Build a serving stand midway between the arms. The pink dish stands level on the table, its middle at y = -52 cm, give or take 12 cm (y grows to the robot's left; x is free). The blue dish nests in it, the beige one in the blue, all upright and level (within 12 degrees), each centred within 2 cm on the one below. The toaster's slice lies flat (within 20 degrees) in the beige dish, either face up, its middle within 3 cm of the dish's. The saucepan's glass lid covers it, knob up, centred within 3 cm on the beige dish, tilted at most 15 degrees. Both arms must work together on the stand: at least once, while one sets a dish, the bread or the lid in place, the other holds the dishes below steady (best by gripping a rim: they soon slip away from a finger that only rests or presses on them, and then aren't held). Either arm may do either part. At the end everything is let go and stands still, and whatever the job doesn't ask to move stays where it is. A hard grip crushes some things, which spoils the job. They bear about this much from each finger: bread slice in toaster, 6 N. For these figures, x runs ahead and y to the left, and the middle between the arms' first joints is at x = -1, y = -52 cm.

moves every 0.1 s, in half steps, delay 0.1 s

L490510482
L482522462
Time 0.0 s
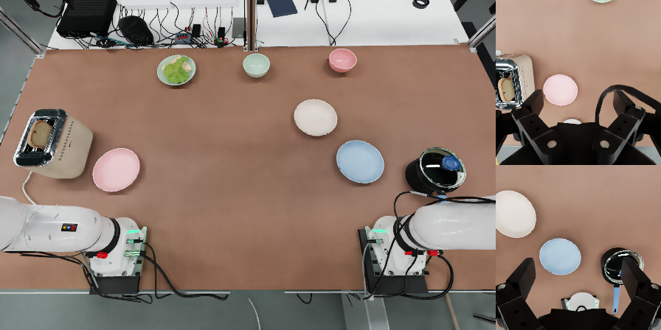C568 R650606403499600501599501489087e641565287 L381597393501600498600499504088e376563281

L473530444
L466532433
L467526431
L469522436
L475518445
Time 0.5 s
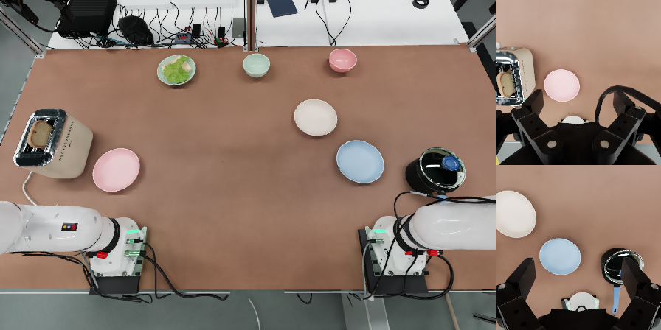C568 R650606403499600501599501489087e641565287 L377603385501600496600499505088e375562274

L482514460
L484512467
L484510473
L483510475
L483508475
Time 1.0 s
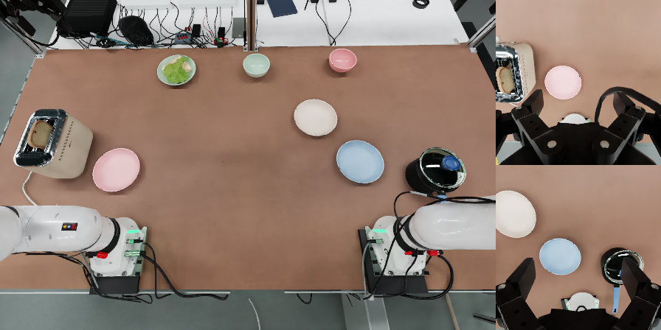C568 R650606403499600501599501489087e641565287 L375605381502600496600499505088e375562267

L482506473
L482506473
L485502478
L487500483
L490498486
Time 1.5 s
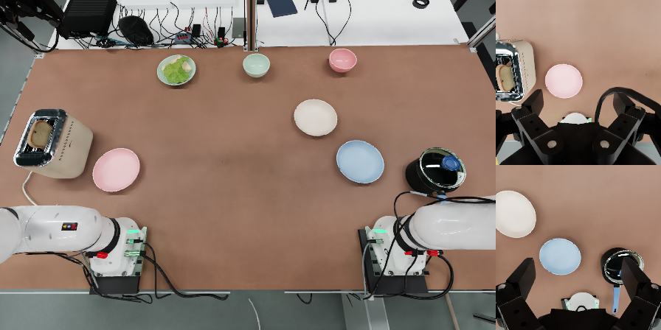C568 R650606403499600501599501489087e641565287 L374607378502600496600498505088e375562265

L491498488
L491498490
L491498490
L493498491
L496498494
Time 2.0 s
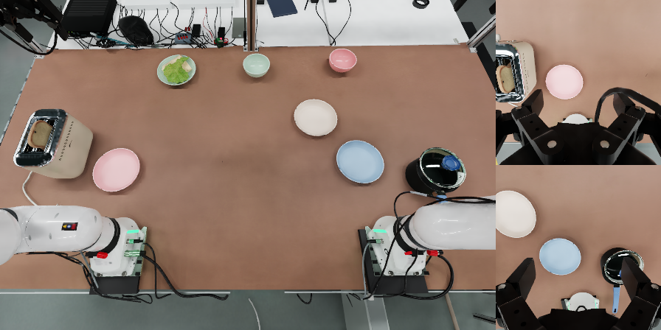C568 R650606403499600501599501489087e641565287 L373606377502600498600498504088e375562262

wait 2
L499502504
L501502504
L501500504
L501500504
L501500504
L501500504
L501500504
L501500504
R499524491499496502460 L496524501499506497460
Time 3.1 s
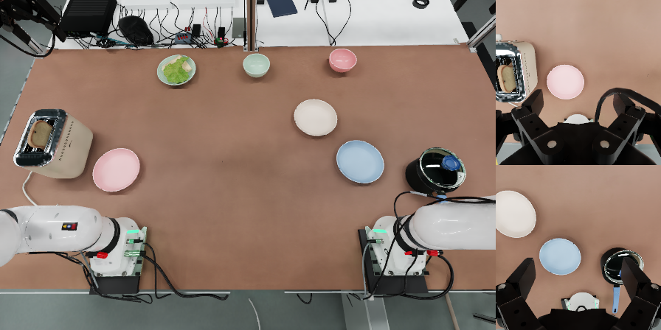C568 R650607403499600501599501489087e641565287 L372606376501600498600499504088e375562261

R496548480498492506460 L489548496498512495460
R495574471499486508460 L482574490496518492460
R495588460500484511460 L476590483495522490460
R492592451502484513474 L478596478494524487475
R493564453502488513484 L489570477496516488486
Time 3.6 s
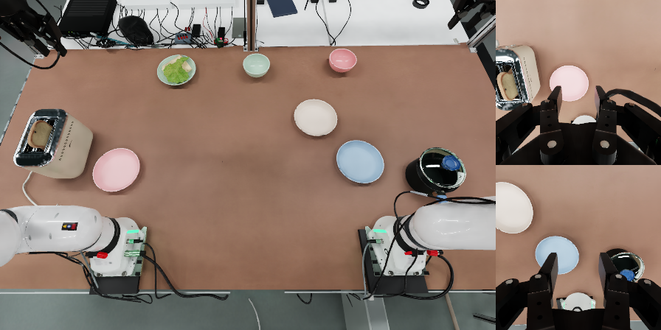C568 R650619401497600497600503495031e641564284 L368618376503600495600497492030e374562261

R492562451504488514500 L493566477498516487500
R489564452504486514500 L496566475499518485500
R487576451503484516500 L495576473500522483500
R489564458504488514500 L498562474499516485500
R489568458504488514500 L501566473500516483500
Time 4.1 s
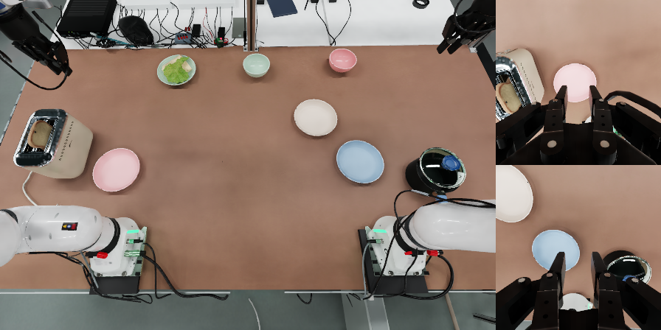C568 R649633394492600495600508503029e641563279 L363633374505599491598493479030e373562261

R490570456504486514500 L501568473500516483500
R489576454504484514500 L499578472498520480500
R490560461504488512500 L502562477500514483500
R489562458504488512500 L501566479500516483500
R489566458505488515500 L500568481498516482500
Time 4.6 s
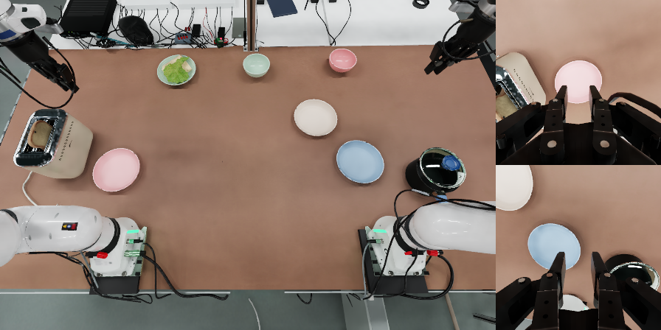C568 R649647388487599492598513511029e642563275 L360646370509599487594488467030e372562261

R488574456505486517500 L498580482498520482500
R490560461504488514500 L502566488498514482500
R490562461504488514500 L500572489498514482500
R488564462504488514500 L500574489496516482500
R487574459505486515500 L496584488496518482500
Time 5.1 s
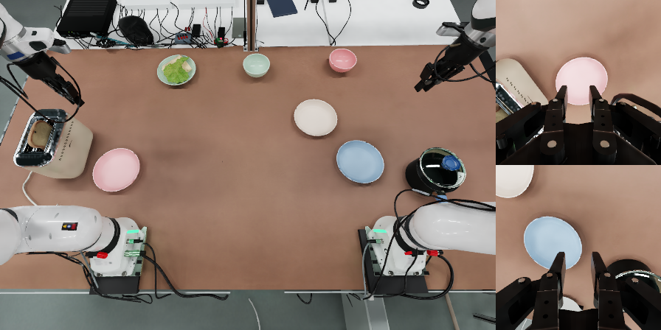C568 R648660382482598489596520519029e642563274 L356659366512598484588481455030e371562263

R489560464506488513500 L499568491497514484500
R489562464504488512500 L498572493497514484500
R489566464504488512500 L496574492497516484500
R487574464504486514500 L495582490495518483500
R489562471504490512500 L496568492497512484500
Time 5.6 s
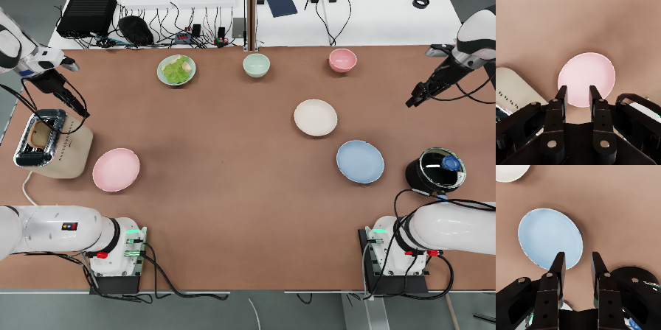C568 R647674375478597487593525527029e643563275 L353673364515597479579475444030e370562270

R491568471502490513500 L496572492497512484500
R490574473502488513500 L494576492497514484500
R489584471502486513500 L491584490497516484500
R491570478502488511500 L494570492496512486500
R491574476502488511500 L493572491496512486500
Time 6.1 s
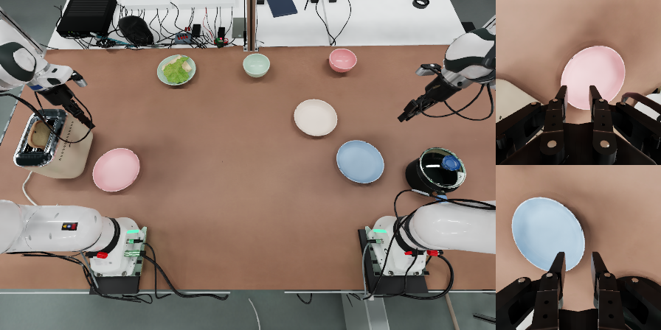C568 R646687369473595484589531534029e643563278 L350687361517595473570470435030e369563279

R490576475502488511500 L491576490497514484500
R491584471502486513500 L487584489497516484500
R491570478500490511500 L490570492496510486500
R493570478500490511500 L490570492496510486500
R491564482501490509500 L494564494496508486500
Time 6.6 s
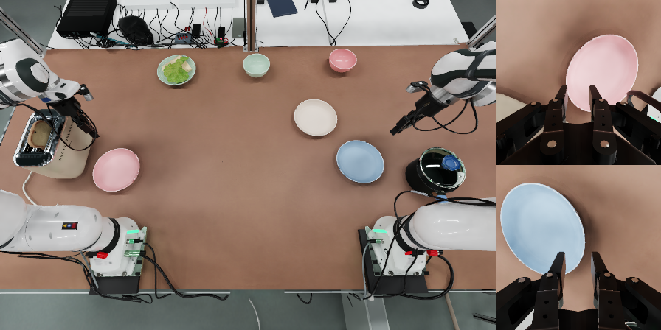C568 R645701363469593480584537541029e643564284 L346701358518593468560464428030e368566289

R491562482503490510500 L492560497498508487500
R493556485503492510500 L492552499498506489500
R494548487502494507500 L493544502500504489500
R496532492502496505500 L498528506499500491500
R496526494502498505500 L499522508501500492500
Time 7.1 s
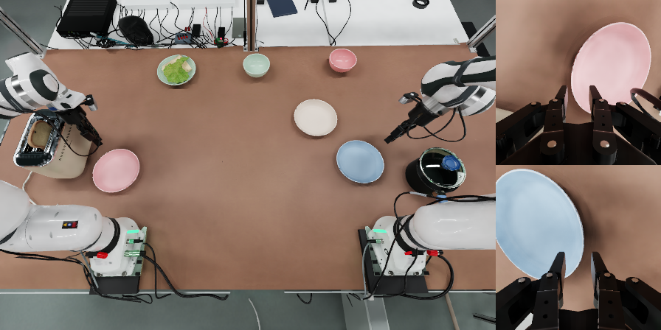C568 R645710360467591477580540545029e643566291 L344711356519592465552460424030e367569296

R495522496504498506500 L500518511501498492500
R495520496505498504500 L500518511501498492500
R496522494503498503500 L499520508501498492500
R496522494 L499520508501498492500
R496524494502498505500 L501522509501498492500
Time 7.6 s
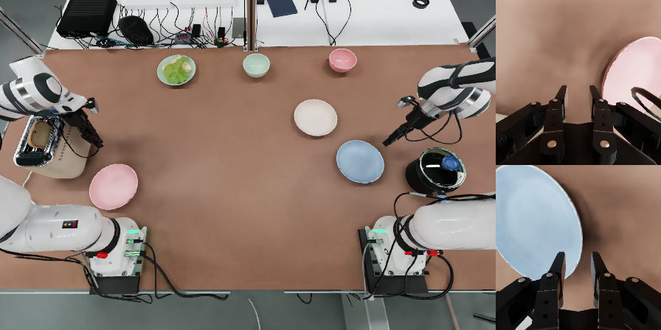C568 R645713358466591476578541546029e643567294 L343714355519591464548459423030e367570299

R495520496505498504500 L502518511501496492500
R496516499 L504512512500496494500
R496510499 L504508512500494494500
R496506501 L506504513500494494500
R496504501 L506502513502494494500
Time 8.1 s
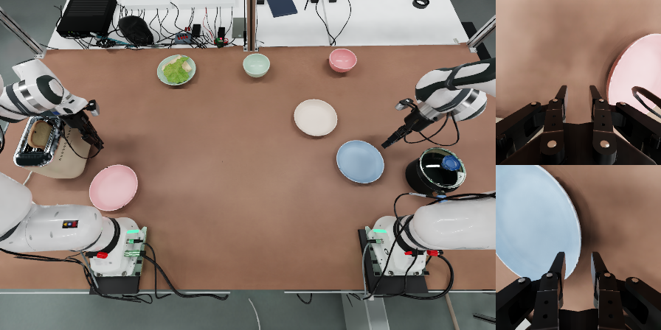C568 R644716358466591476577542548029e643567295 L342716355519591463547458422030e367571301

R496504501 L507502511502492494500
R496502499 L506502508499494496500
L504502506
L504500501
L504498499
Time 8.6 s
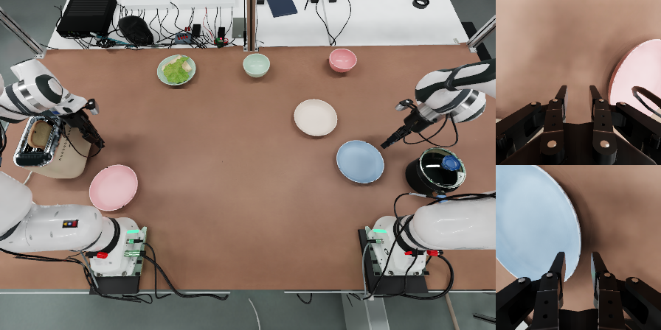C568 R644716358465591477577542548029e643567295 L343716357521591464548458423030e366571302

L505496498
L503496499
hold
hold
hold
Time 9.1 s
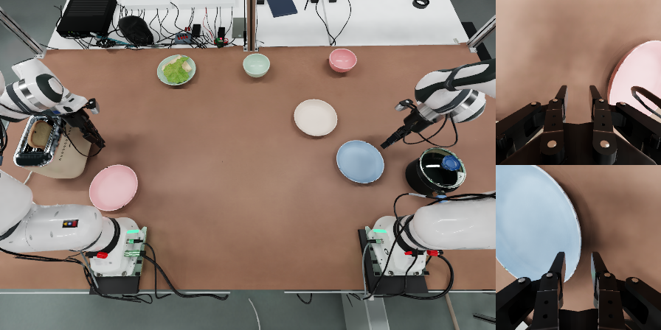C568 R644716358465591477577542548029e643567295 L343716357522590463548457423030e366572302

hold
L503500473
L505500449
L507500420
L508496397
L504490410506502502500
L504492410507502505500
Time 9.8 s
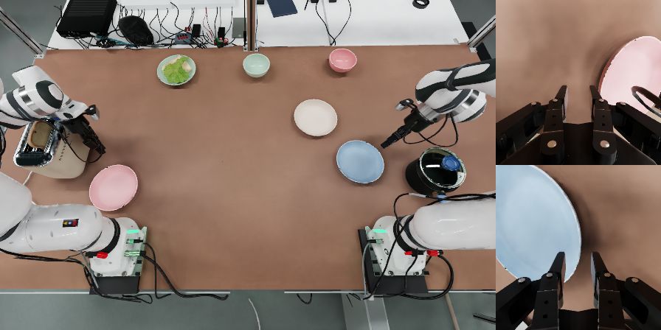C568 R644716358465591478577542548029e643567295 L345718347525589461548454426030e366570300

L505498413509504505500
L508520422507504505500
L510538434507504505500
L510546448506506506500
L510550459504504506500
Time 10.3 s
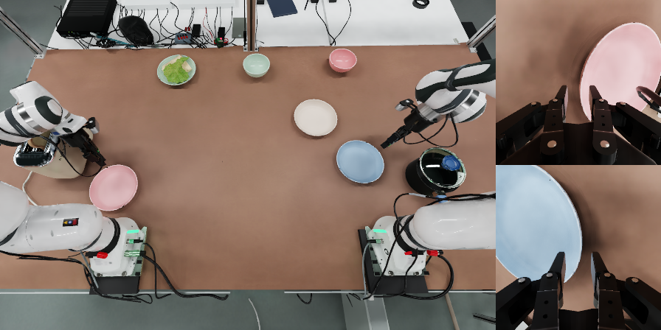C568 R644716358465591478577542548029e643567295 L346722336524589463549455425030e365568294

L507536473505504504500
L506526483
L505516491
L504510495
L503508497
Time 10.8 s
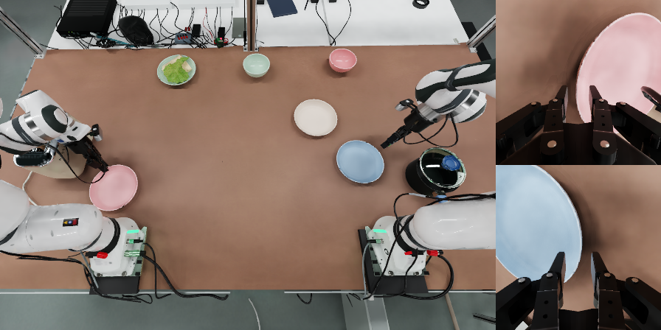C568 R644716358465591478577542548029e643567295 L347725333523590463548456424030e365568295

L503508497
L506508496504502501470
L506506494502502501470
L506504496500500500472
L504500499500500500488
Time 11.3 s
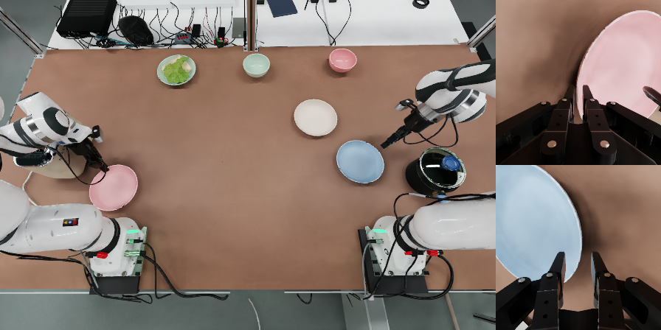C568 R644716358465591478577542548029e643567295 L347727332522591464548457423006e365568295

L501498503500500500495
L501498503500500500495
L501472503500500500495
L501448503
L524428515
L548412527499498502495
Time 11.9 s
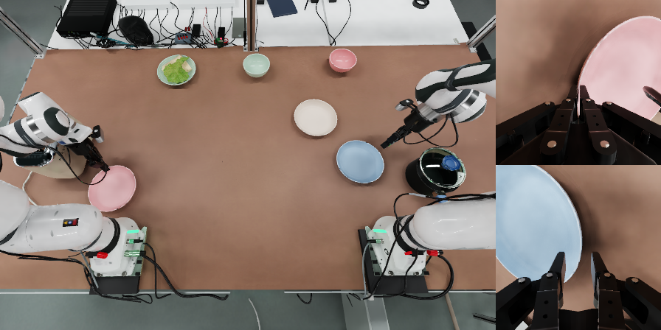C568 R644716358465591478577542548029e643567295 L348725333523590464547457423005e366568293

L567422538499496502495
L578442544499494504495
L583462546497494503495
L563476533495494502495
L562482534496494501495
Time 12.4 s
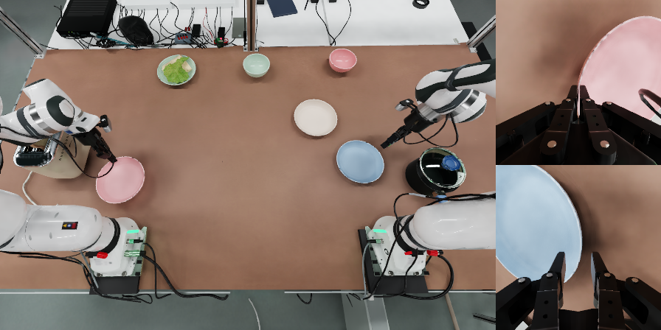C568 R644716358465591478577542548029e643567295 L362717340523591466548459423005e370565288

L565482540496492501495
L573484547496490501495
L558486541495492502495
L561490543493494502495
L564492546493492502495
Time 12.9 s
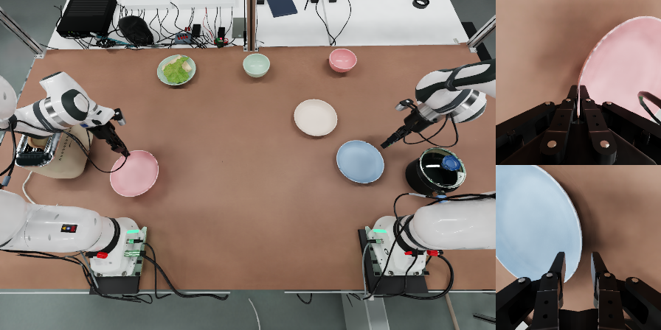C568 R644716358465591478577542548029e643567295 L375716346524592467550460423005e373565289

L575494552493492502495
L559496544493494502495
L563498545493494502495
L566498548493492502495
L575496554494492500495
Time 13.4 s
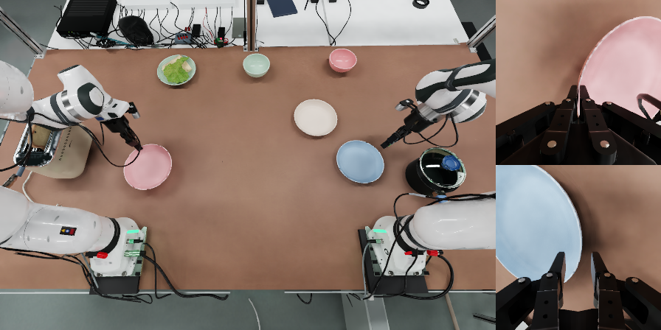C568 R644716358465591478577542548029e643567295 L387715353524592468552460425005e376567292

L561496545493494502495
L564496546493494502495
L568496549493492502495
L578496555494492500495
L563496545494492500495
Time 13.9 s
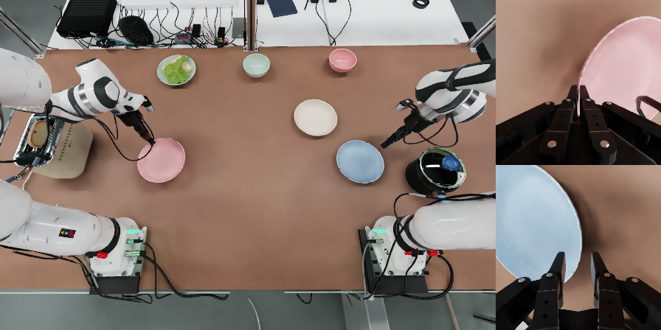C568 R644716358465591478577542548029e643567295 L400715361525592469554460426005e379569297

L566496546494494500495
L570496548491492501495
L578494555493492502495
L564496546493494502495
L568496547494494500495
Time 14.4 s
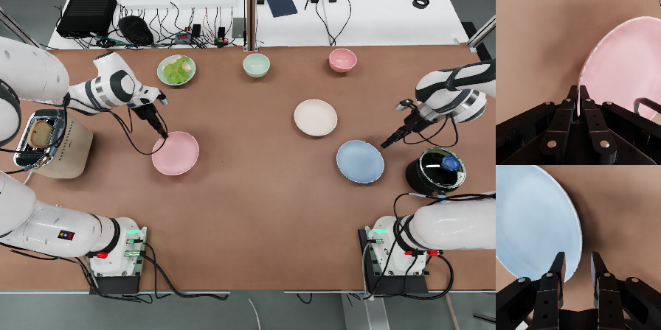C568 R644716358465591478577542548029e643567295 L414715368526592469556460427005e383571302

L570498550492492499495
L578496555494492500495
L564496548493492502495
L568496547493494502495
L571496550493492502495
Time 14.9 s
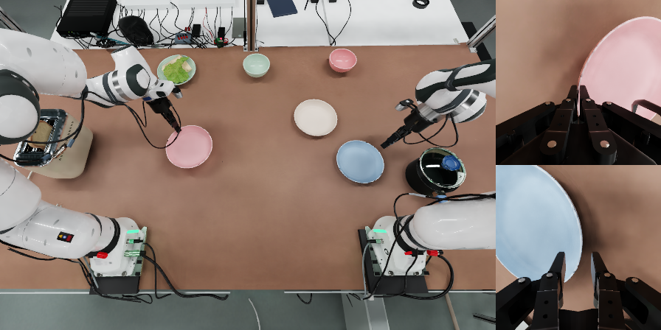C568 R644716358465591478577542548029e643567295 L426715375527591470557460429005e387575307

L580494556494492500495
L566494548494494500495
L568496549494494500495
L571496552493492502495
L580496556493492502495
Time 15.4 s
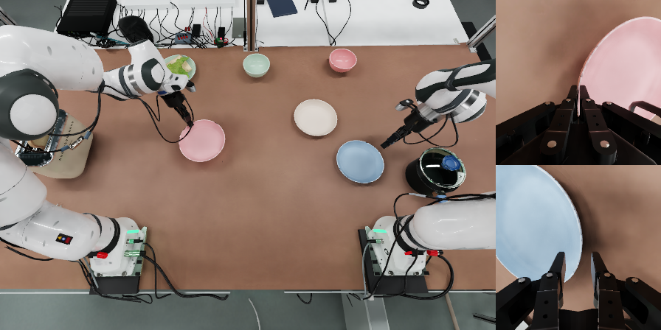C568 R644716358465591478577542548029e643567295 L439715382528591470559459430005e391579312

L566496548493492502495
L568496549493494502495
L568498553493494502495
L575496558493492502495
L561496551493494502495
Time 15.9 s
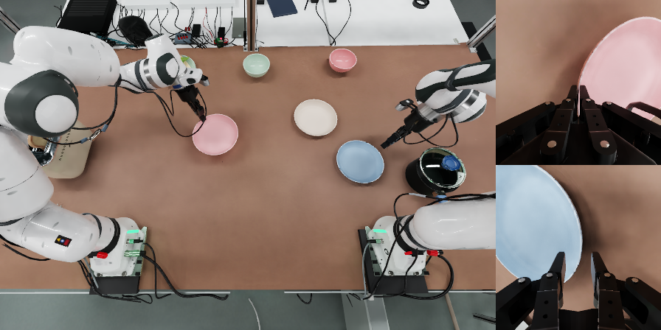C568 R644716358465591478577542548029e643567295 L453715389529591470560459432005e396585317

L563498551495494502495
L566498555495494502495
L574496560494494504495
L559496550494494504495
L562498553496494505495
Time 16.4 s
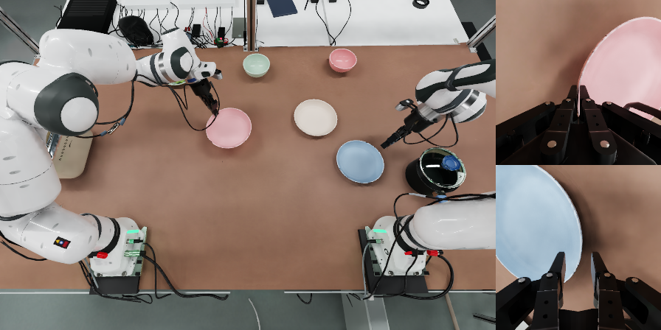C568 R644716358465591478577542548029e643567295 L467714396531590470562457434005e401592322

L561500557496494505495
L567498562496494505495
L553498555495496507495
L554500557497496508495
L557502560497496508495
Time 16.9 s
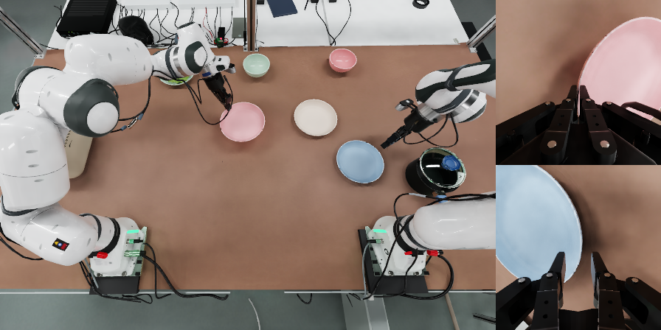C568 R644716358465591478577542548029e643567295 L480714403533590471563456436005e406601327

L565502567497494508495
L546502556497496508495
L543512558499494508495
L538518556499494508495
L529516550499494510495
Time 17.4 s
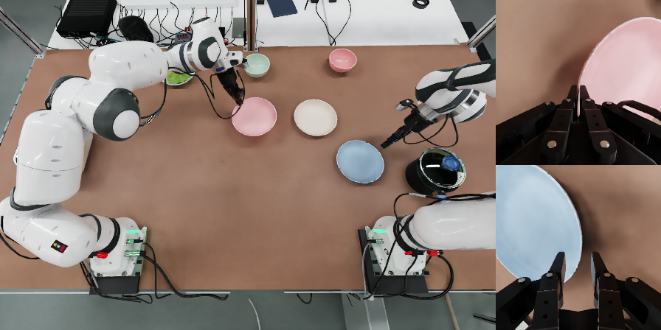C568 R644716358465591478577542548029e643567295 L492715409534589471564455437005e412614331

L516526544499496510495
L502532537499496508495
L491536531499496508495
L484532526499496508495
L484524522499498508495
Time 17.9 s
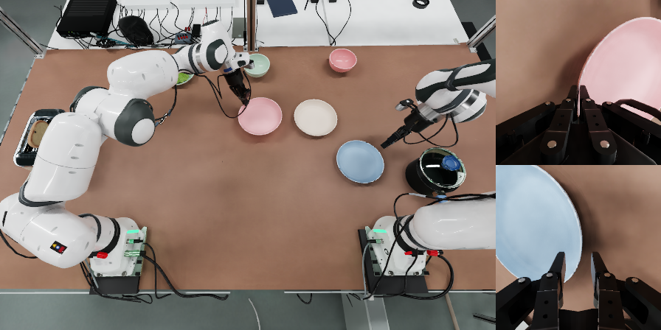C568 R644716358465591478577542548029e643567295 L497721412534589470564455438005e415624333

L483516519501498509495
L483514517501498509495
L481508517501498509495
L481508519501498509495
L481512519501496509495
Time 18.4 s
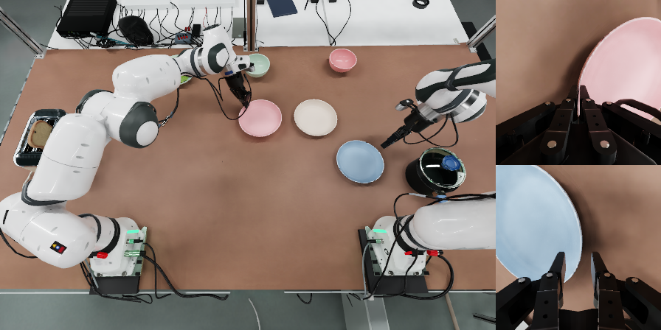C568 R644716358465591478577542548029e643567295 L497724412533589470564455438005e415628334

L481510519502496507495
L481506519502496507495
L482502521502496507495
L482500521502496507495
L482500521502496507495
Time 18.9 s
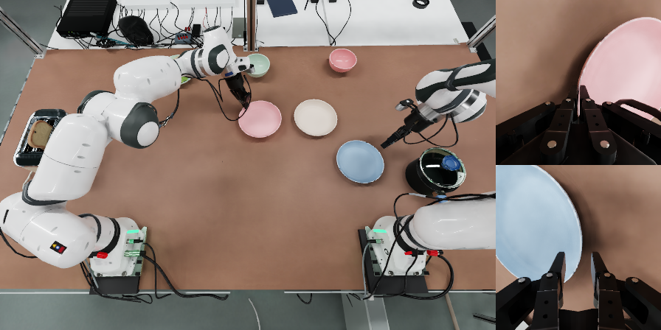C568 R644716358465591478577542548029e643567295 L497726412533589470564455438005e415629334

L482500521502496507495
L485498518500496506495
L487498512
L492498506
L496500501
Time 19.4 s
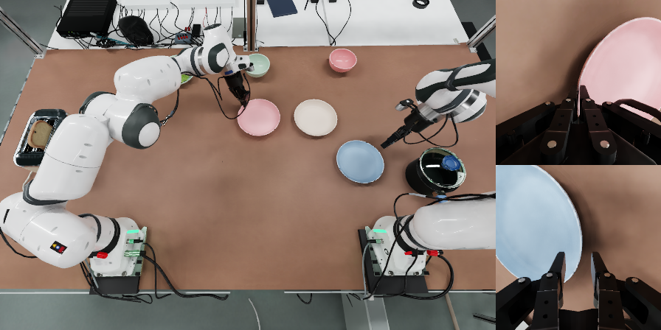C568 R644716358465591478577542548029e643567295 L495726415530591471567458439005e415631334

hold
L502498494
L502498494
L501498496
hold
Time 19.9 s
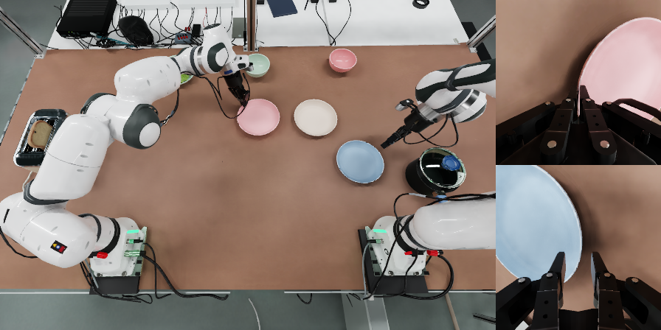C568 R644716358465591478577542548029e643567295 L495726415531590471567457439005e415632335

hold
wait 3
R492516497 L498498499500502500518
R487530495 L498496499500502500518
R480546491 L498496499500502500518
R474562489 L497498501502500501506
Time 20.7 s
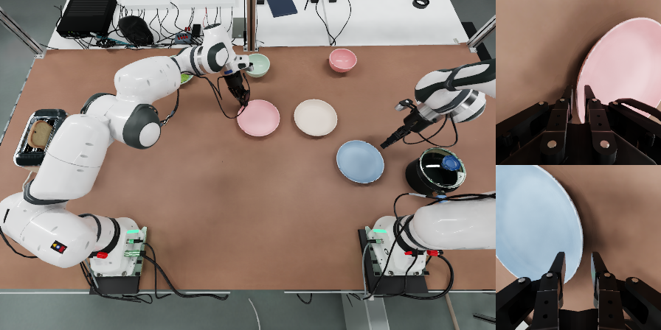C568 R643717357465591477577542549029e643568296 L495726415531590470567457439023e415632335

R474568489 L492480506
R474568491 L485462512
R483554494 L473440516
R488538498 L464424517
R494524500 L447426505
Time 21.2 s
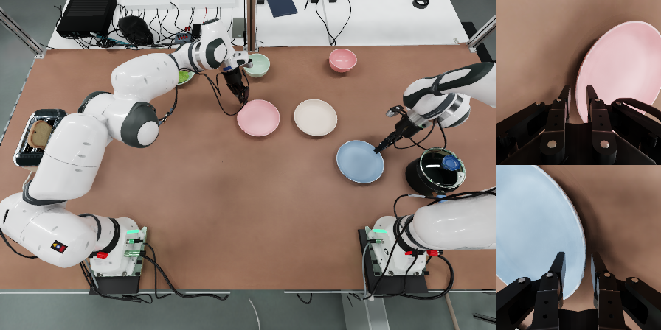C568 R640725355465590475577543548029e642570301 L493719417531591471567458439023e413628335

R494516504 L438436491
R494514504506502502500 L426452470
R494514504506502502500 L417464452
R494516500504502501470 L414470444
R495514496502500501470 L411472439
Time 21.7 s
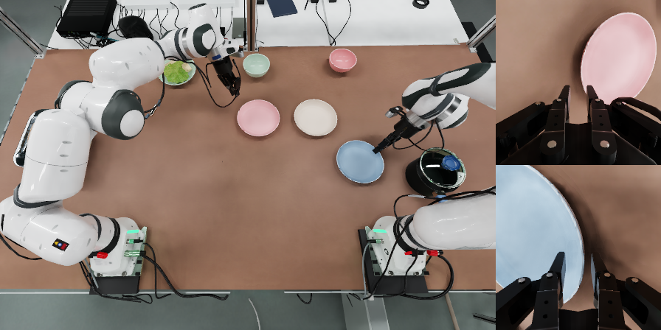C568 R639726356464591477577542548028e642570302 L482709417530591471567458439023e408615333

R497510497500500500471 L412470437
R499504497500500500487 L412470437
R498502499500500500493 L414468438
R498502499500500500493 L417468439
R498476499500500500493 L419468442500500494500
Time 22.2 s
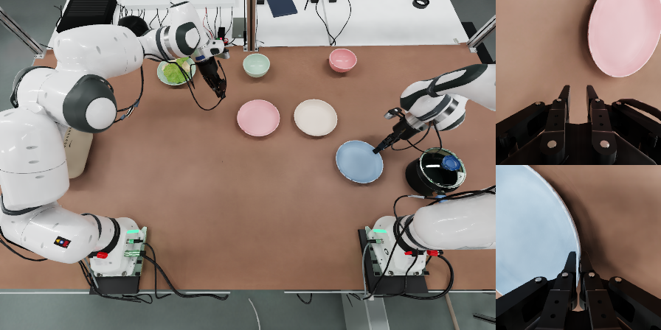C568 R639727356464591477577542548006e642570302 L467703409528591470567459438023e401598327

R498450499 L420468443500498494500
R477432511 L431474448503498492500
R457414519 L443478457503498492500
R457418519 L461484465503498492500
R445430525 L479490476503496492500
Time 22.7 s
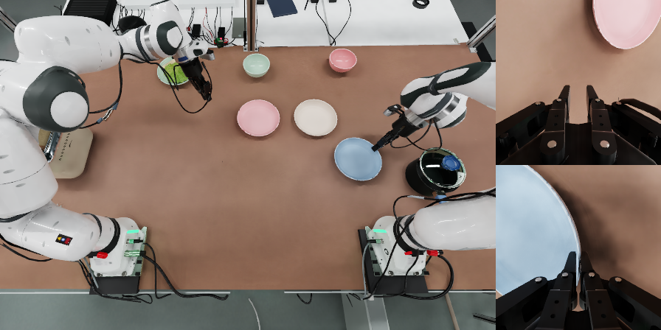C568 R634721358464591479577542548006e641569299 L455698402527591469567459438023e395588321

R436448531 L493496485503496492500
R428460536 L499500491503496492500
R441468530494500498493 L500502494503496492500
R437472535 L502500494503496492500
R434474543 L501500496503496492500
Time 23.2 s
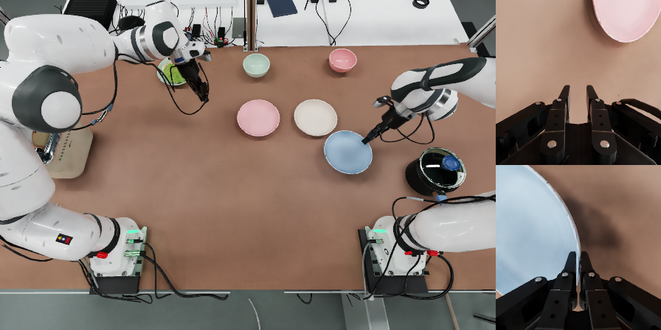C568 R622716363465591479577541550006e638568297 L454698401528591469567459438023e394586319

R423476550 L498500495502498494500
R436480543 L495498496
R431482546494502500493 L495496496
R428482547494502500493
R418480554494504500493
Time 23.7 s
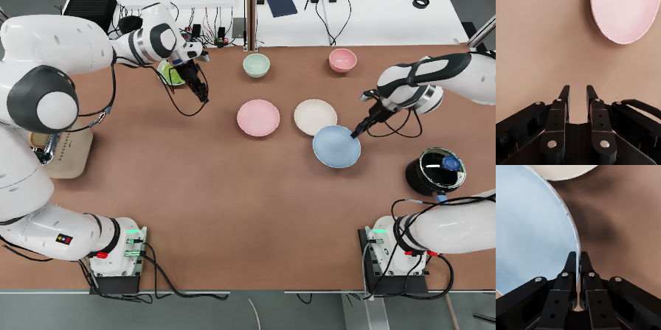C568 R610714369466592479577540550006e635569299 L453698400531590470567457439023e393585318

R431482546496504501493
R428482547495504502493 L504504501
R428482549495502502493 L504504501
R420480555496504501493 L503504503
R433482546494504500493 L503504503
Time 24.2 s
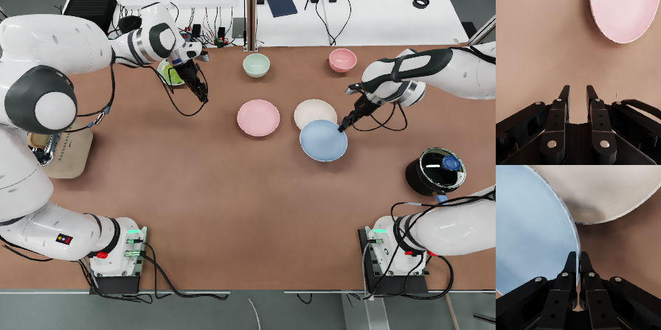C568 R596713376466592480577540550006e631571303 L454698400531590470566457439023e393584318

R428482547494502500493 L503504503
R425482550493502502493 L503504503
R420480555494502500493 L501504504
R433480546494502500493 L501504504
R430480548494502500493 L501504504
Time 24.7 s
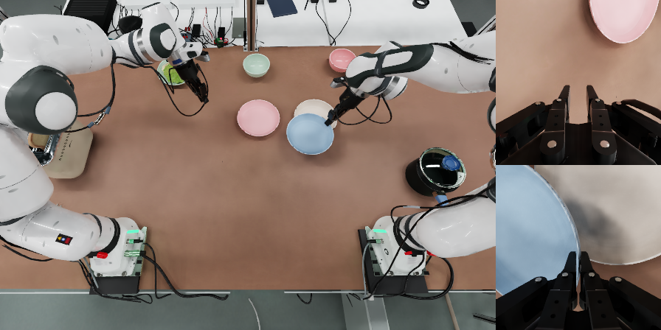C568 R582712383466592480577540550006e627574308 L454698399531591470566457439023e393584318

R430480550 L501504504
R423478556 L501502503
R437480548 L503502503
R436480550 L503502503
R433480551 L503500503
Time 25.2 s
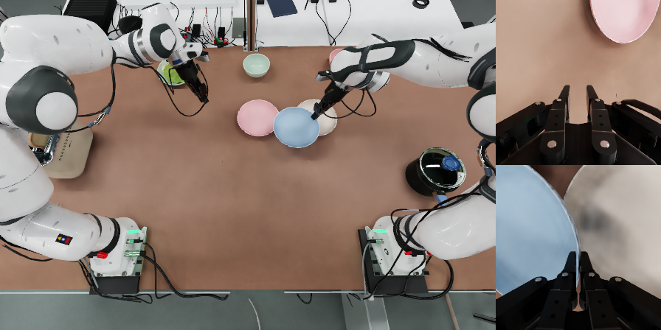C568 R569711390464591479577541549006e622578313 L454698399530591470567457439023e394585318

R426478555 L501500504
R441480547495500496493 L501498504
R445482549496500494493 L501498504
R452484547496500494493
R456482546496500492493
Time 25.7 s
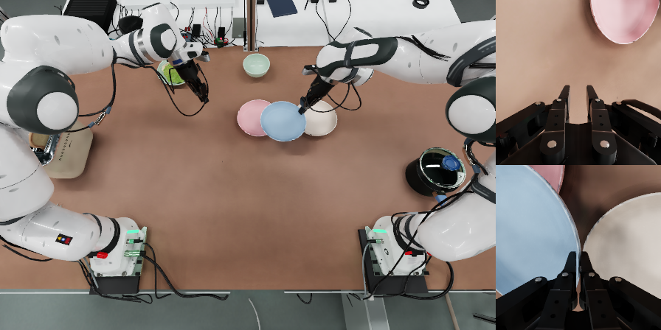C568 R555710396463591479576542549006e618583317 L454698400531591471566458438023e394585318

R461482544496500492493
R470482538496500492493
R483482530496500494493
R488482528496500494493
R493482525496500494493
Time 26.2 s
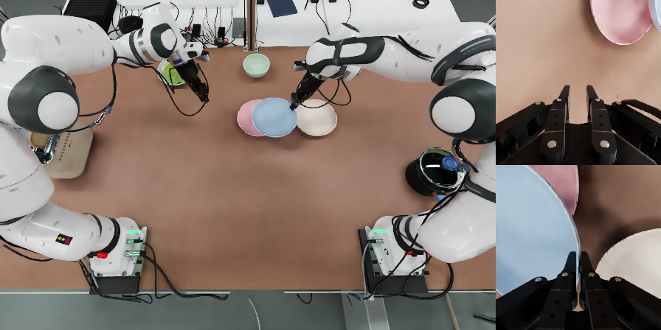C568 R548709400463591479576542549006e615587320 L454698400531591471566458438023e394585318

R493482525496500492493
R493482525498500493493
R492482523498500493493
R492482523496500492493
R497482522496500492493
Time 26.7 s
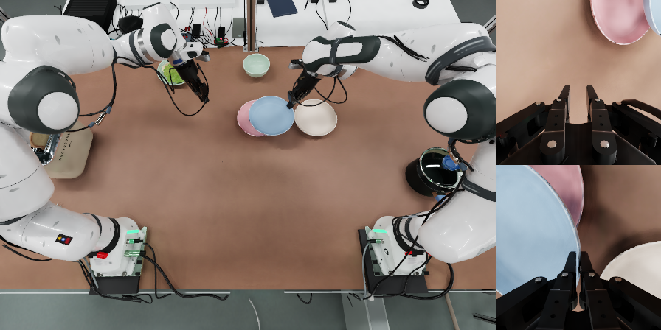C568 R544709402463591479576542549006e613588322 L454698400531591470566458439023e394585318

R504482520496500494493
R509482518498500495493
R512482515496500494493
R512482515496500492493
R512482515498500493493
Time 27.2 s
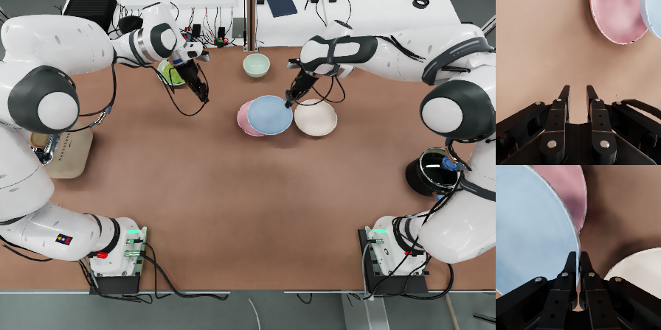C568 R543709403464591479577542549006e613589322 L454698400531590470566457439023e394585318

R512484515
R509490510
R507496505
hold
hold
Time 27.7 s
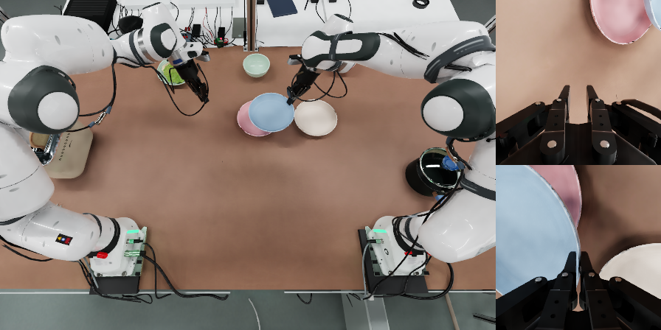C568 R545707405466592478578540549006e613590323 L454698400531590470566457439023e394585318

R497502497
hold
hold
hold
hold
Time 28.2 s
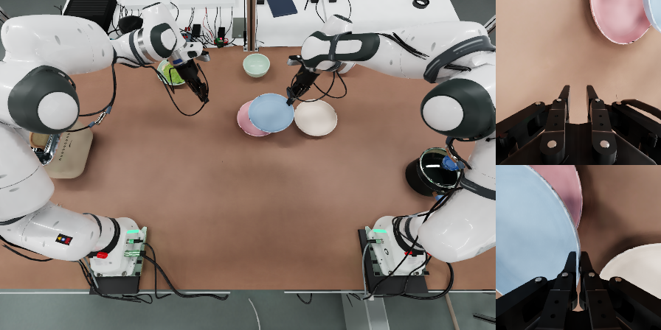C568 R544707405466591478578540549006e613591324 L454698400531590470566457439023e393584318

R480506508 L481492489502496501500
R459512513 L462486480503494503500
R442518520 L438476466502490505500
R433526523 L420466451504488506500
R435528524 L416462443504486508500
R441532522 L412460437506486508500
R451534519 L410462435507486509500
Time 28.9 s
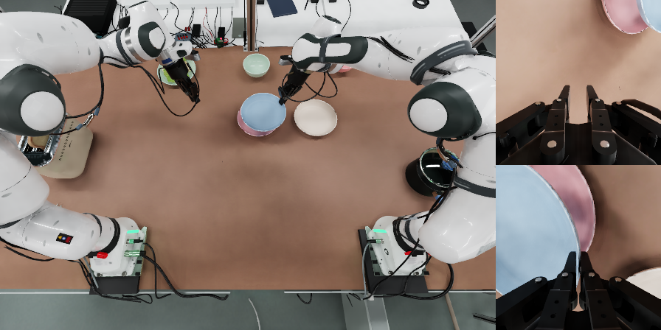C568 R534710407466592478578540548006e609596327 L442694396530591471571459443023e390579312

R458536517 L412466435507486509500
R470540513 L409468434507486509500
R480544510 L408468436509486512500
R487544508 L407468438509486512500
R489536507 L415470441509486512500
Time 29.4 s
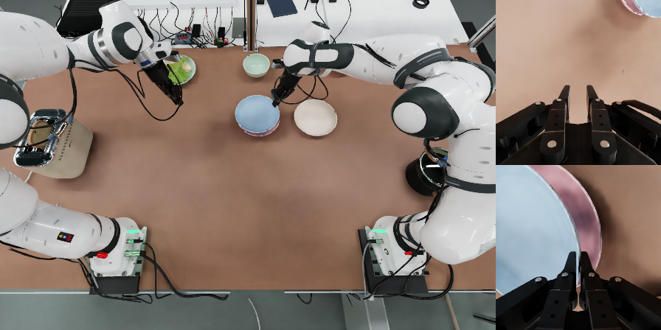C568 R530717409466591477578541548006e606602330 L427687388529592475577462448023e384571300

R491526507 L424474444509488510500
R491518507 L434480452507490509500
R491512507 L445486457507492509500
R492510506 L455490465507494509500
R492510506 L467494474506494508500
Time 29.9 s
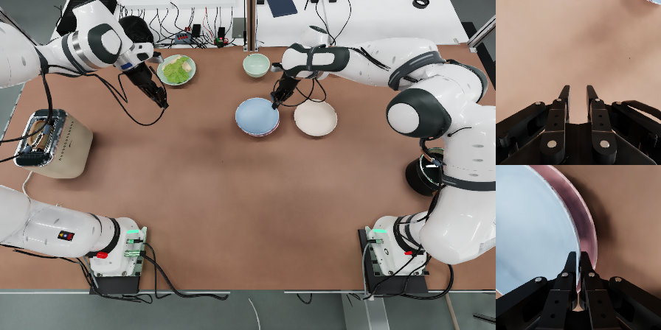C568 R530720409467591477578541548006e606605331 L417683382527594478581465452023e381566291

R492512506 L471496475506496506500
R492514506 L472496477506496506500
R492516506 L471496479506496506500
R492518506 L469494479506496506500
R492518506 L469494479506496506500
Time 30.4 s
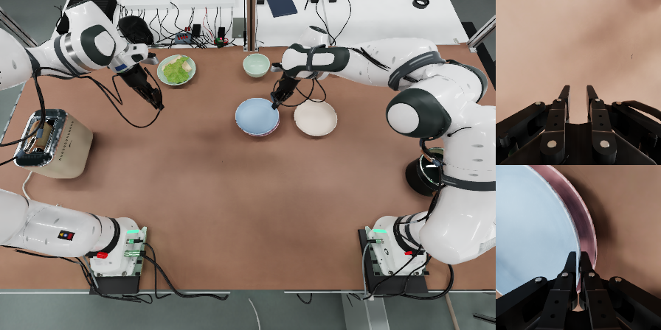C568 R530721409466591477578541548006e606605331 L414682380527594478582466454023e379565288

R492518506 L472494477506496506500
R494516506 L478496479506498506500
R494514506 L483498483506498506500
R494514506 L486500485506498506500
R494514506 L488500487506498506500
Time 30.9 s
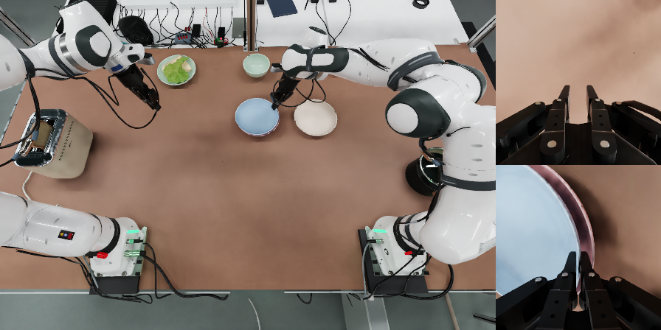C568 R530721409466591477578541547006e605606331 L412681379526594479583467455023e379564285

R494512504 L488502487507500505500
R493510502 L492500487505500504500
R494506500 L495498490
R496504499 L500498494
hold
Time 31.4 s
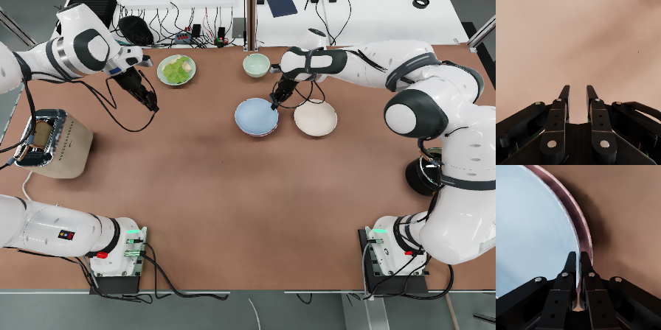C568 R529723410466592479578540548006e605606332 L410681377525595482584470454023e378564283

L504500501
L505502504
L503502503
L502502505
L501502504
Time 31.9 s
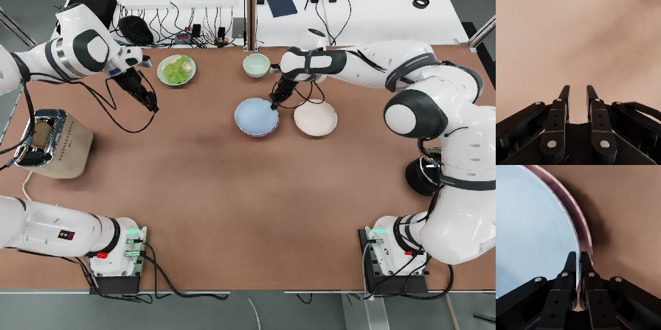C568 R529723410466592479578540549006e605606332 L410681377524595482584470454023e378564282

L501502504
L501502504
L501502504
R501500498497500501514 L501502504
R501498498497500501512 L501502504
R501500498497500501512 L501502504
L501502504
R513478505 L501502504
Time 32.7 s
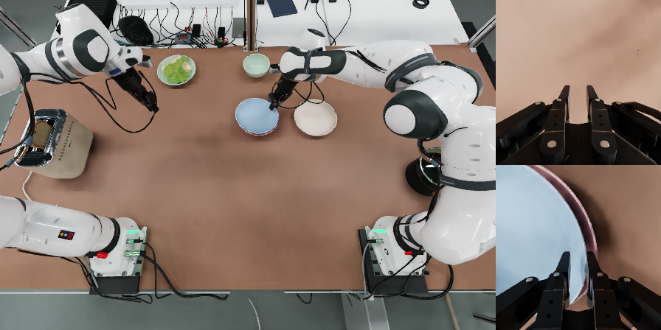C568 R528723410466592479577540549018e605606331 L410681377524595482584470454023e378564282

R522456510 L501502504
R543432517497500501511 L501502504
R562414524499500502511
R580422519499496502511
R595438514499492502500
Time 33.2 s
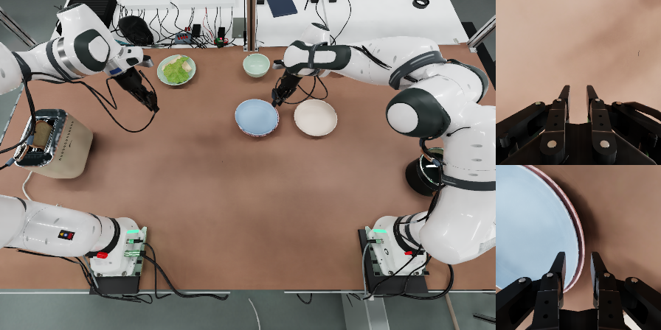C568 R534717413466592478577540550029e607604332 L410682378524595482584470454023e378564283

R604460505497490501500
R609478496498490499500
R611486492498490499500
R610486488498488499500
R584480485498490499500
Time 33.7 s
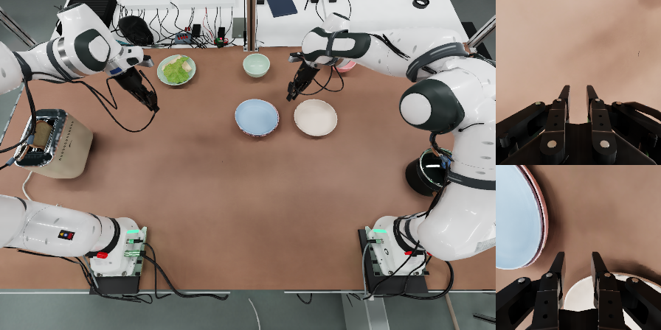C568 R552716417466591475573542554029e614602333 L411682378524595482584470454023e378564283

R584478485499490497500
R587480486501490498500
R600482486501488496500
R586480485499492496500
R589480487499492497500
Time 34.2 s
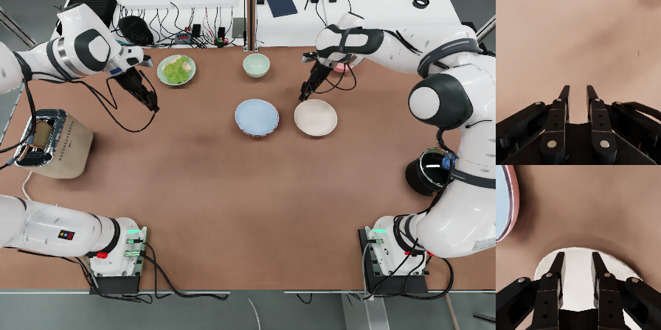C568 R566717419467591473569542558029e619601334 L411682378524595482584470454023e378564283

R591480487499490497500
R602482487499488497500
R584480485499490496500
R581480486499490496500
R575480486501490496500
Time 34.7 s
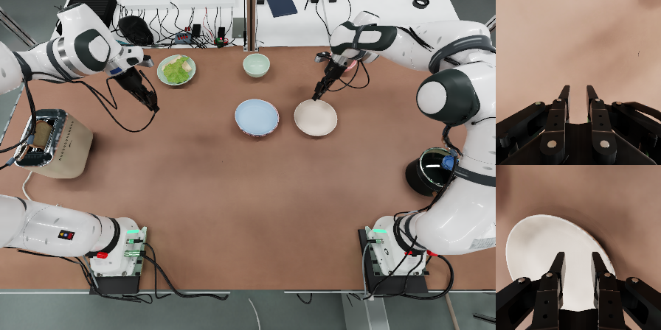C568 R580718420468590471566543562029e624600335 L411682378524595482584470454023e378564283

R570480486501490498500
R567480485499492497500
R560480485499494497500
R546480484
R537480485
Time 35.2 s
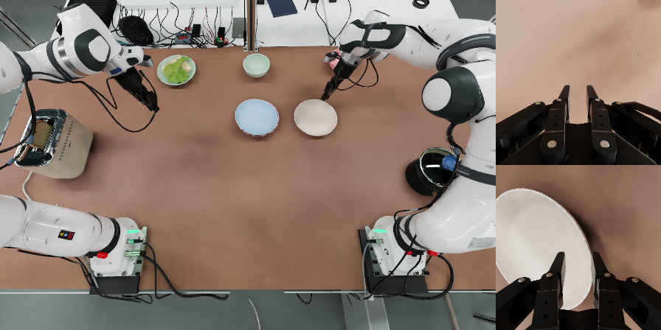C568 R590718421469590470563543564029e628600336 L411682378524595481584470454023e378564283

R533480484499496496500
R533480484499494496500
R535480485499494496500
R537480485
R536480487
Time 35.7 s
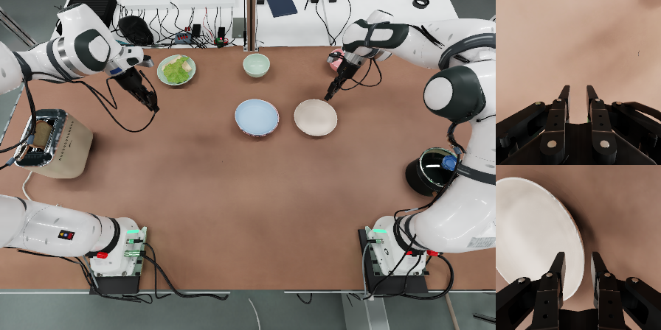C568 R593719420470590469562543565029e629600336 L411682378524595481584470454023e378564283

R530480487
R524480487
R520480486
R516480484
R516480484
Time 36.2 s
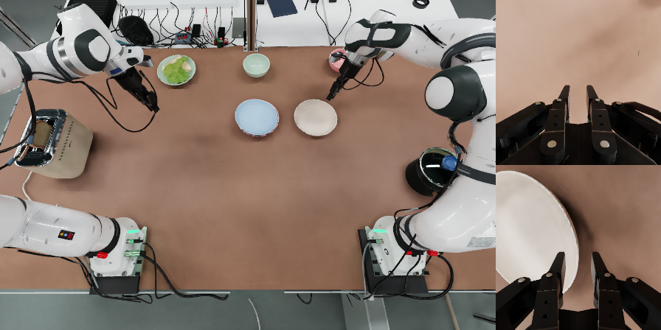C568 R595719421470590469562543566029e630600336 L411682378524595481584470454023e378564283

R516480484
R513480486
R508482488
R501488490
R498494493
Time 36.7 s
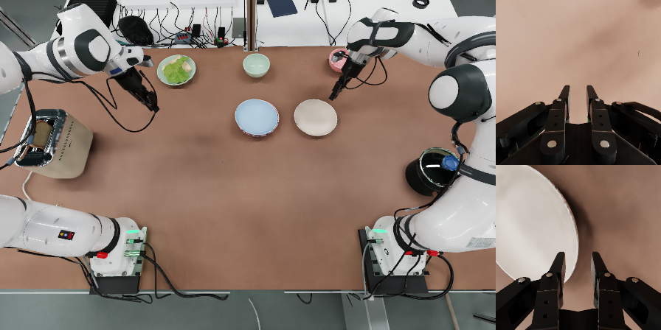C568 R598716419472591469562542566029e630598335 L411682378524595481584470454023e378564283

R497500497
R497504501
R498506506
R500504506
R499504508
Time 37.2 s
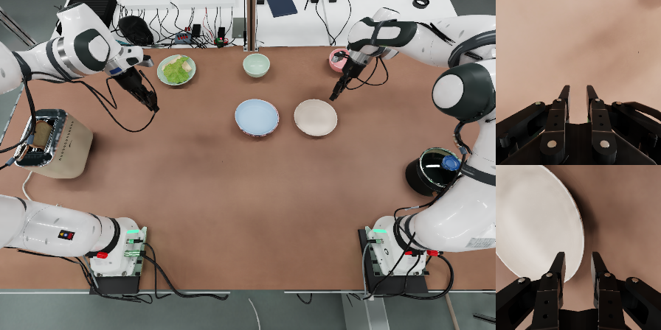C568 R597716418472591468562542566029e631597334 L411681378524595481584470454023e378564283

R499504508
R499504508
R497504508
R497504508
R493518502 L477496494500496500523
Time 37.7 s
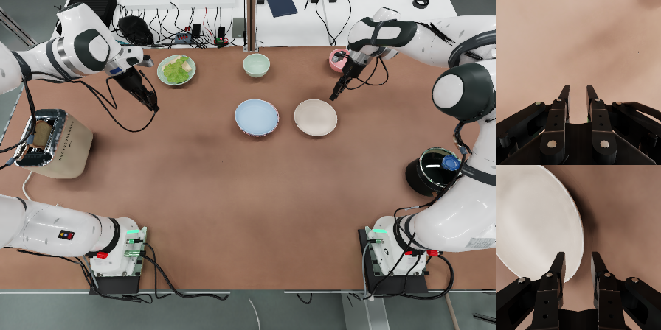C568 R597716418472591468562542566029e631597334 L411681378524595481584470454023e378564282

R489534496 L453492488502494501523
R486544491 L428486481502490501522
R486548487 L410482473501490503509
R486546485 L407480470504490501500
R488538485 L407480468504492501500
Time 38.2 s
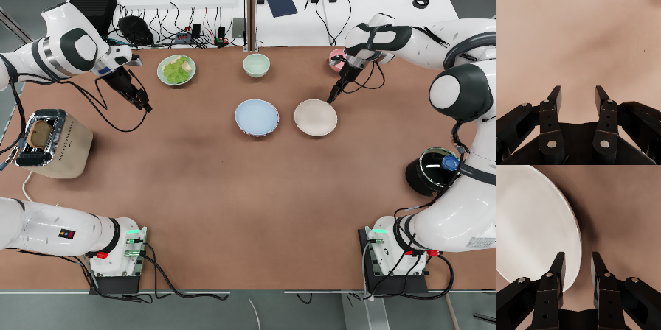C568 R595722417472591469562542566029e630599335 L399679376524595483587471460046e376563278

R488532485 L408480466504492501500
R490528486 L408482466504492501500
R491520488 L436488476504494501500
R493514491 L436488478504494501500
R496508494 L430488476503494503500
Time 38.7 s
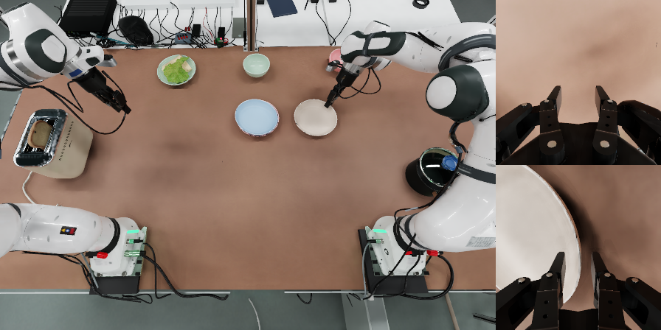C568 R594726416472591469562542566030e630600336 L384675371525596486590472466046e373562271

R495504496 L416486473503494503500
R497504497 L435488479
L433486479502496501500
L429486477502494501500
L417484475504492501500
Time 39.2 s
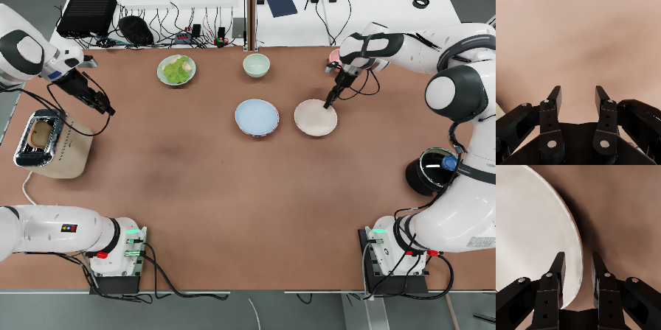C568 R594727415472591469562542566030e629601336 L370673368524596487592473470046e371562266

L437488480504496501500
L433488479504494501500
R496496501 L430486476504494501500
R496496501 L417486475503492503500
R498498499 L437488480504496501500
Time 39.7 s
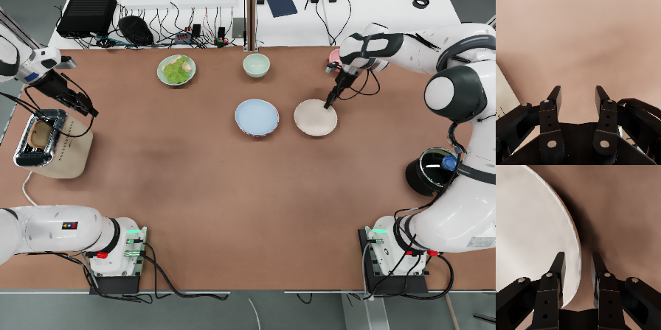C568 R594727415472591469563542566030e629601336 L356670364524597490594474476046e370562262

R498498499499498502470 L434488481504494501500
R500498500499498502470 L429486479503494503500
R500500500499500502471 L417486477503490503500
R501500498500500500486 L436486484503494503500
R501500498500500500493 L431486484503492503500
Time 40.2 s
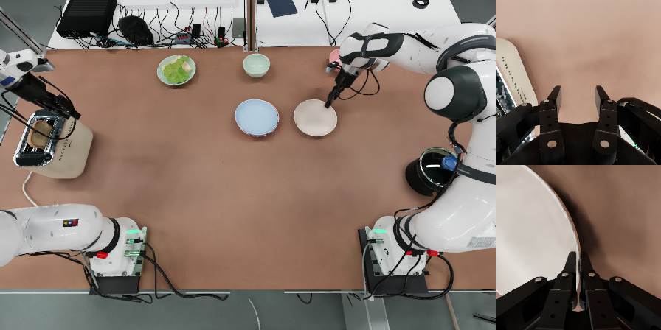C568 R594727415472591469562542566006e629601336 L343669360524597493595475483046e369562260

R501500498500500500493 L425484484503492503500
R501500498500500500493 L412482484503488503500
L402484483503490503500
L398486481503492503500
L397488481
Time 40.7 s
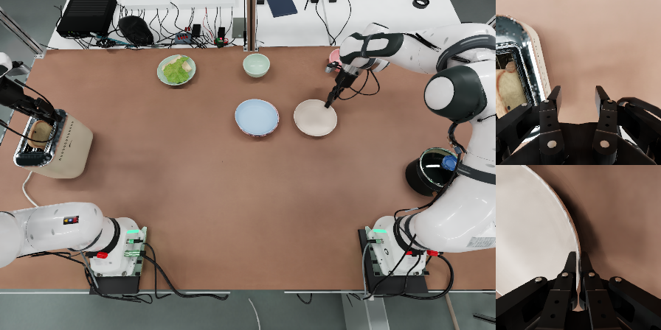C568 R594727415472591469562542566006e629600336 L329667356523597497597477490046e368562258

R501482498 L398500483501496503500
R501466498 L396512487499496504500
R501452498 L398524490499496504500
R484432497 L405546494496494505500
R469418491 L411562501498494506500
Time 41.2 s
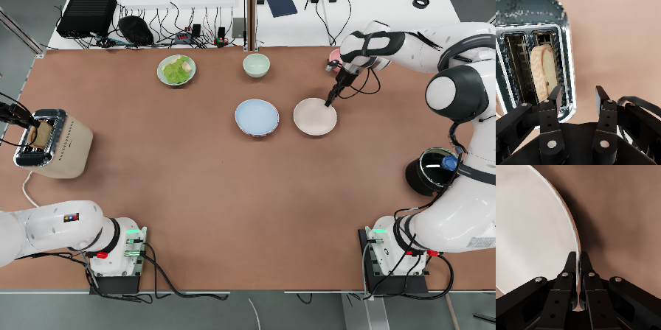C568 R593724416471591470562541567006e628599335 L313667350523597500597477495046e367562259

R443422488 L436574507498496506500
R421434489 L457578513
R407448489 L480576516
R401460491497502497494 L494572517
R402464495 L498552518
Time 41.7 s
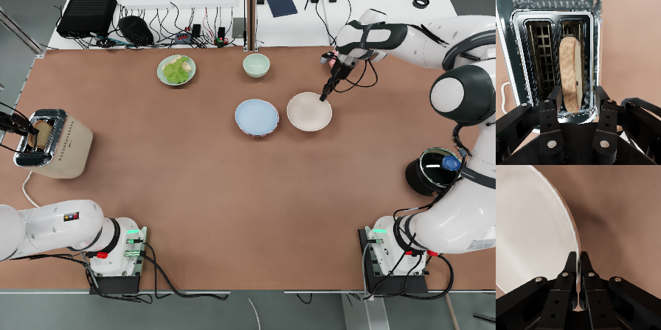C568 R580713415472591470561541568006e625595332 L306679348520598497598479498046e364562266

R404464502 L498534518
R406464508499504497494 L497520520
R406464508 L495512521
R406470509499502496494 L495512521
R403474511 L497512516
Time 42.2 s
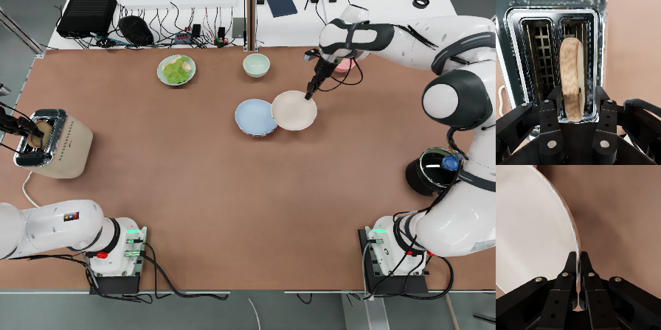C568 R562708413472592471561540568006e619595330 L306681349521598499598479497046e364562268

R401482512 L497512509500502500473
R402490514 L498510506500502500473
R403498517498502495494 L499504504500500500475
R405504518498502495494 L499498504500500500490
R405512518498502493494 L501496503
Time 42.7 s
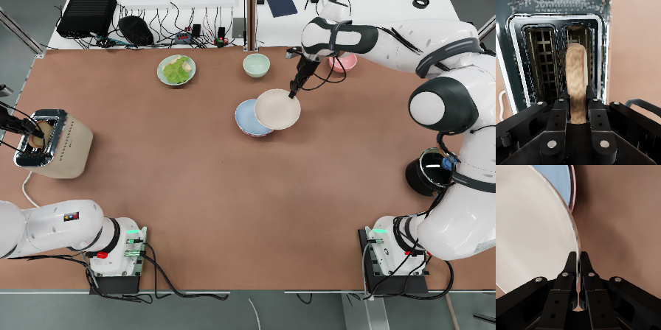C568 R544705412471592471561540568006e612599330 L306684350521598499598479497019e363563270

R407518518498502493494 L501496503
R414530521501502492494 L501496503
R423538522501502492494 L499496502
R448554522501502492494 L499472502
R469564523500502494494 L499450502
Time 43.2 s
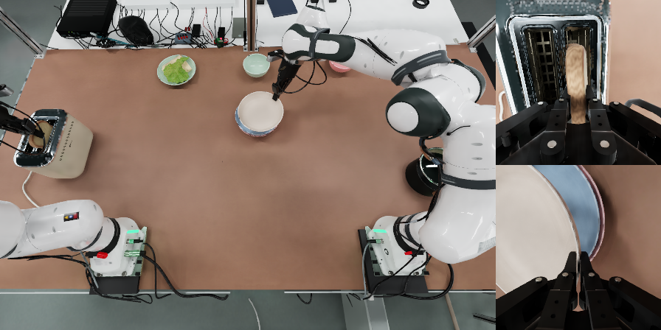C568 R527709411472592471562540568006e606608333 L306683351521598499598479496019e363563270

R490558524500502494494 L500426500
R500548525 L501408496
R502536526 L503396491
R500530523504502495494 L503392486
R500524523504502495494 L501392479
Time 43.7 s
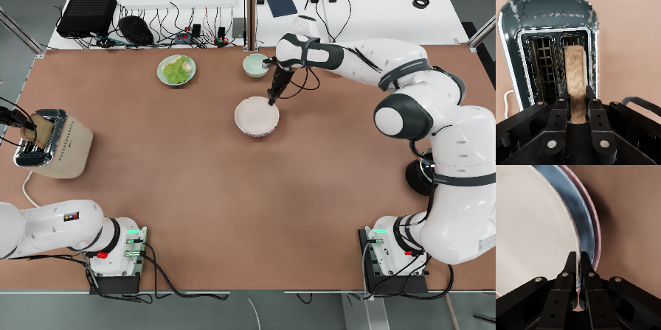C568 R526717411473591470562541567006e603614335 L306671354523597500597477495019e364562267

R500520523504502495494 L498396476496496505500
R500516523504502495494 L512410477494496504500
R501516522504502495494 L529424478494496504500
R501516522504502495494 L557452484492498504500
R501516522504502495494 L575474486493500502500
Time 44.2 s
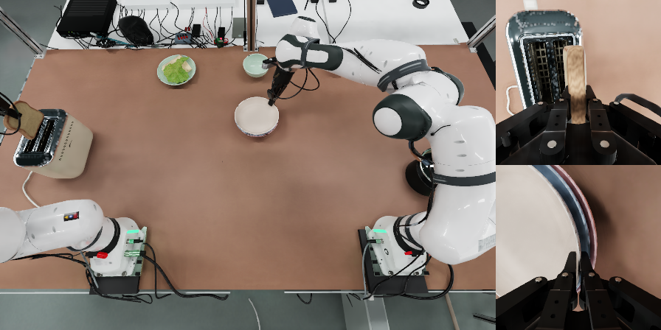C568 R526718412473592470562540567006e603615335 L310656355524597501597476495019e366562262

R500512519 L589488489493500502500
R497508514 L572498483493500502500
R497502509 L580500483494502494500
R498500506 L586500484494506487500
R497498503 L599498488492508480500
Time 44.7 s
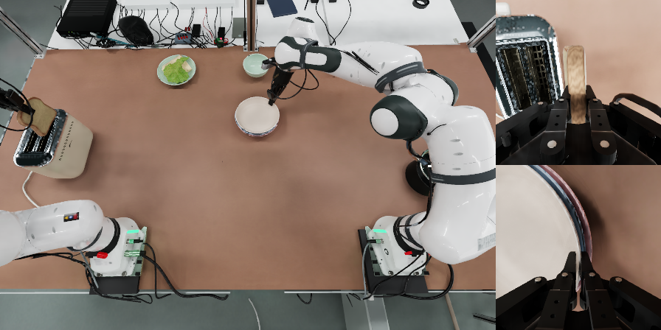C568 R526720414475592472563538568007e603617336 L323656356527596497596473492019e368562260

R497496501 L582496490495506483500
R498496499 L585498494495508485500
R501496498 L587500494495508483500
L599502496493508483500
L579502494495508485500
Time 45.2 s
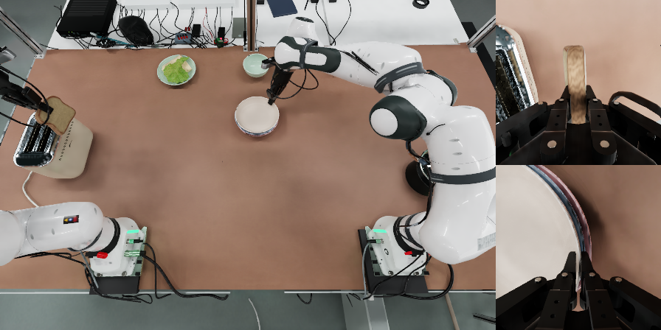C568 R526720414474593472564538567007e603618336 L340656358537593492592462487019e368562260

L578504495494508487500
L582504497493506485500
L594506499491508484500
L575508497491506488500
L577510499491506488500
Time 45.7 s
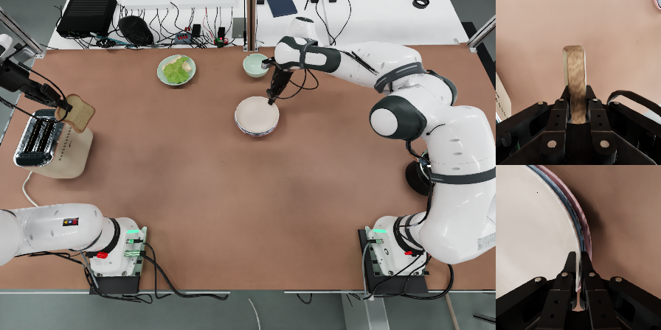C568 R526720414474593472564538567007e603618336 L355656360545588488587453482019e369562262

L580508501491506488500
L591508500490506486500
L573508498491506488500
L573510498491506488500
L577510497492506487500
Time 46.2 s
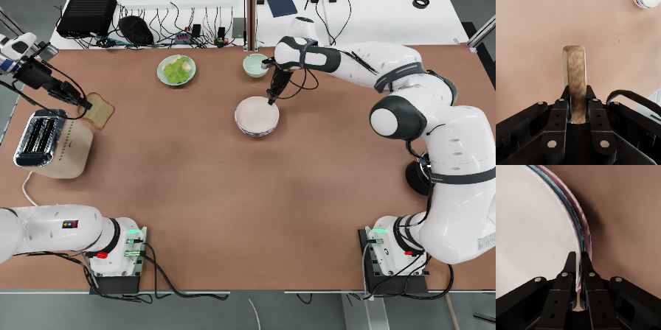C568 R526720414474593472564538567007e603618336 L370657363552584484581446479019e369562265

L589510499491508484500
L571508497491508488500
L573512498492510487500
L577512499491510484500
L586510502490512482500
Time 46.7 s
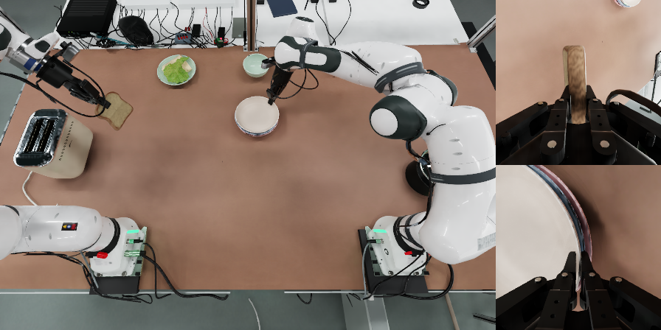C568 R526719415474593472564538567007e603618336 L385658365559578479575438477019e370562270

L567510502492510487500
L568512505492512487500
L571512508492512487500
L581512509491512484500
L565510508491510488500
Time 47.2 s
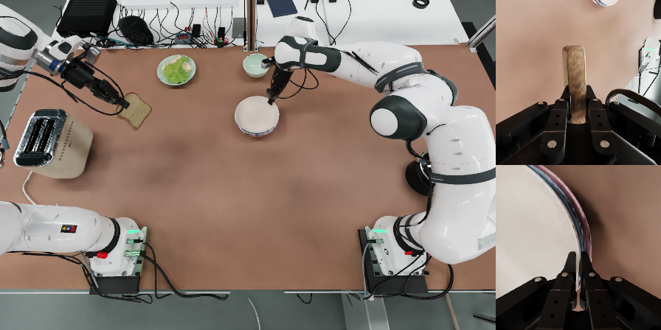C568 R526719415474593472564538567007e603618336 L400660366565571473566429474019e371563276

L567518509493508491500
L569522509494508494500
L579526511494508494500
L562524509497506497500
L554536510498506495500
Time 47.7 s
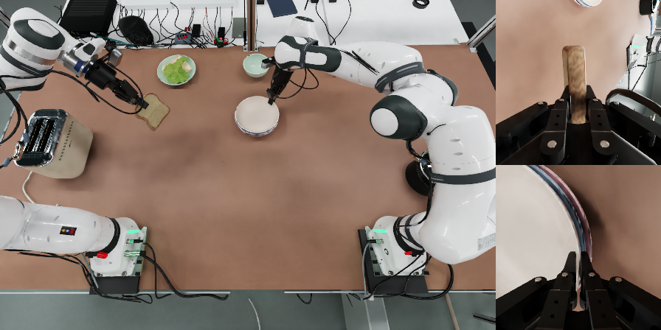C568 R526719414475593472564538567007e603617336 L415664368568565467560424474019e374564284

L543544511498506495500
L537548511496504494500
L533546509496504494500
L526540509497504497500
L519528507
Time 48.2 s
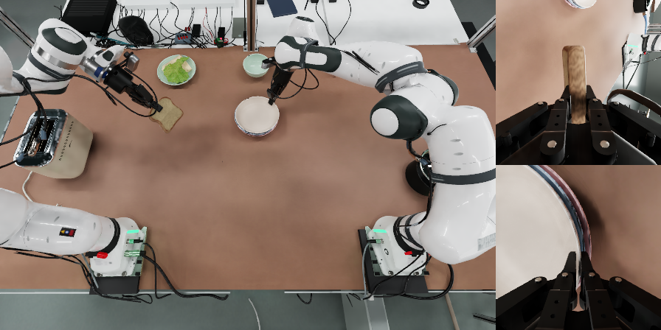C568 R526719414475593472564538567006e603617336 L422671369571561464555421473019e376566291

L514522507498504499500
L513516505
L511516504
L512518502498502499500
L512518502
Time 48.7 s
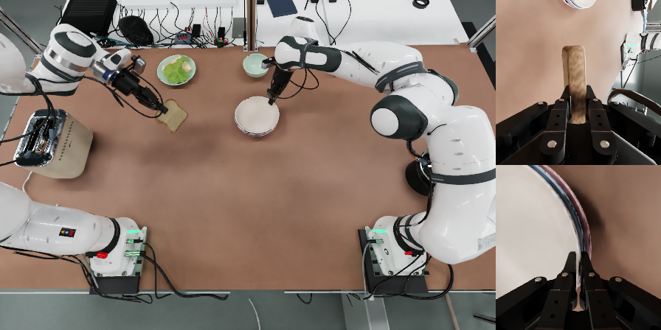C568 R526719414475593472564538567006e603617336 L425674370571559463553419473019e377568295

L511520504498502499500
L509518503
L505512504
L501508503
L500504500
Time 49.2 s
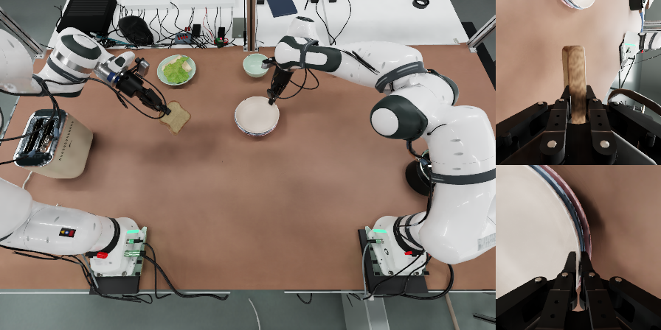C568 R526719414475592472564538567006e603617336 L427677370572558462551418473019e377569297

hold
hold
hold
hold
hold
L496502499
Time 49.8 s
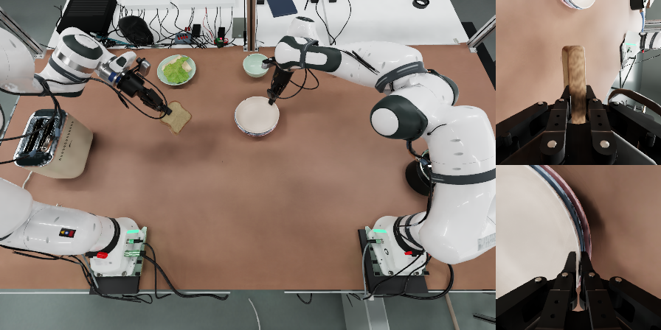C568 R526719414475592472563538567006e603617336 L427677370572558462551419473019e377569297

L494502498
L496502499
hold
hold
hold
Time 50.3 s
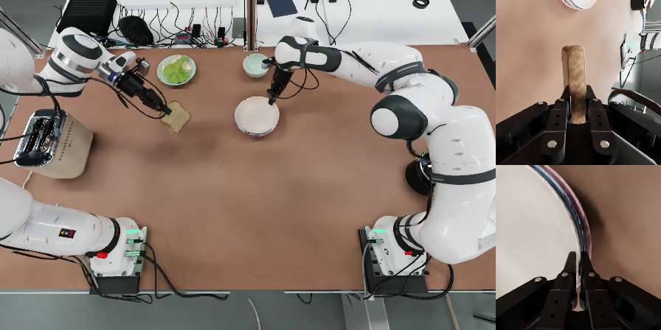C568 R526719414475592472563538567006e603617336 L427677370572558462552419473019e378569297

L521506505
L545510511
L571516521
L591518530
L602520536
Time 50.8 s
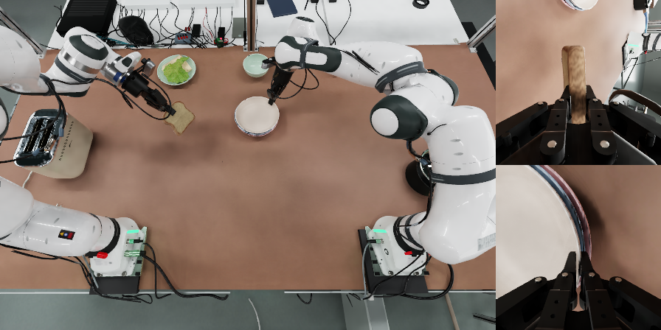C568 R526719414474592472563538567006e603617336 L434679371570560461553420473019e380570299

L603522538
L601522539
L601520539
L575512533
L575510533
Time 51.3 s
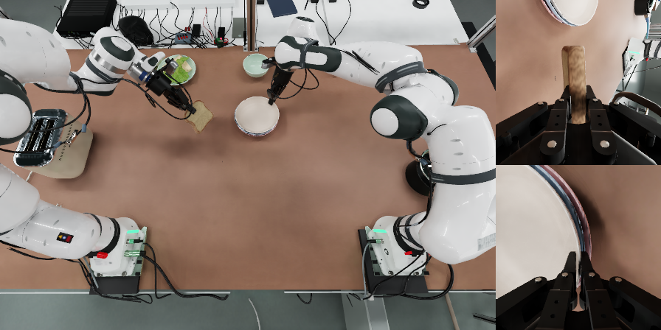C568 R526719414474592472563538567006e603617336 L451683376569560461554420472019e385573305

L580510537500498494500
L592512539500498494500
L576510531
L580512532
L583512535
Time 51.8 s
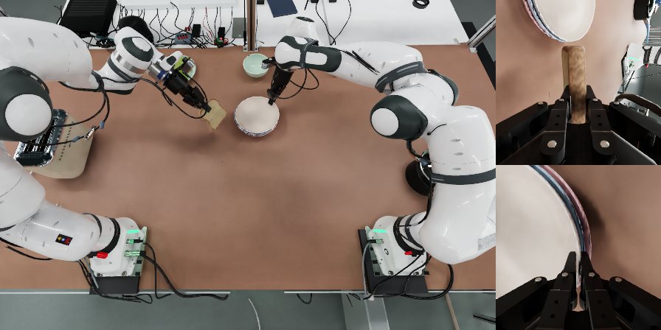C568 R526719414474592472563538567006e603617336 L463686380569560461553420472019e390578310

L594512539499496496500
L577508533499496496500
L582510533499498496500
L585510536498498493500
L594510539498496493500
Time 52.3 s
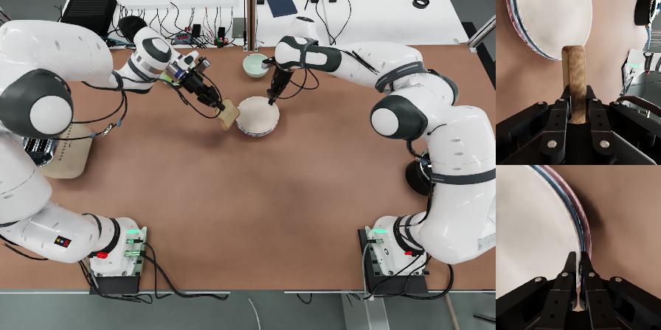C568 R526719414474592472563538567006e603617336 L477689384569561461554421471019e395583315

L577508535498496493500
L581510535498496493500
L587510537498496493500
L596510540500496494500
L579506536500496494500
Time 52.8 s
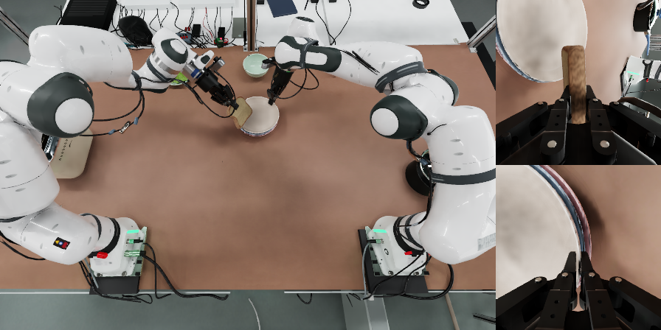C568 R526719414474592472563538567006e603617336 L490693388569561461554421472019e400589320

L582508537498498493500
L586508539498498493500
L593508543498496493500
L593518543498496493500
L590526540498498495500
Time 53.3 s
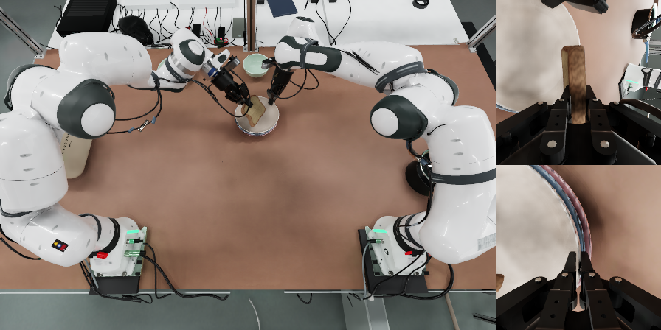C568 R526719414474592472563538567006e603617336 L505696392569561461554420472019e407598324

L567536534498498495500
L546544531
L524546528
L511542523
L506524519
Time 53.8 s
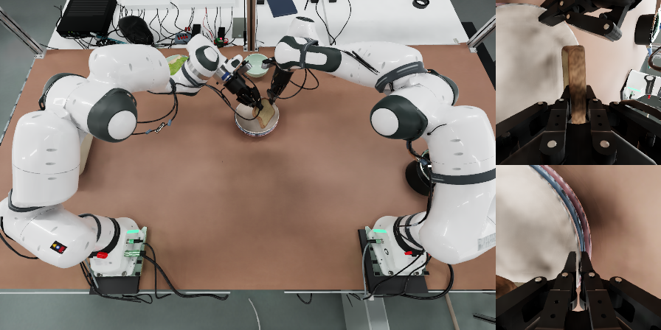C568 R526719414474592472563538567006e603617336 L513705394569560461554420473019e412608328

L507506517502498494500
L507494517503498492500
L505490515503498492500
L505490515502500494536
L504490514502500494536
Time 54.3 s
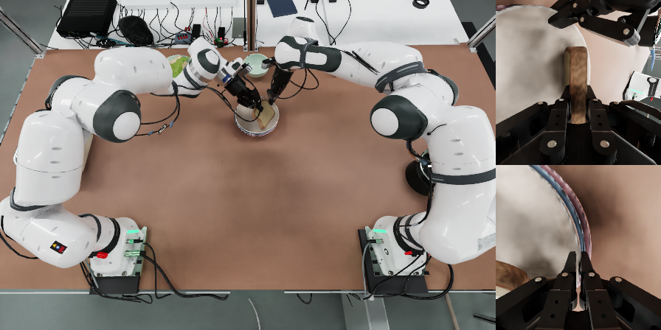C568 R526719414474592472563538567006e603617336 L513707395570560461554420473020e412610329

L502490513502500494534
L499494510502500494522
L490504509505500504509
L485514507508500513500
L480522508511502523500
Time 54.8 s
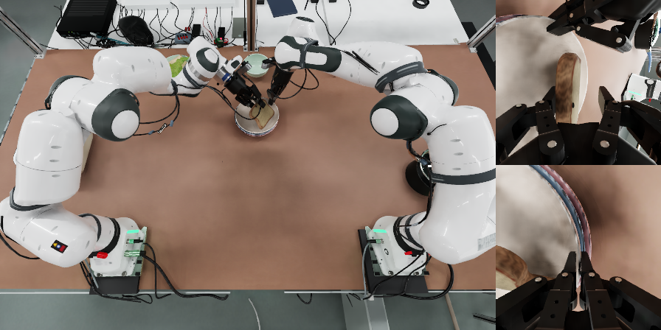C568 R526719414474592472563538567006e603617336 L513707397571560463553420472054e412610330

L479524505513502530500
L477524507513500534500
L471524509515498535500
L464522511515498535500
L457518513515498537500
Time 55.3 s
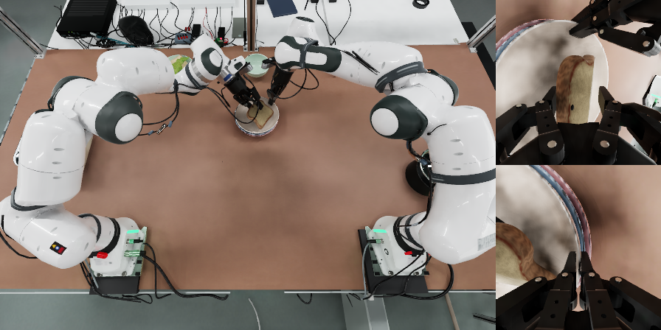C568 R526719414474592472563538567006e603617336 L510713400560573468564432464054e414610328

L450504514512498532500
L448492516512498527500
R499500502500500500514 L446466515508496520500
R499498502500500500512 L447444513505496517500
R499498502500500500512 L440426509502496513534
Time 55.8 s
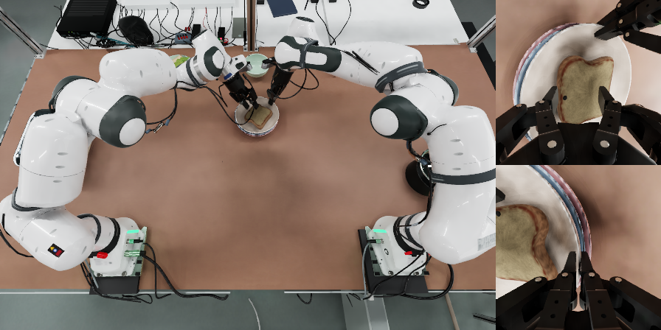C568 R526719414474592472564538567015e603617336 L504713405552582474571442460054e415608326

L434414500498498512534
R509476512 L419418491497494514532
R515452518 L404428483497492516519
R534430518500500500540 L395442474496488518507
R554414515501498498540 L389450466496488518500
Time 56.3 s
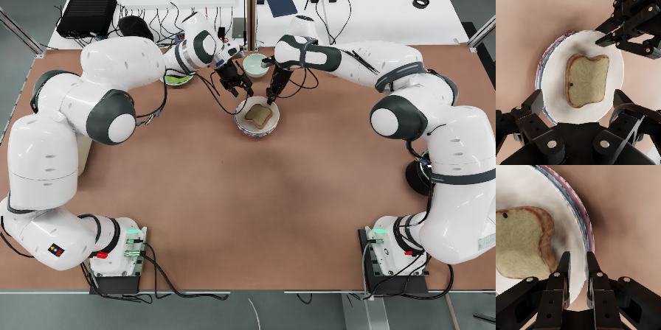C568 R526716415474593472563538567019e603616336 L494701409549584477574446460088e412601324

R555424506501498498540 L409462464497490516500
R571442485501498496540 L415464464497490514500
R587464463502498494540 L421466466497490514500
R605480443502496494531 L419468470497490514500
R587486450502496494519 L433474472498490512500
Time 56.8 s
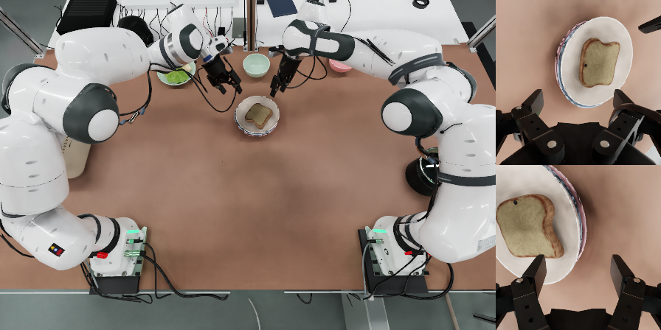C568 R534707416475593473565537567081e607608334 L483697408545587479579450463088e408593320

R593486446504496495506 L433472472498490512500
R596484443506496496500 L431470474498490512500
R604486439506494496500 L424468474500488513500
R589486444505494498500 L433470474499490510500
R592484443505494498500 L431468474499490510500
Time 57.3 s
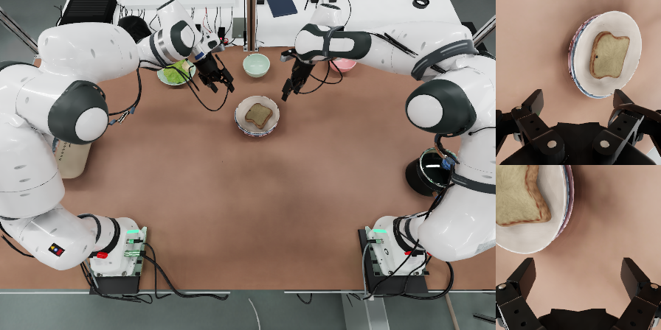C568 R548706409477594474566534567087e613595328 L474694408542589481582454465088e405588317

R594482442507496498500 L429468473500490511500
R602484438508496496500 L424468474500488513500
R587486446507496498500 L435472473499490510500
R590484442507496498500 L440472473499490510500
R593484441507496498500 L442474473499490510500
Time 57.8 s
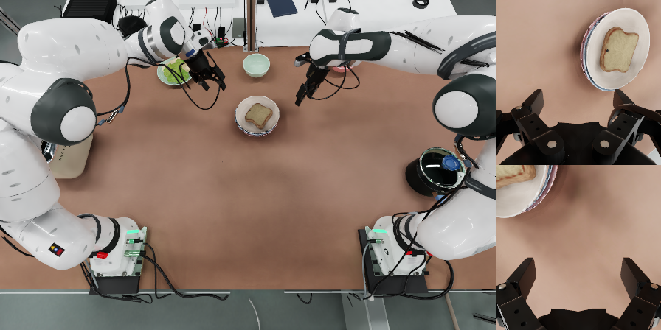C568 R561705403479595476567531568087e618585321 L467690407539590483584457467088e402584314

R601484436508496496500 L442474473499490510500
R583484444507496498500 L450476474499490508500
R586484443508494496500 L458480475498492506500
R589484440508494496500 L467484474498492506500
R598484437508494496500 L473488476498494506500
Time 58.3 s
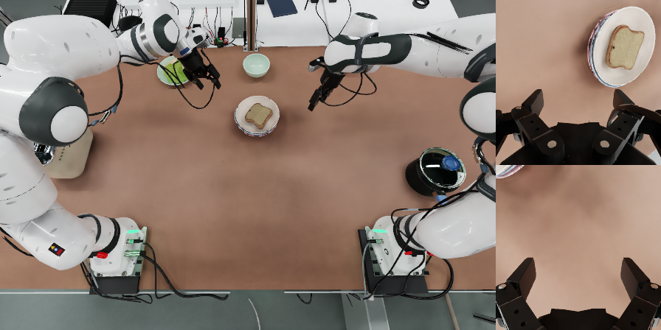C568 R573703396481596478567529568087e623578313 L462689407538591484586459469088e400582312

R586486447508494496500 L474488476498494506500
R589486444508494496500 L476488479499494504500
R592486443508494494500 L478488479499494504500
R602486438508494494500 L483492481
R587488446508494494500 L493498485
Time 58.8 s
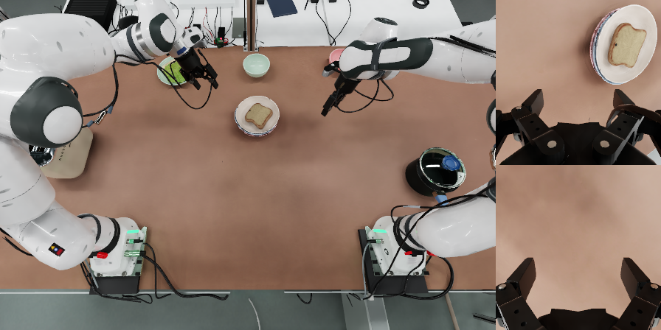C568 R586702389482596480568527568087e628572305 L459687405537592484587460471088e399580310

R591486445508492494500 L501504492
R594486442509492493500 L504506499
R604486439511492493500 L503506503
R589488446509492493500 L502504507
R590486442509492493500 L501504509
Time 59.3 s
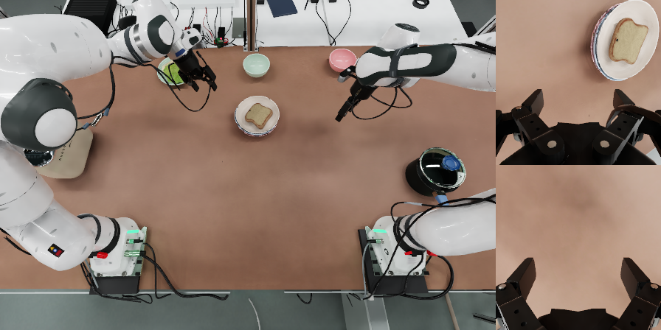C568 R600701382483597482569524568087e632568297 L459687403536592484588461472088e399579308

R593486441509492493500 L502504507
R600486438509492493500 L502504507
R587488446509492493500 L502504507
R589488444509492493500 L502504507
R590488442509492493500 L502504507
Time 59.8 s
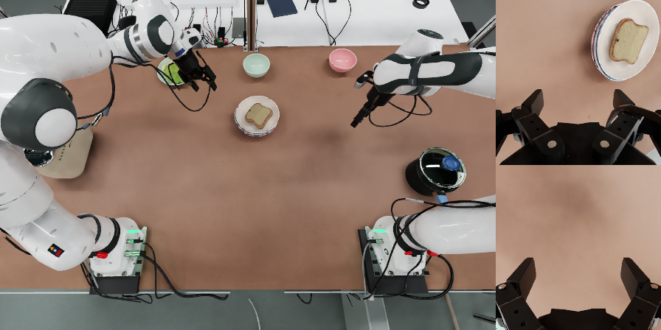C568 R613699375486598484570521569087e636565288 L459687403536592484588461472088e399579308

R598488437509490493500 L502502507
R582488446509492493500 L502502507
R586488443511492493500 L502500505
R588486442511492493500 L502500505
R596488436509490493500 L501498503
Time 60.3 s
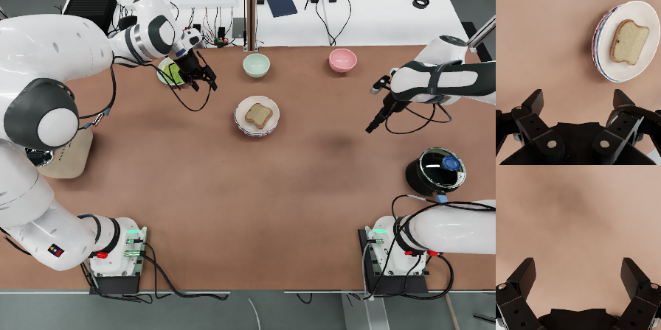C568 R626698368488598487570518569087e639563279 L459687404536592484588461472088e399579309

R580488445508492494500
R581488444508492494500
R584488442509492493500
R594490437509492493500 L499498496
R577490444509492493500 L499500496
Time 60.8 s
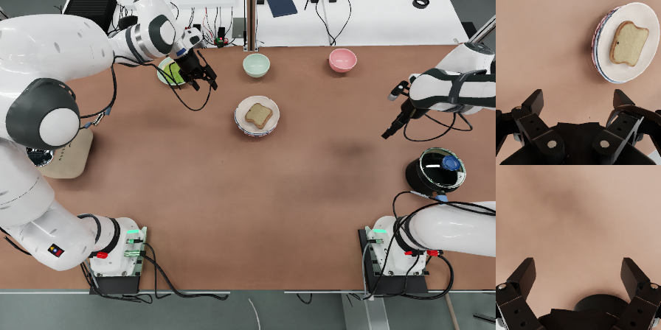C568 R640696361490599489570515570087e641563270 L459687405536592485588461472088e400579309

R577490442509492493500 L499498496
R580490441509490493500 L499498497
R588490437509490493500 L499500496
R572492445508492494500 L499498497
R575490444508492494500 L499498497
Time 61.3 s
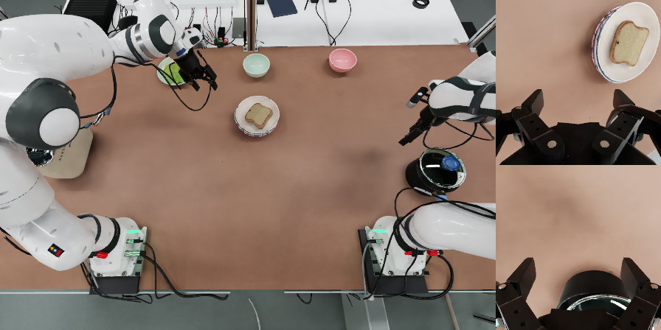C568 R654695354493599491570512570087e643563261 L459687404536592484588461472088e400579309

R575490442509492493500
R586490437509492493500
R568492445508492494500
R568492443508492494500
R571492442507492492500
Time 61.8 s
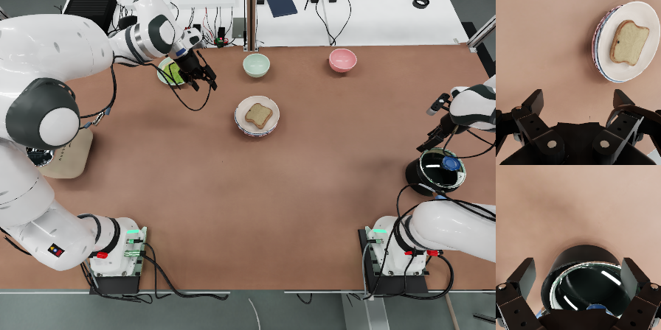C568 R668694347494600494571508570087e642564253 L459687404536592484588461472088e399579309

R581492437507492492500
R563492446506492494500
R561492447506492494500
R556492450506490494500
R553494451506490494500
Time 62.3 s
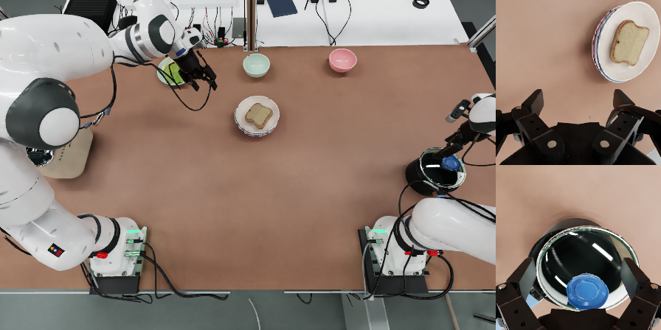C568 R680692340497600496571505570087e641565248 L459687404536592484588461472088e399579309

R548494453506490494500
R540496457505492493500
R525498466504492495500
R519498471504492495500
R516498472504490495500
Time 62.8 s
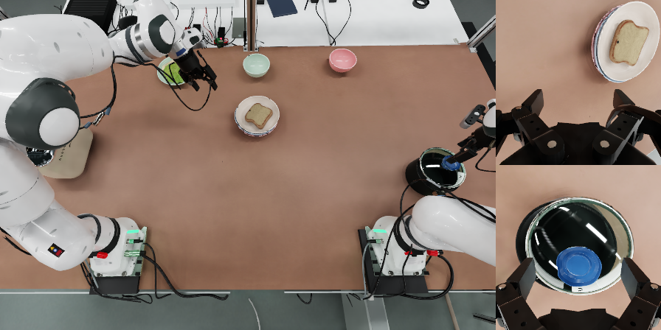C568 R688691336497600498571503570087e641566245 L459687404536592484588461472088e399579309

R518498472504490495500
R518498472504492495500
R518498472504492495500
R520498473505492493500
R515498476505490493500
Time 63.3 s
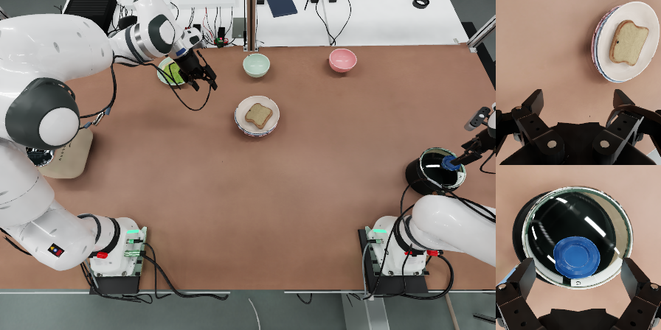C568 R691691334498600498571503570087e640566244 L459687404536592484588461472088e399579309

R509498480504490495500
R504498482504492495500
R501498484504492495500
R501498484504492495500
R501498484504492495500
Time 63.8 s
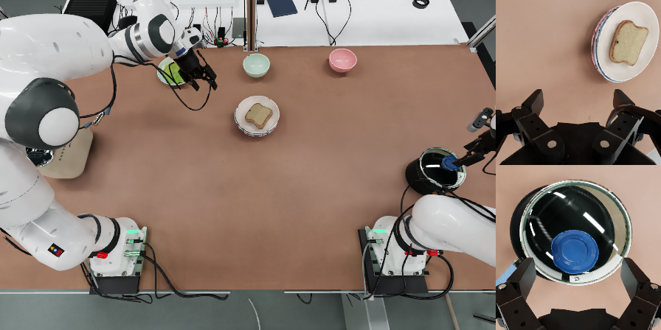C568 R692691333499600498571502571087e640566243 L459687404536592484588461472088e399579309

R501500485503492497500
R498500489503496497500
R498500495
hold
hold
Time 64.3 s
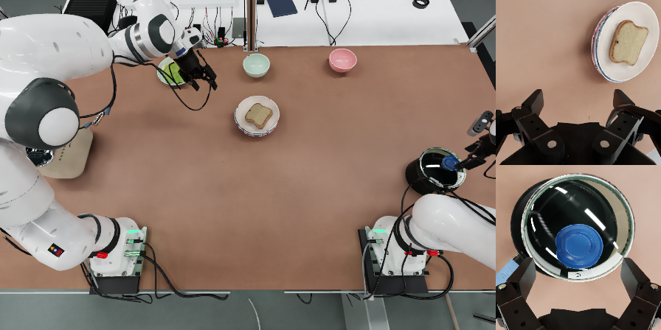C568 R692691331500600500568499573087e639567240 L459687404536592484588461472088e399579309

hold
R504502501
R504502501
R504502501
R504502501
R504502501
R504502501
R504518501
R504536501
R504554501
R501568498
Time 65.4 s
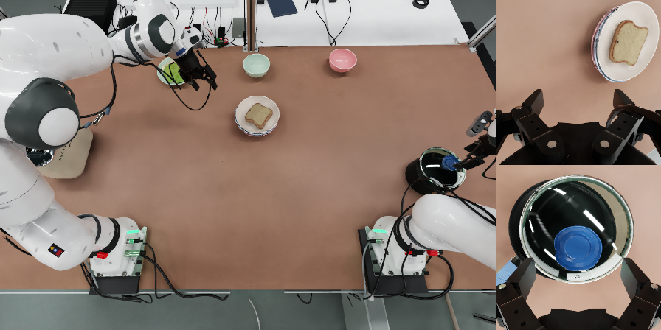C568 R692693332501600501568498573087e639567242 L459687404536592484588461472088e399579309

R499570497
R499566497
R499546497
R498528499
R497514501
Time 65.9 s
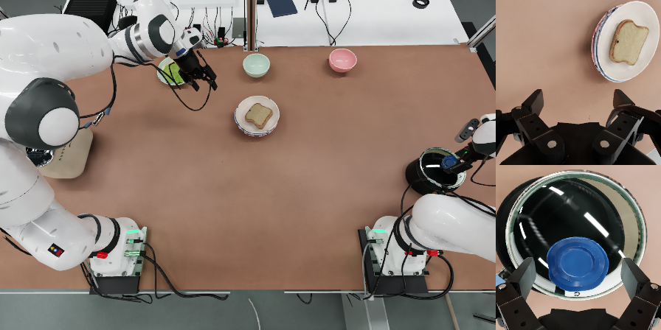C568 R692703331501600500569499573087e642564251 L459687404536592484588461472088e399579309

R497506503
R497502503
R497502503
R495504502499498502460
R497504503499498502460
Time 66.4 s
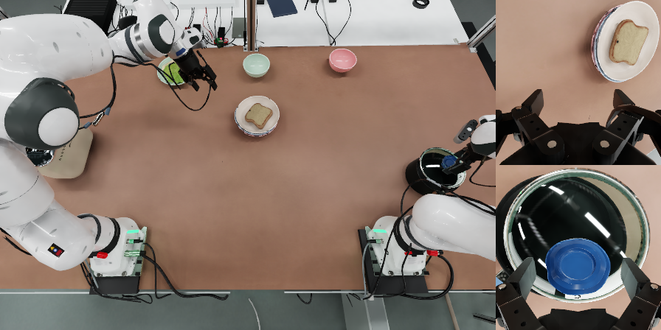C568 R692704331501600500569500573086e643564252 L459687404536592484588461472088e399579309

R497502501500498500460
R500502500500500500460
R501502498500500500460
R501502498500500500460
R501478498500500500460
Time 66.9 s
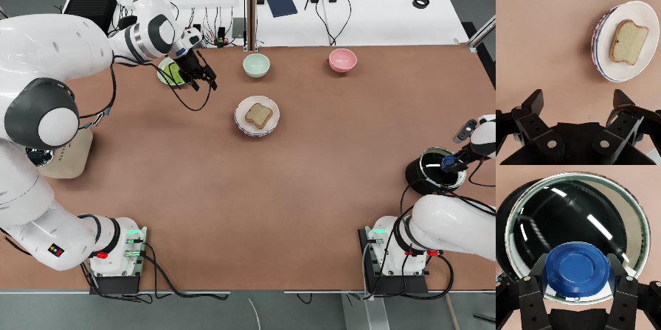C568 R692704332501600500568500573060e643564251 L459687404536592484588461472088e399579309

R501452498
R489424502
R478396509
R450400523
R424416531
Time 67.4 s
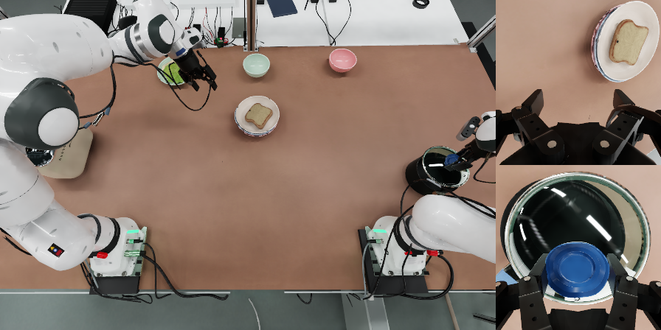C568 R691697332501600498567501574060e642565247 L459687404536592484588461472088e399579309

R407438531
R394458531503504503490
R388472529502504505490
R386478528502504505490
R413480518502506505490
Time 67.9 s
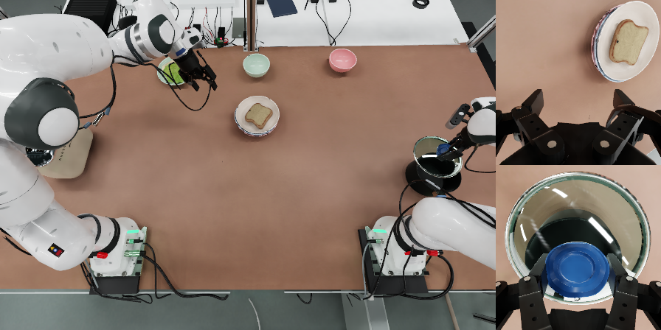C568 R675691339502600498566500575060e640567241 L459687404536592484588461472088e399579309

R414480516502506505490
R411478518502506505490e504512470
R399478522502506505490
R414478516502506505490
R411480518502506505490
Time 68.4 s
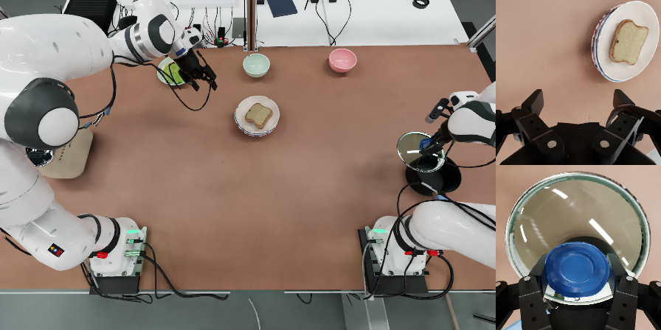C568 R661691344502600499567499575060e641567241 L459687404536592484588461472088e399579309

R411482520502506505490
R400482525502506505490
R419484520503506503490
R417486524503504503490
R415488532502506505490
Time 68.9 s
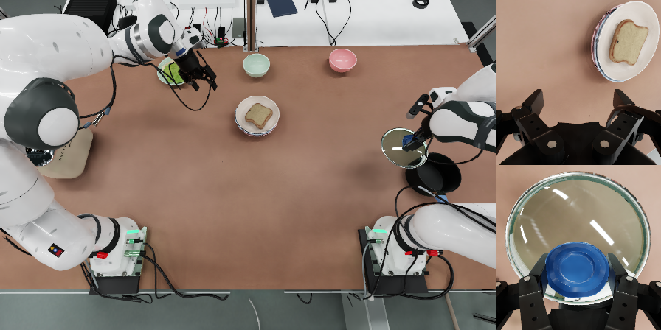C568 R648690347503600499566499575060e642567243 L459687404536592484588461472088e399579309

R405490537501506504490
R422490534501506504490
R419492537499506504490
R414492540499506504490
R402492544499506504490
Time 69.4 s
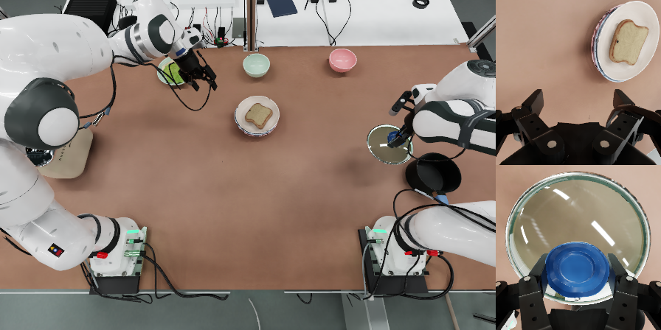C568 R635691351502600500567498575060e642565247 L459687404536592484588461472088e399579309

R417492537499506504490
R413494537499506504490
R410494539498506506490
R399494541500506506490
R416494534500506506490
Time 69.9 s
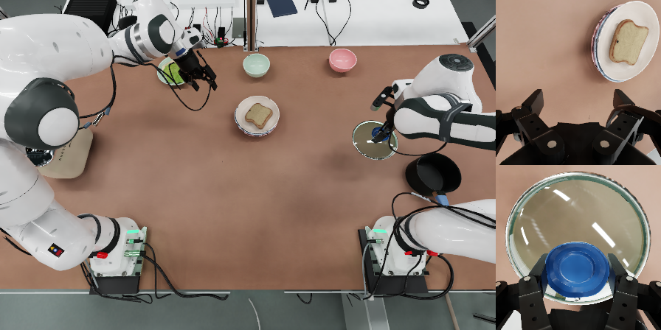C568 R621691357503600500567498575060e640563256 L459687404536592484588461472088e399579309

R412494535498506506490
R409496536498506506490
R397494540498506506490
R412494533498506506490
R408496533498506506490
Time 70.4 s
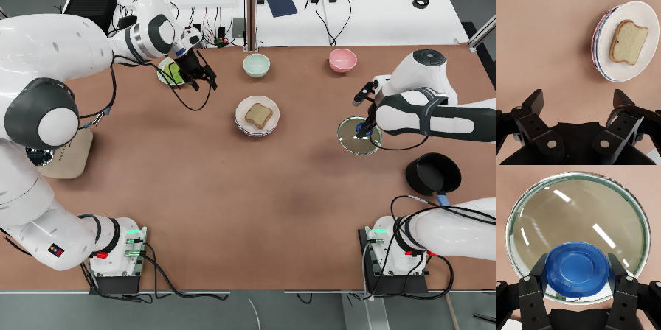C568 R607693362503600501566498575060e637563265 L459687404536592484588461472088e399579309

R405496535498506506490
R395496540498506506490
R410494532498506506490
R408496533498506506490
R405496535498506506490
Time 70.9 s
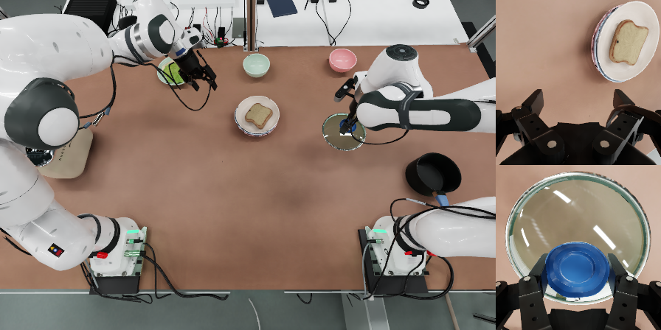C568 R594694367503600500567498575060e633563275 L459687404536592484588461472088e399579309

R396496538499506504490
R413494531499504504490
R412494533
R412496535
R404494538
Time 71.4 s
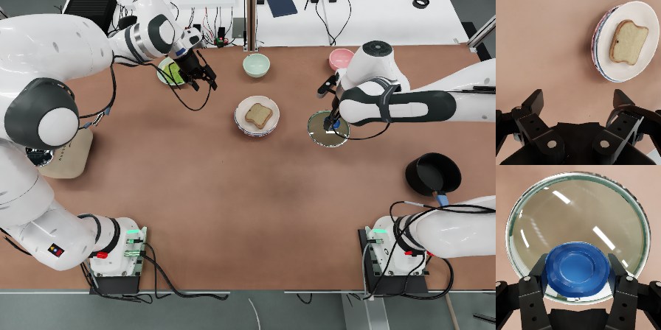C568 R580696372501600500567500574060e629565284 L459687404536592484588461472088e399579309

R421492532
R417494532
R414494534
R405492537
R422490528
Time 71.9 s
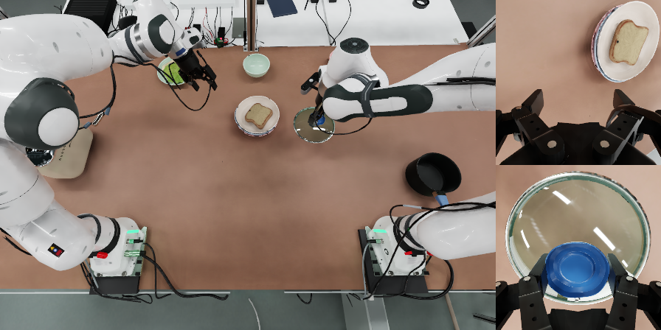C568 R566697377500600501567499574060e624568293 L459687404536592484588461472088e399579309

R418490529
R415490530
R406490533
R421488525
R418488529
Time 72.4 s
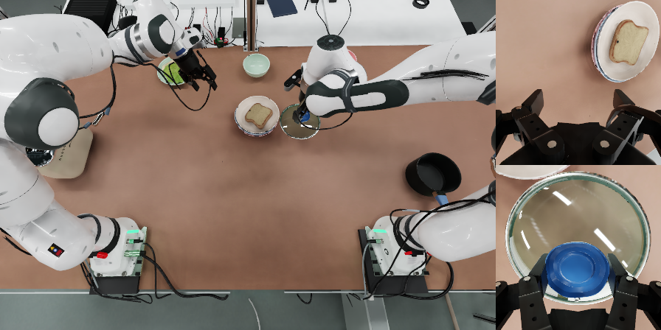C568 R552699382500600501567499574060e619573302 L459687404536592484588461472088e399579309

R415488530
R405488535
R421486527
R416486528
R413486531
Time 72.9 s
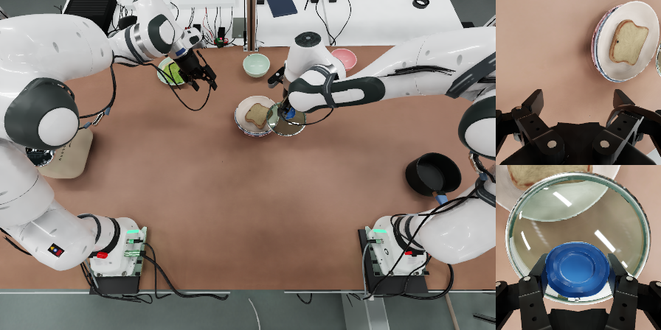C568 R539701387500600501567500574060e612579309 L459687404536592484588461472088e399579309

R405486535
R422484530
R417486530
R414486534
R406484537
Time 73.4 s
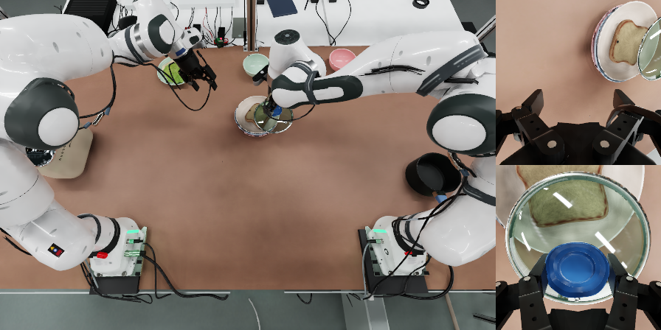C568 R525703391500600500567500575060e605588316 L459687404536592484588461472088e399579309

R405494537
R409504536
R433522529
R454534522
R474528514
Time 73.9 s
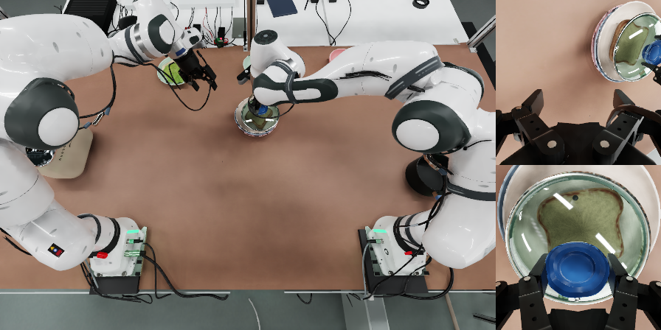C568 R512709396501600500566500575060e597598321 L459687404536592484588461472088e399579309

R485514512
R489502507
R493502502
R493498502
R494498500
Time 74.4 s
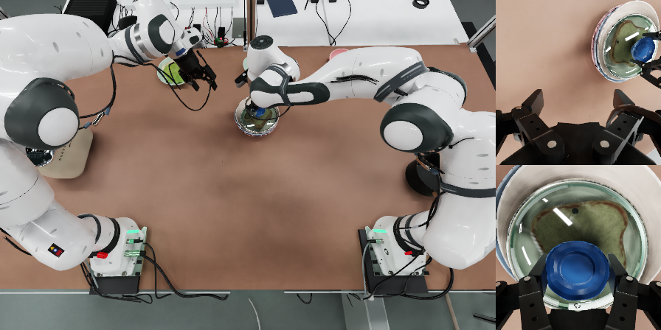C568 R511713397501600500567500574060e595603323 L459687404536592484588461472088e399579309

R494498500
R494496500
R494496500
R494496500
R494496500500504500528
R494494500500504500528
R496494499500502500528
R496494499500502500522
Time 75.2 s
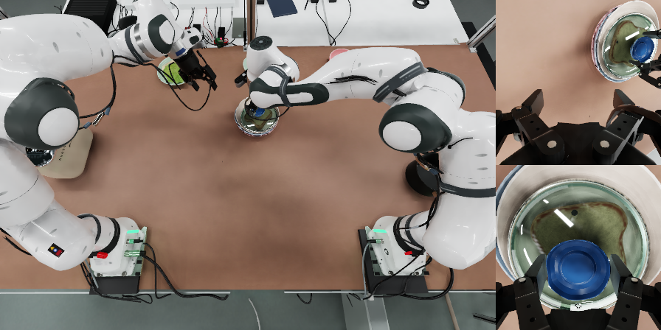C568 R510713397501600500568499573078e595603323 L459687404536592484588461472088e399579309

R498472499500500500509
R502452501
R504422499
R506394496
R507378492
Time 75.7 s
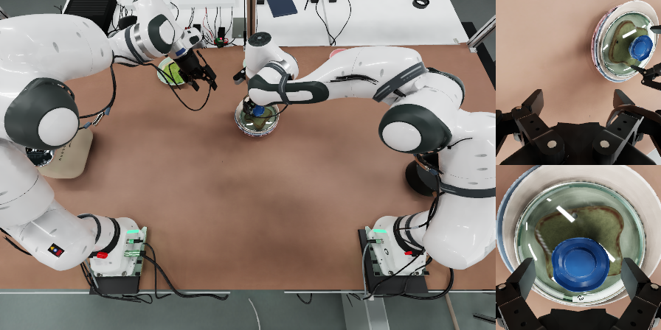C568 R509707399501600501569499573087e595602322 L459687404536592484588461472088e399579309

R507372487
R506394483
R504418482495498502500
R504452482495498502500
R502476482492498504500
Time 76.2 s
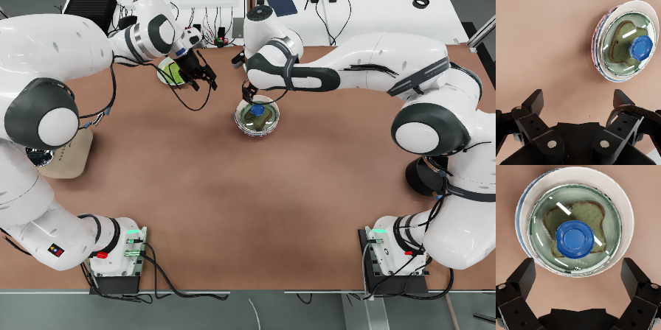C568 R510689400502600503569496572087e597597319 L459687404536592484588461472088e399579309

R502490482492498504500
R500492481492498504500
R500492481492498504500
R500492483492498504500
R501492485494498504500
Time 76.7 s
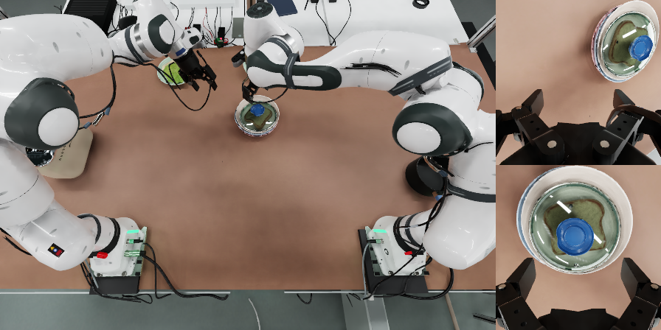C568 R510689399502600501569498572087e597596319 L459687404536592484588461472088e399579309

R502490488497496503500
R505492493
R506494494
R508500496
R506502496
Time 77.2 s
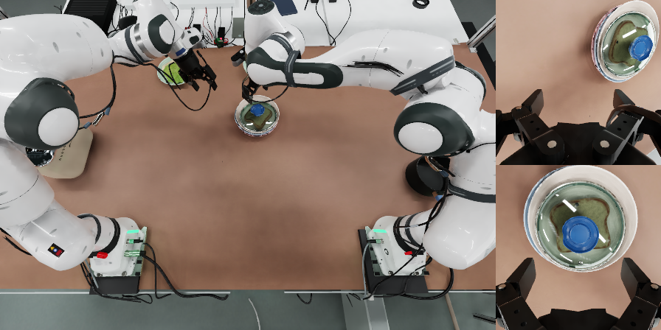C568 R509687398500600500568500573087e597596319 L459687404536592484588461472088e399579309

R506504496
R503504497
hold
hold
R497500503
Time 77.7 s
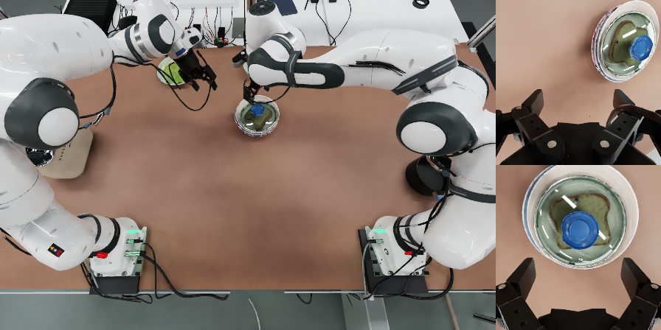C568 R511688397501600499568500573087e598595318 L459687404536592484588461472088e399579309

R496500505
R496500505
R497500503
hold
hold
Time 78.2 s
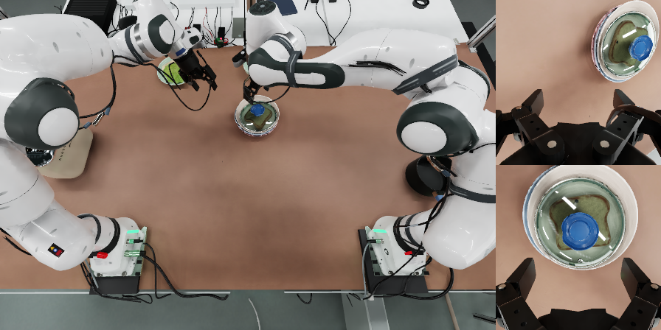C568 R510687397501600500568500573087e598595318 L459687404536592484588461472088e399579309

hold
hold
hold
hold
hold
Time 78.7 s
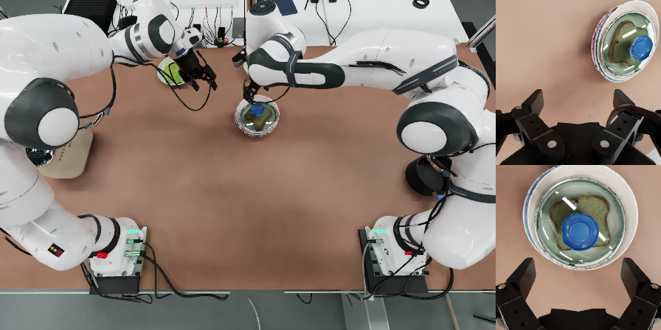C568 R510687397501600500568500573087e598595318 L459687404536592484588461472088e399579309

hold
hold
hold
hold
hold
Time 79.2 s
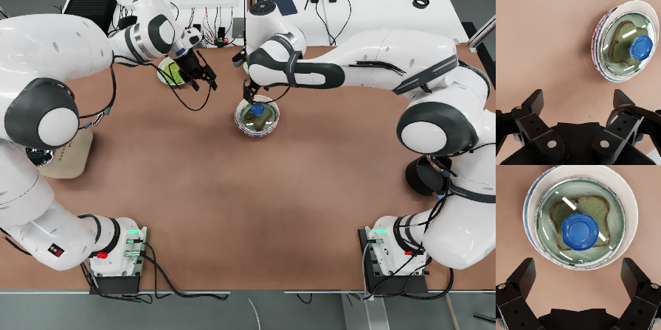C568 R510687397501600500568500573087e598595318 L459687404536592484588461472088e399579309

hold
hold
hold
hold
hold
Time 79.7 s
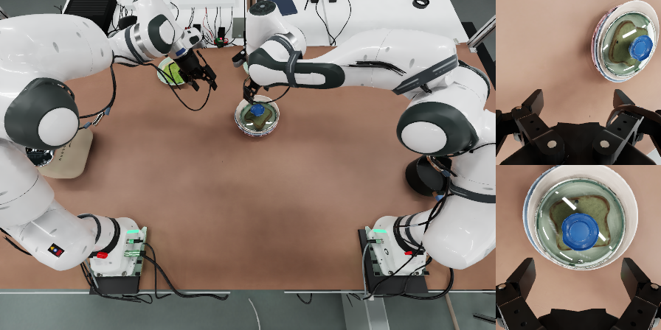C568 R510687397501600500568500573087e598595318 L459687404536592484588461472088e399579309

done
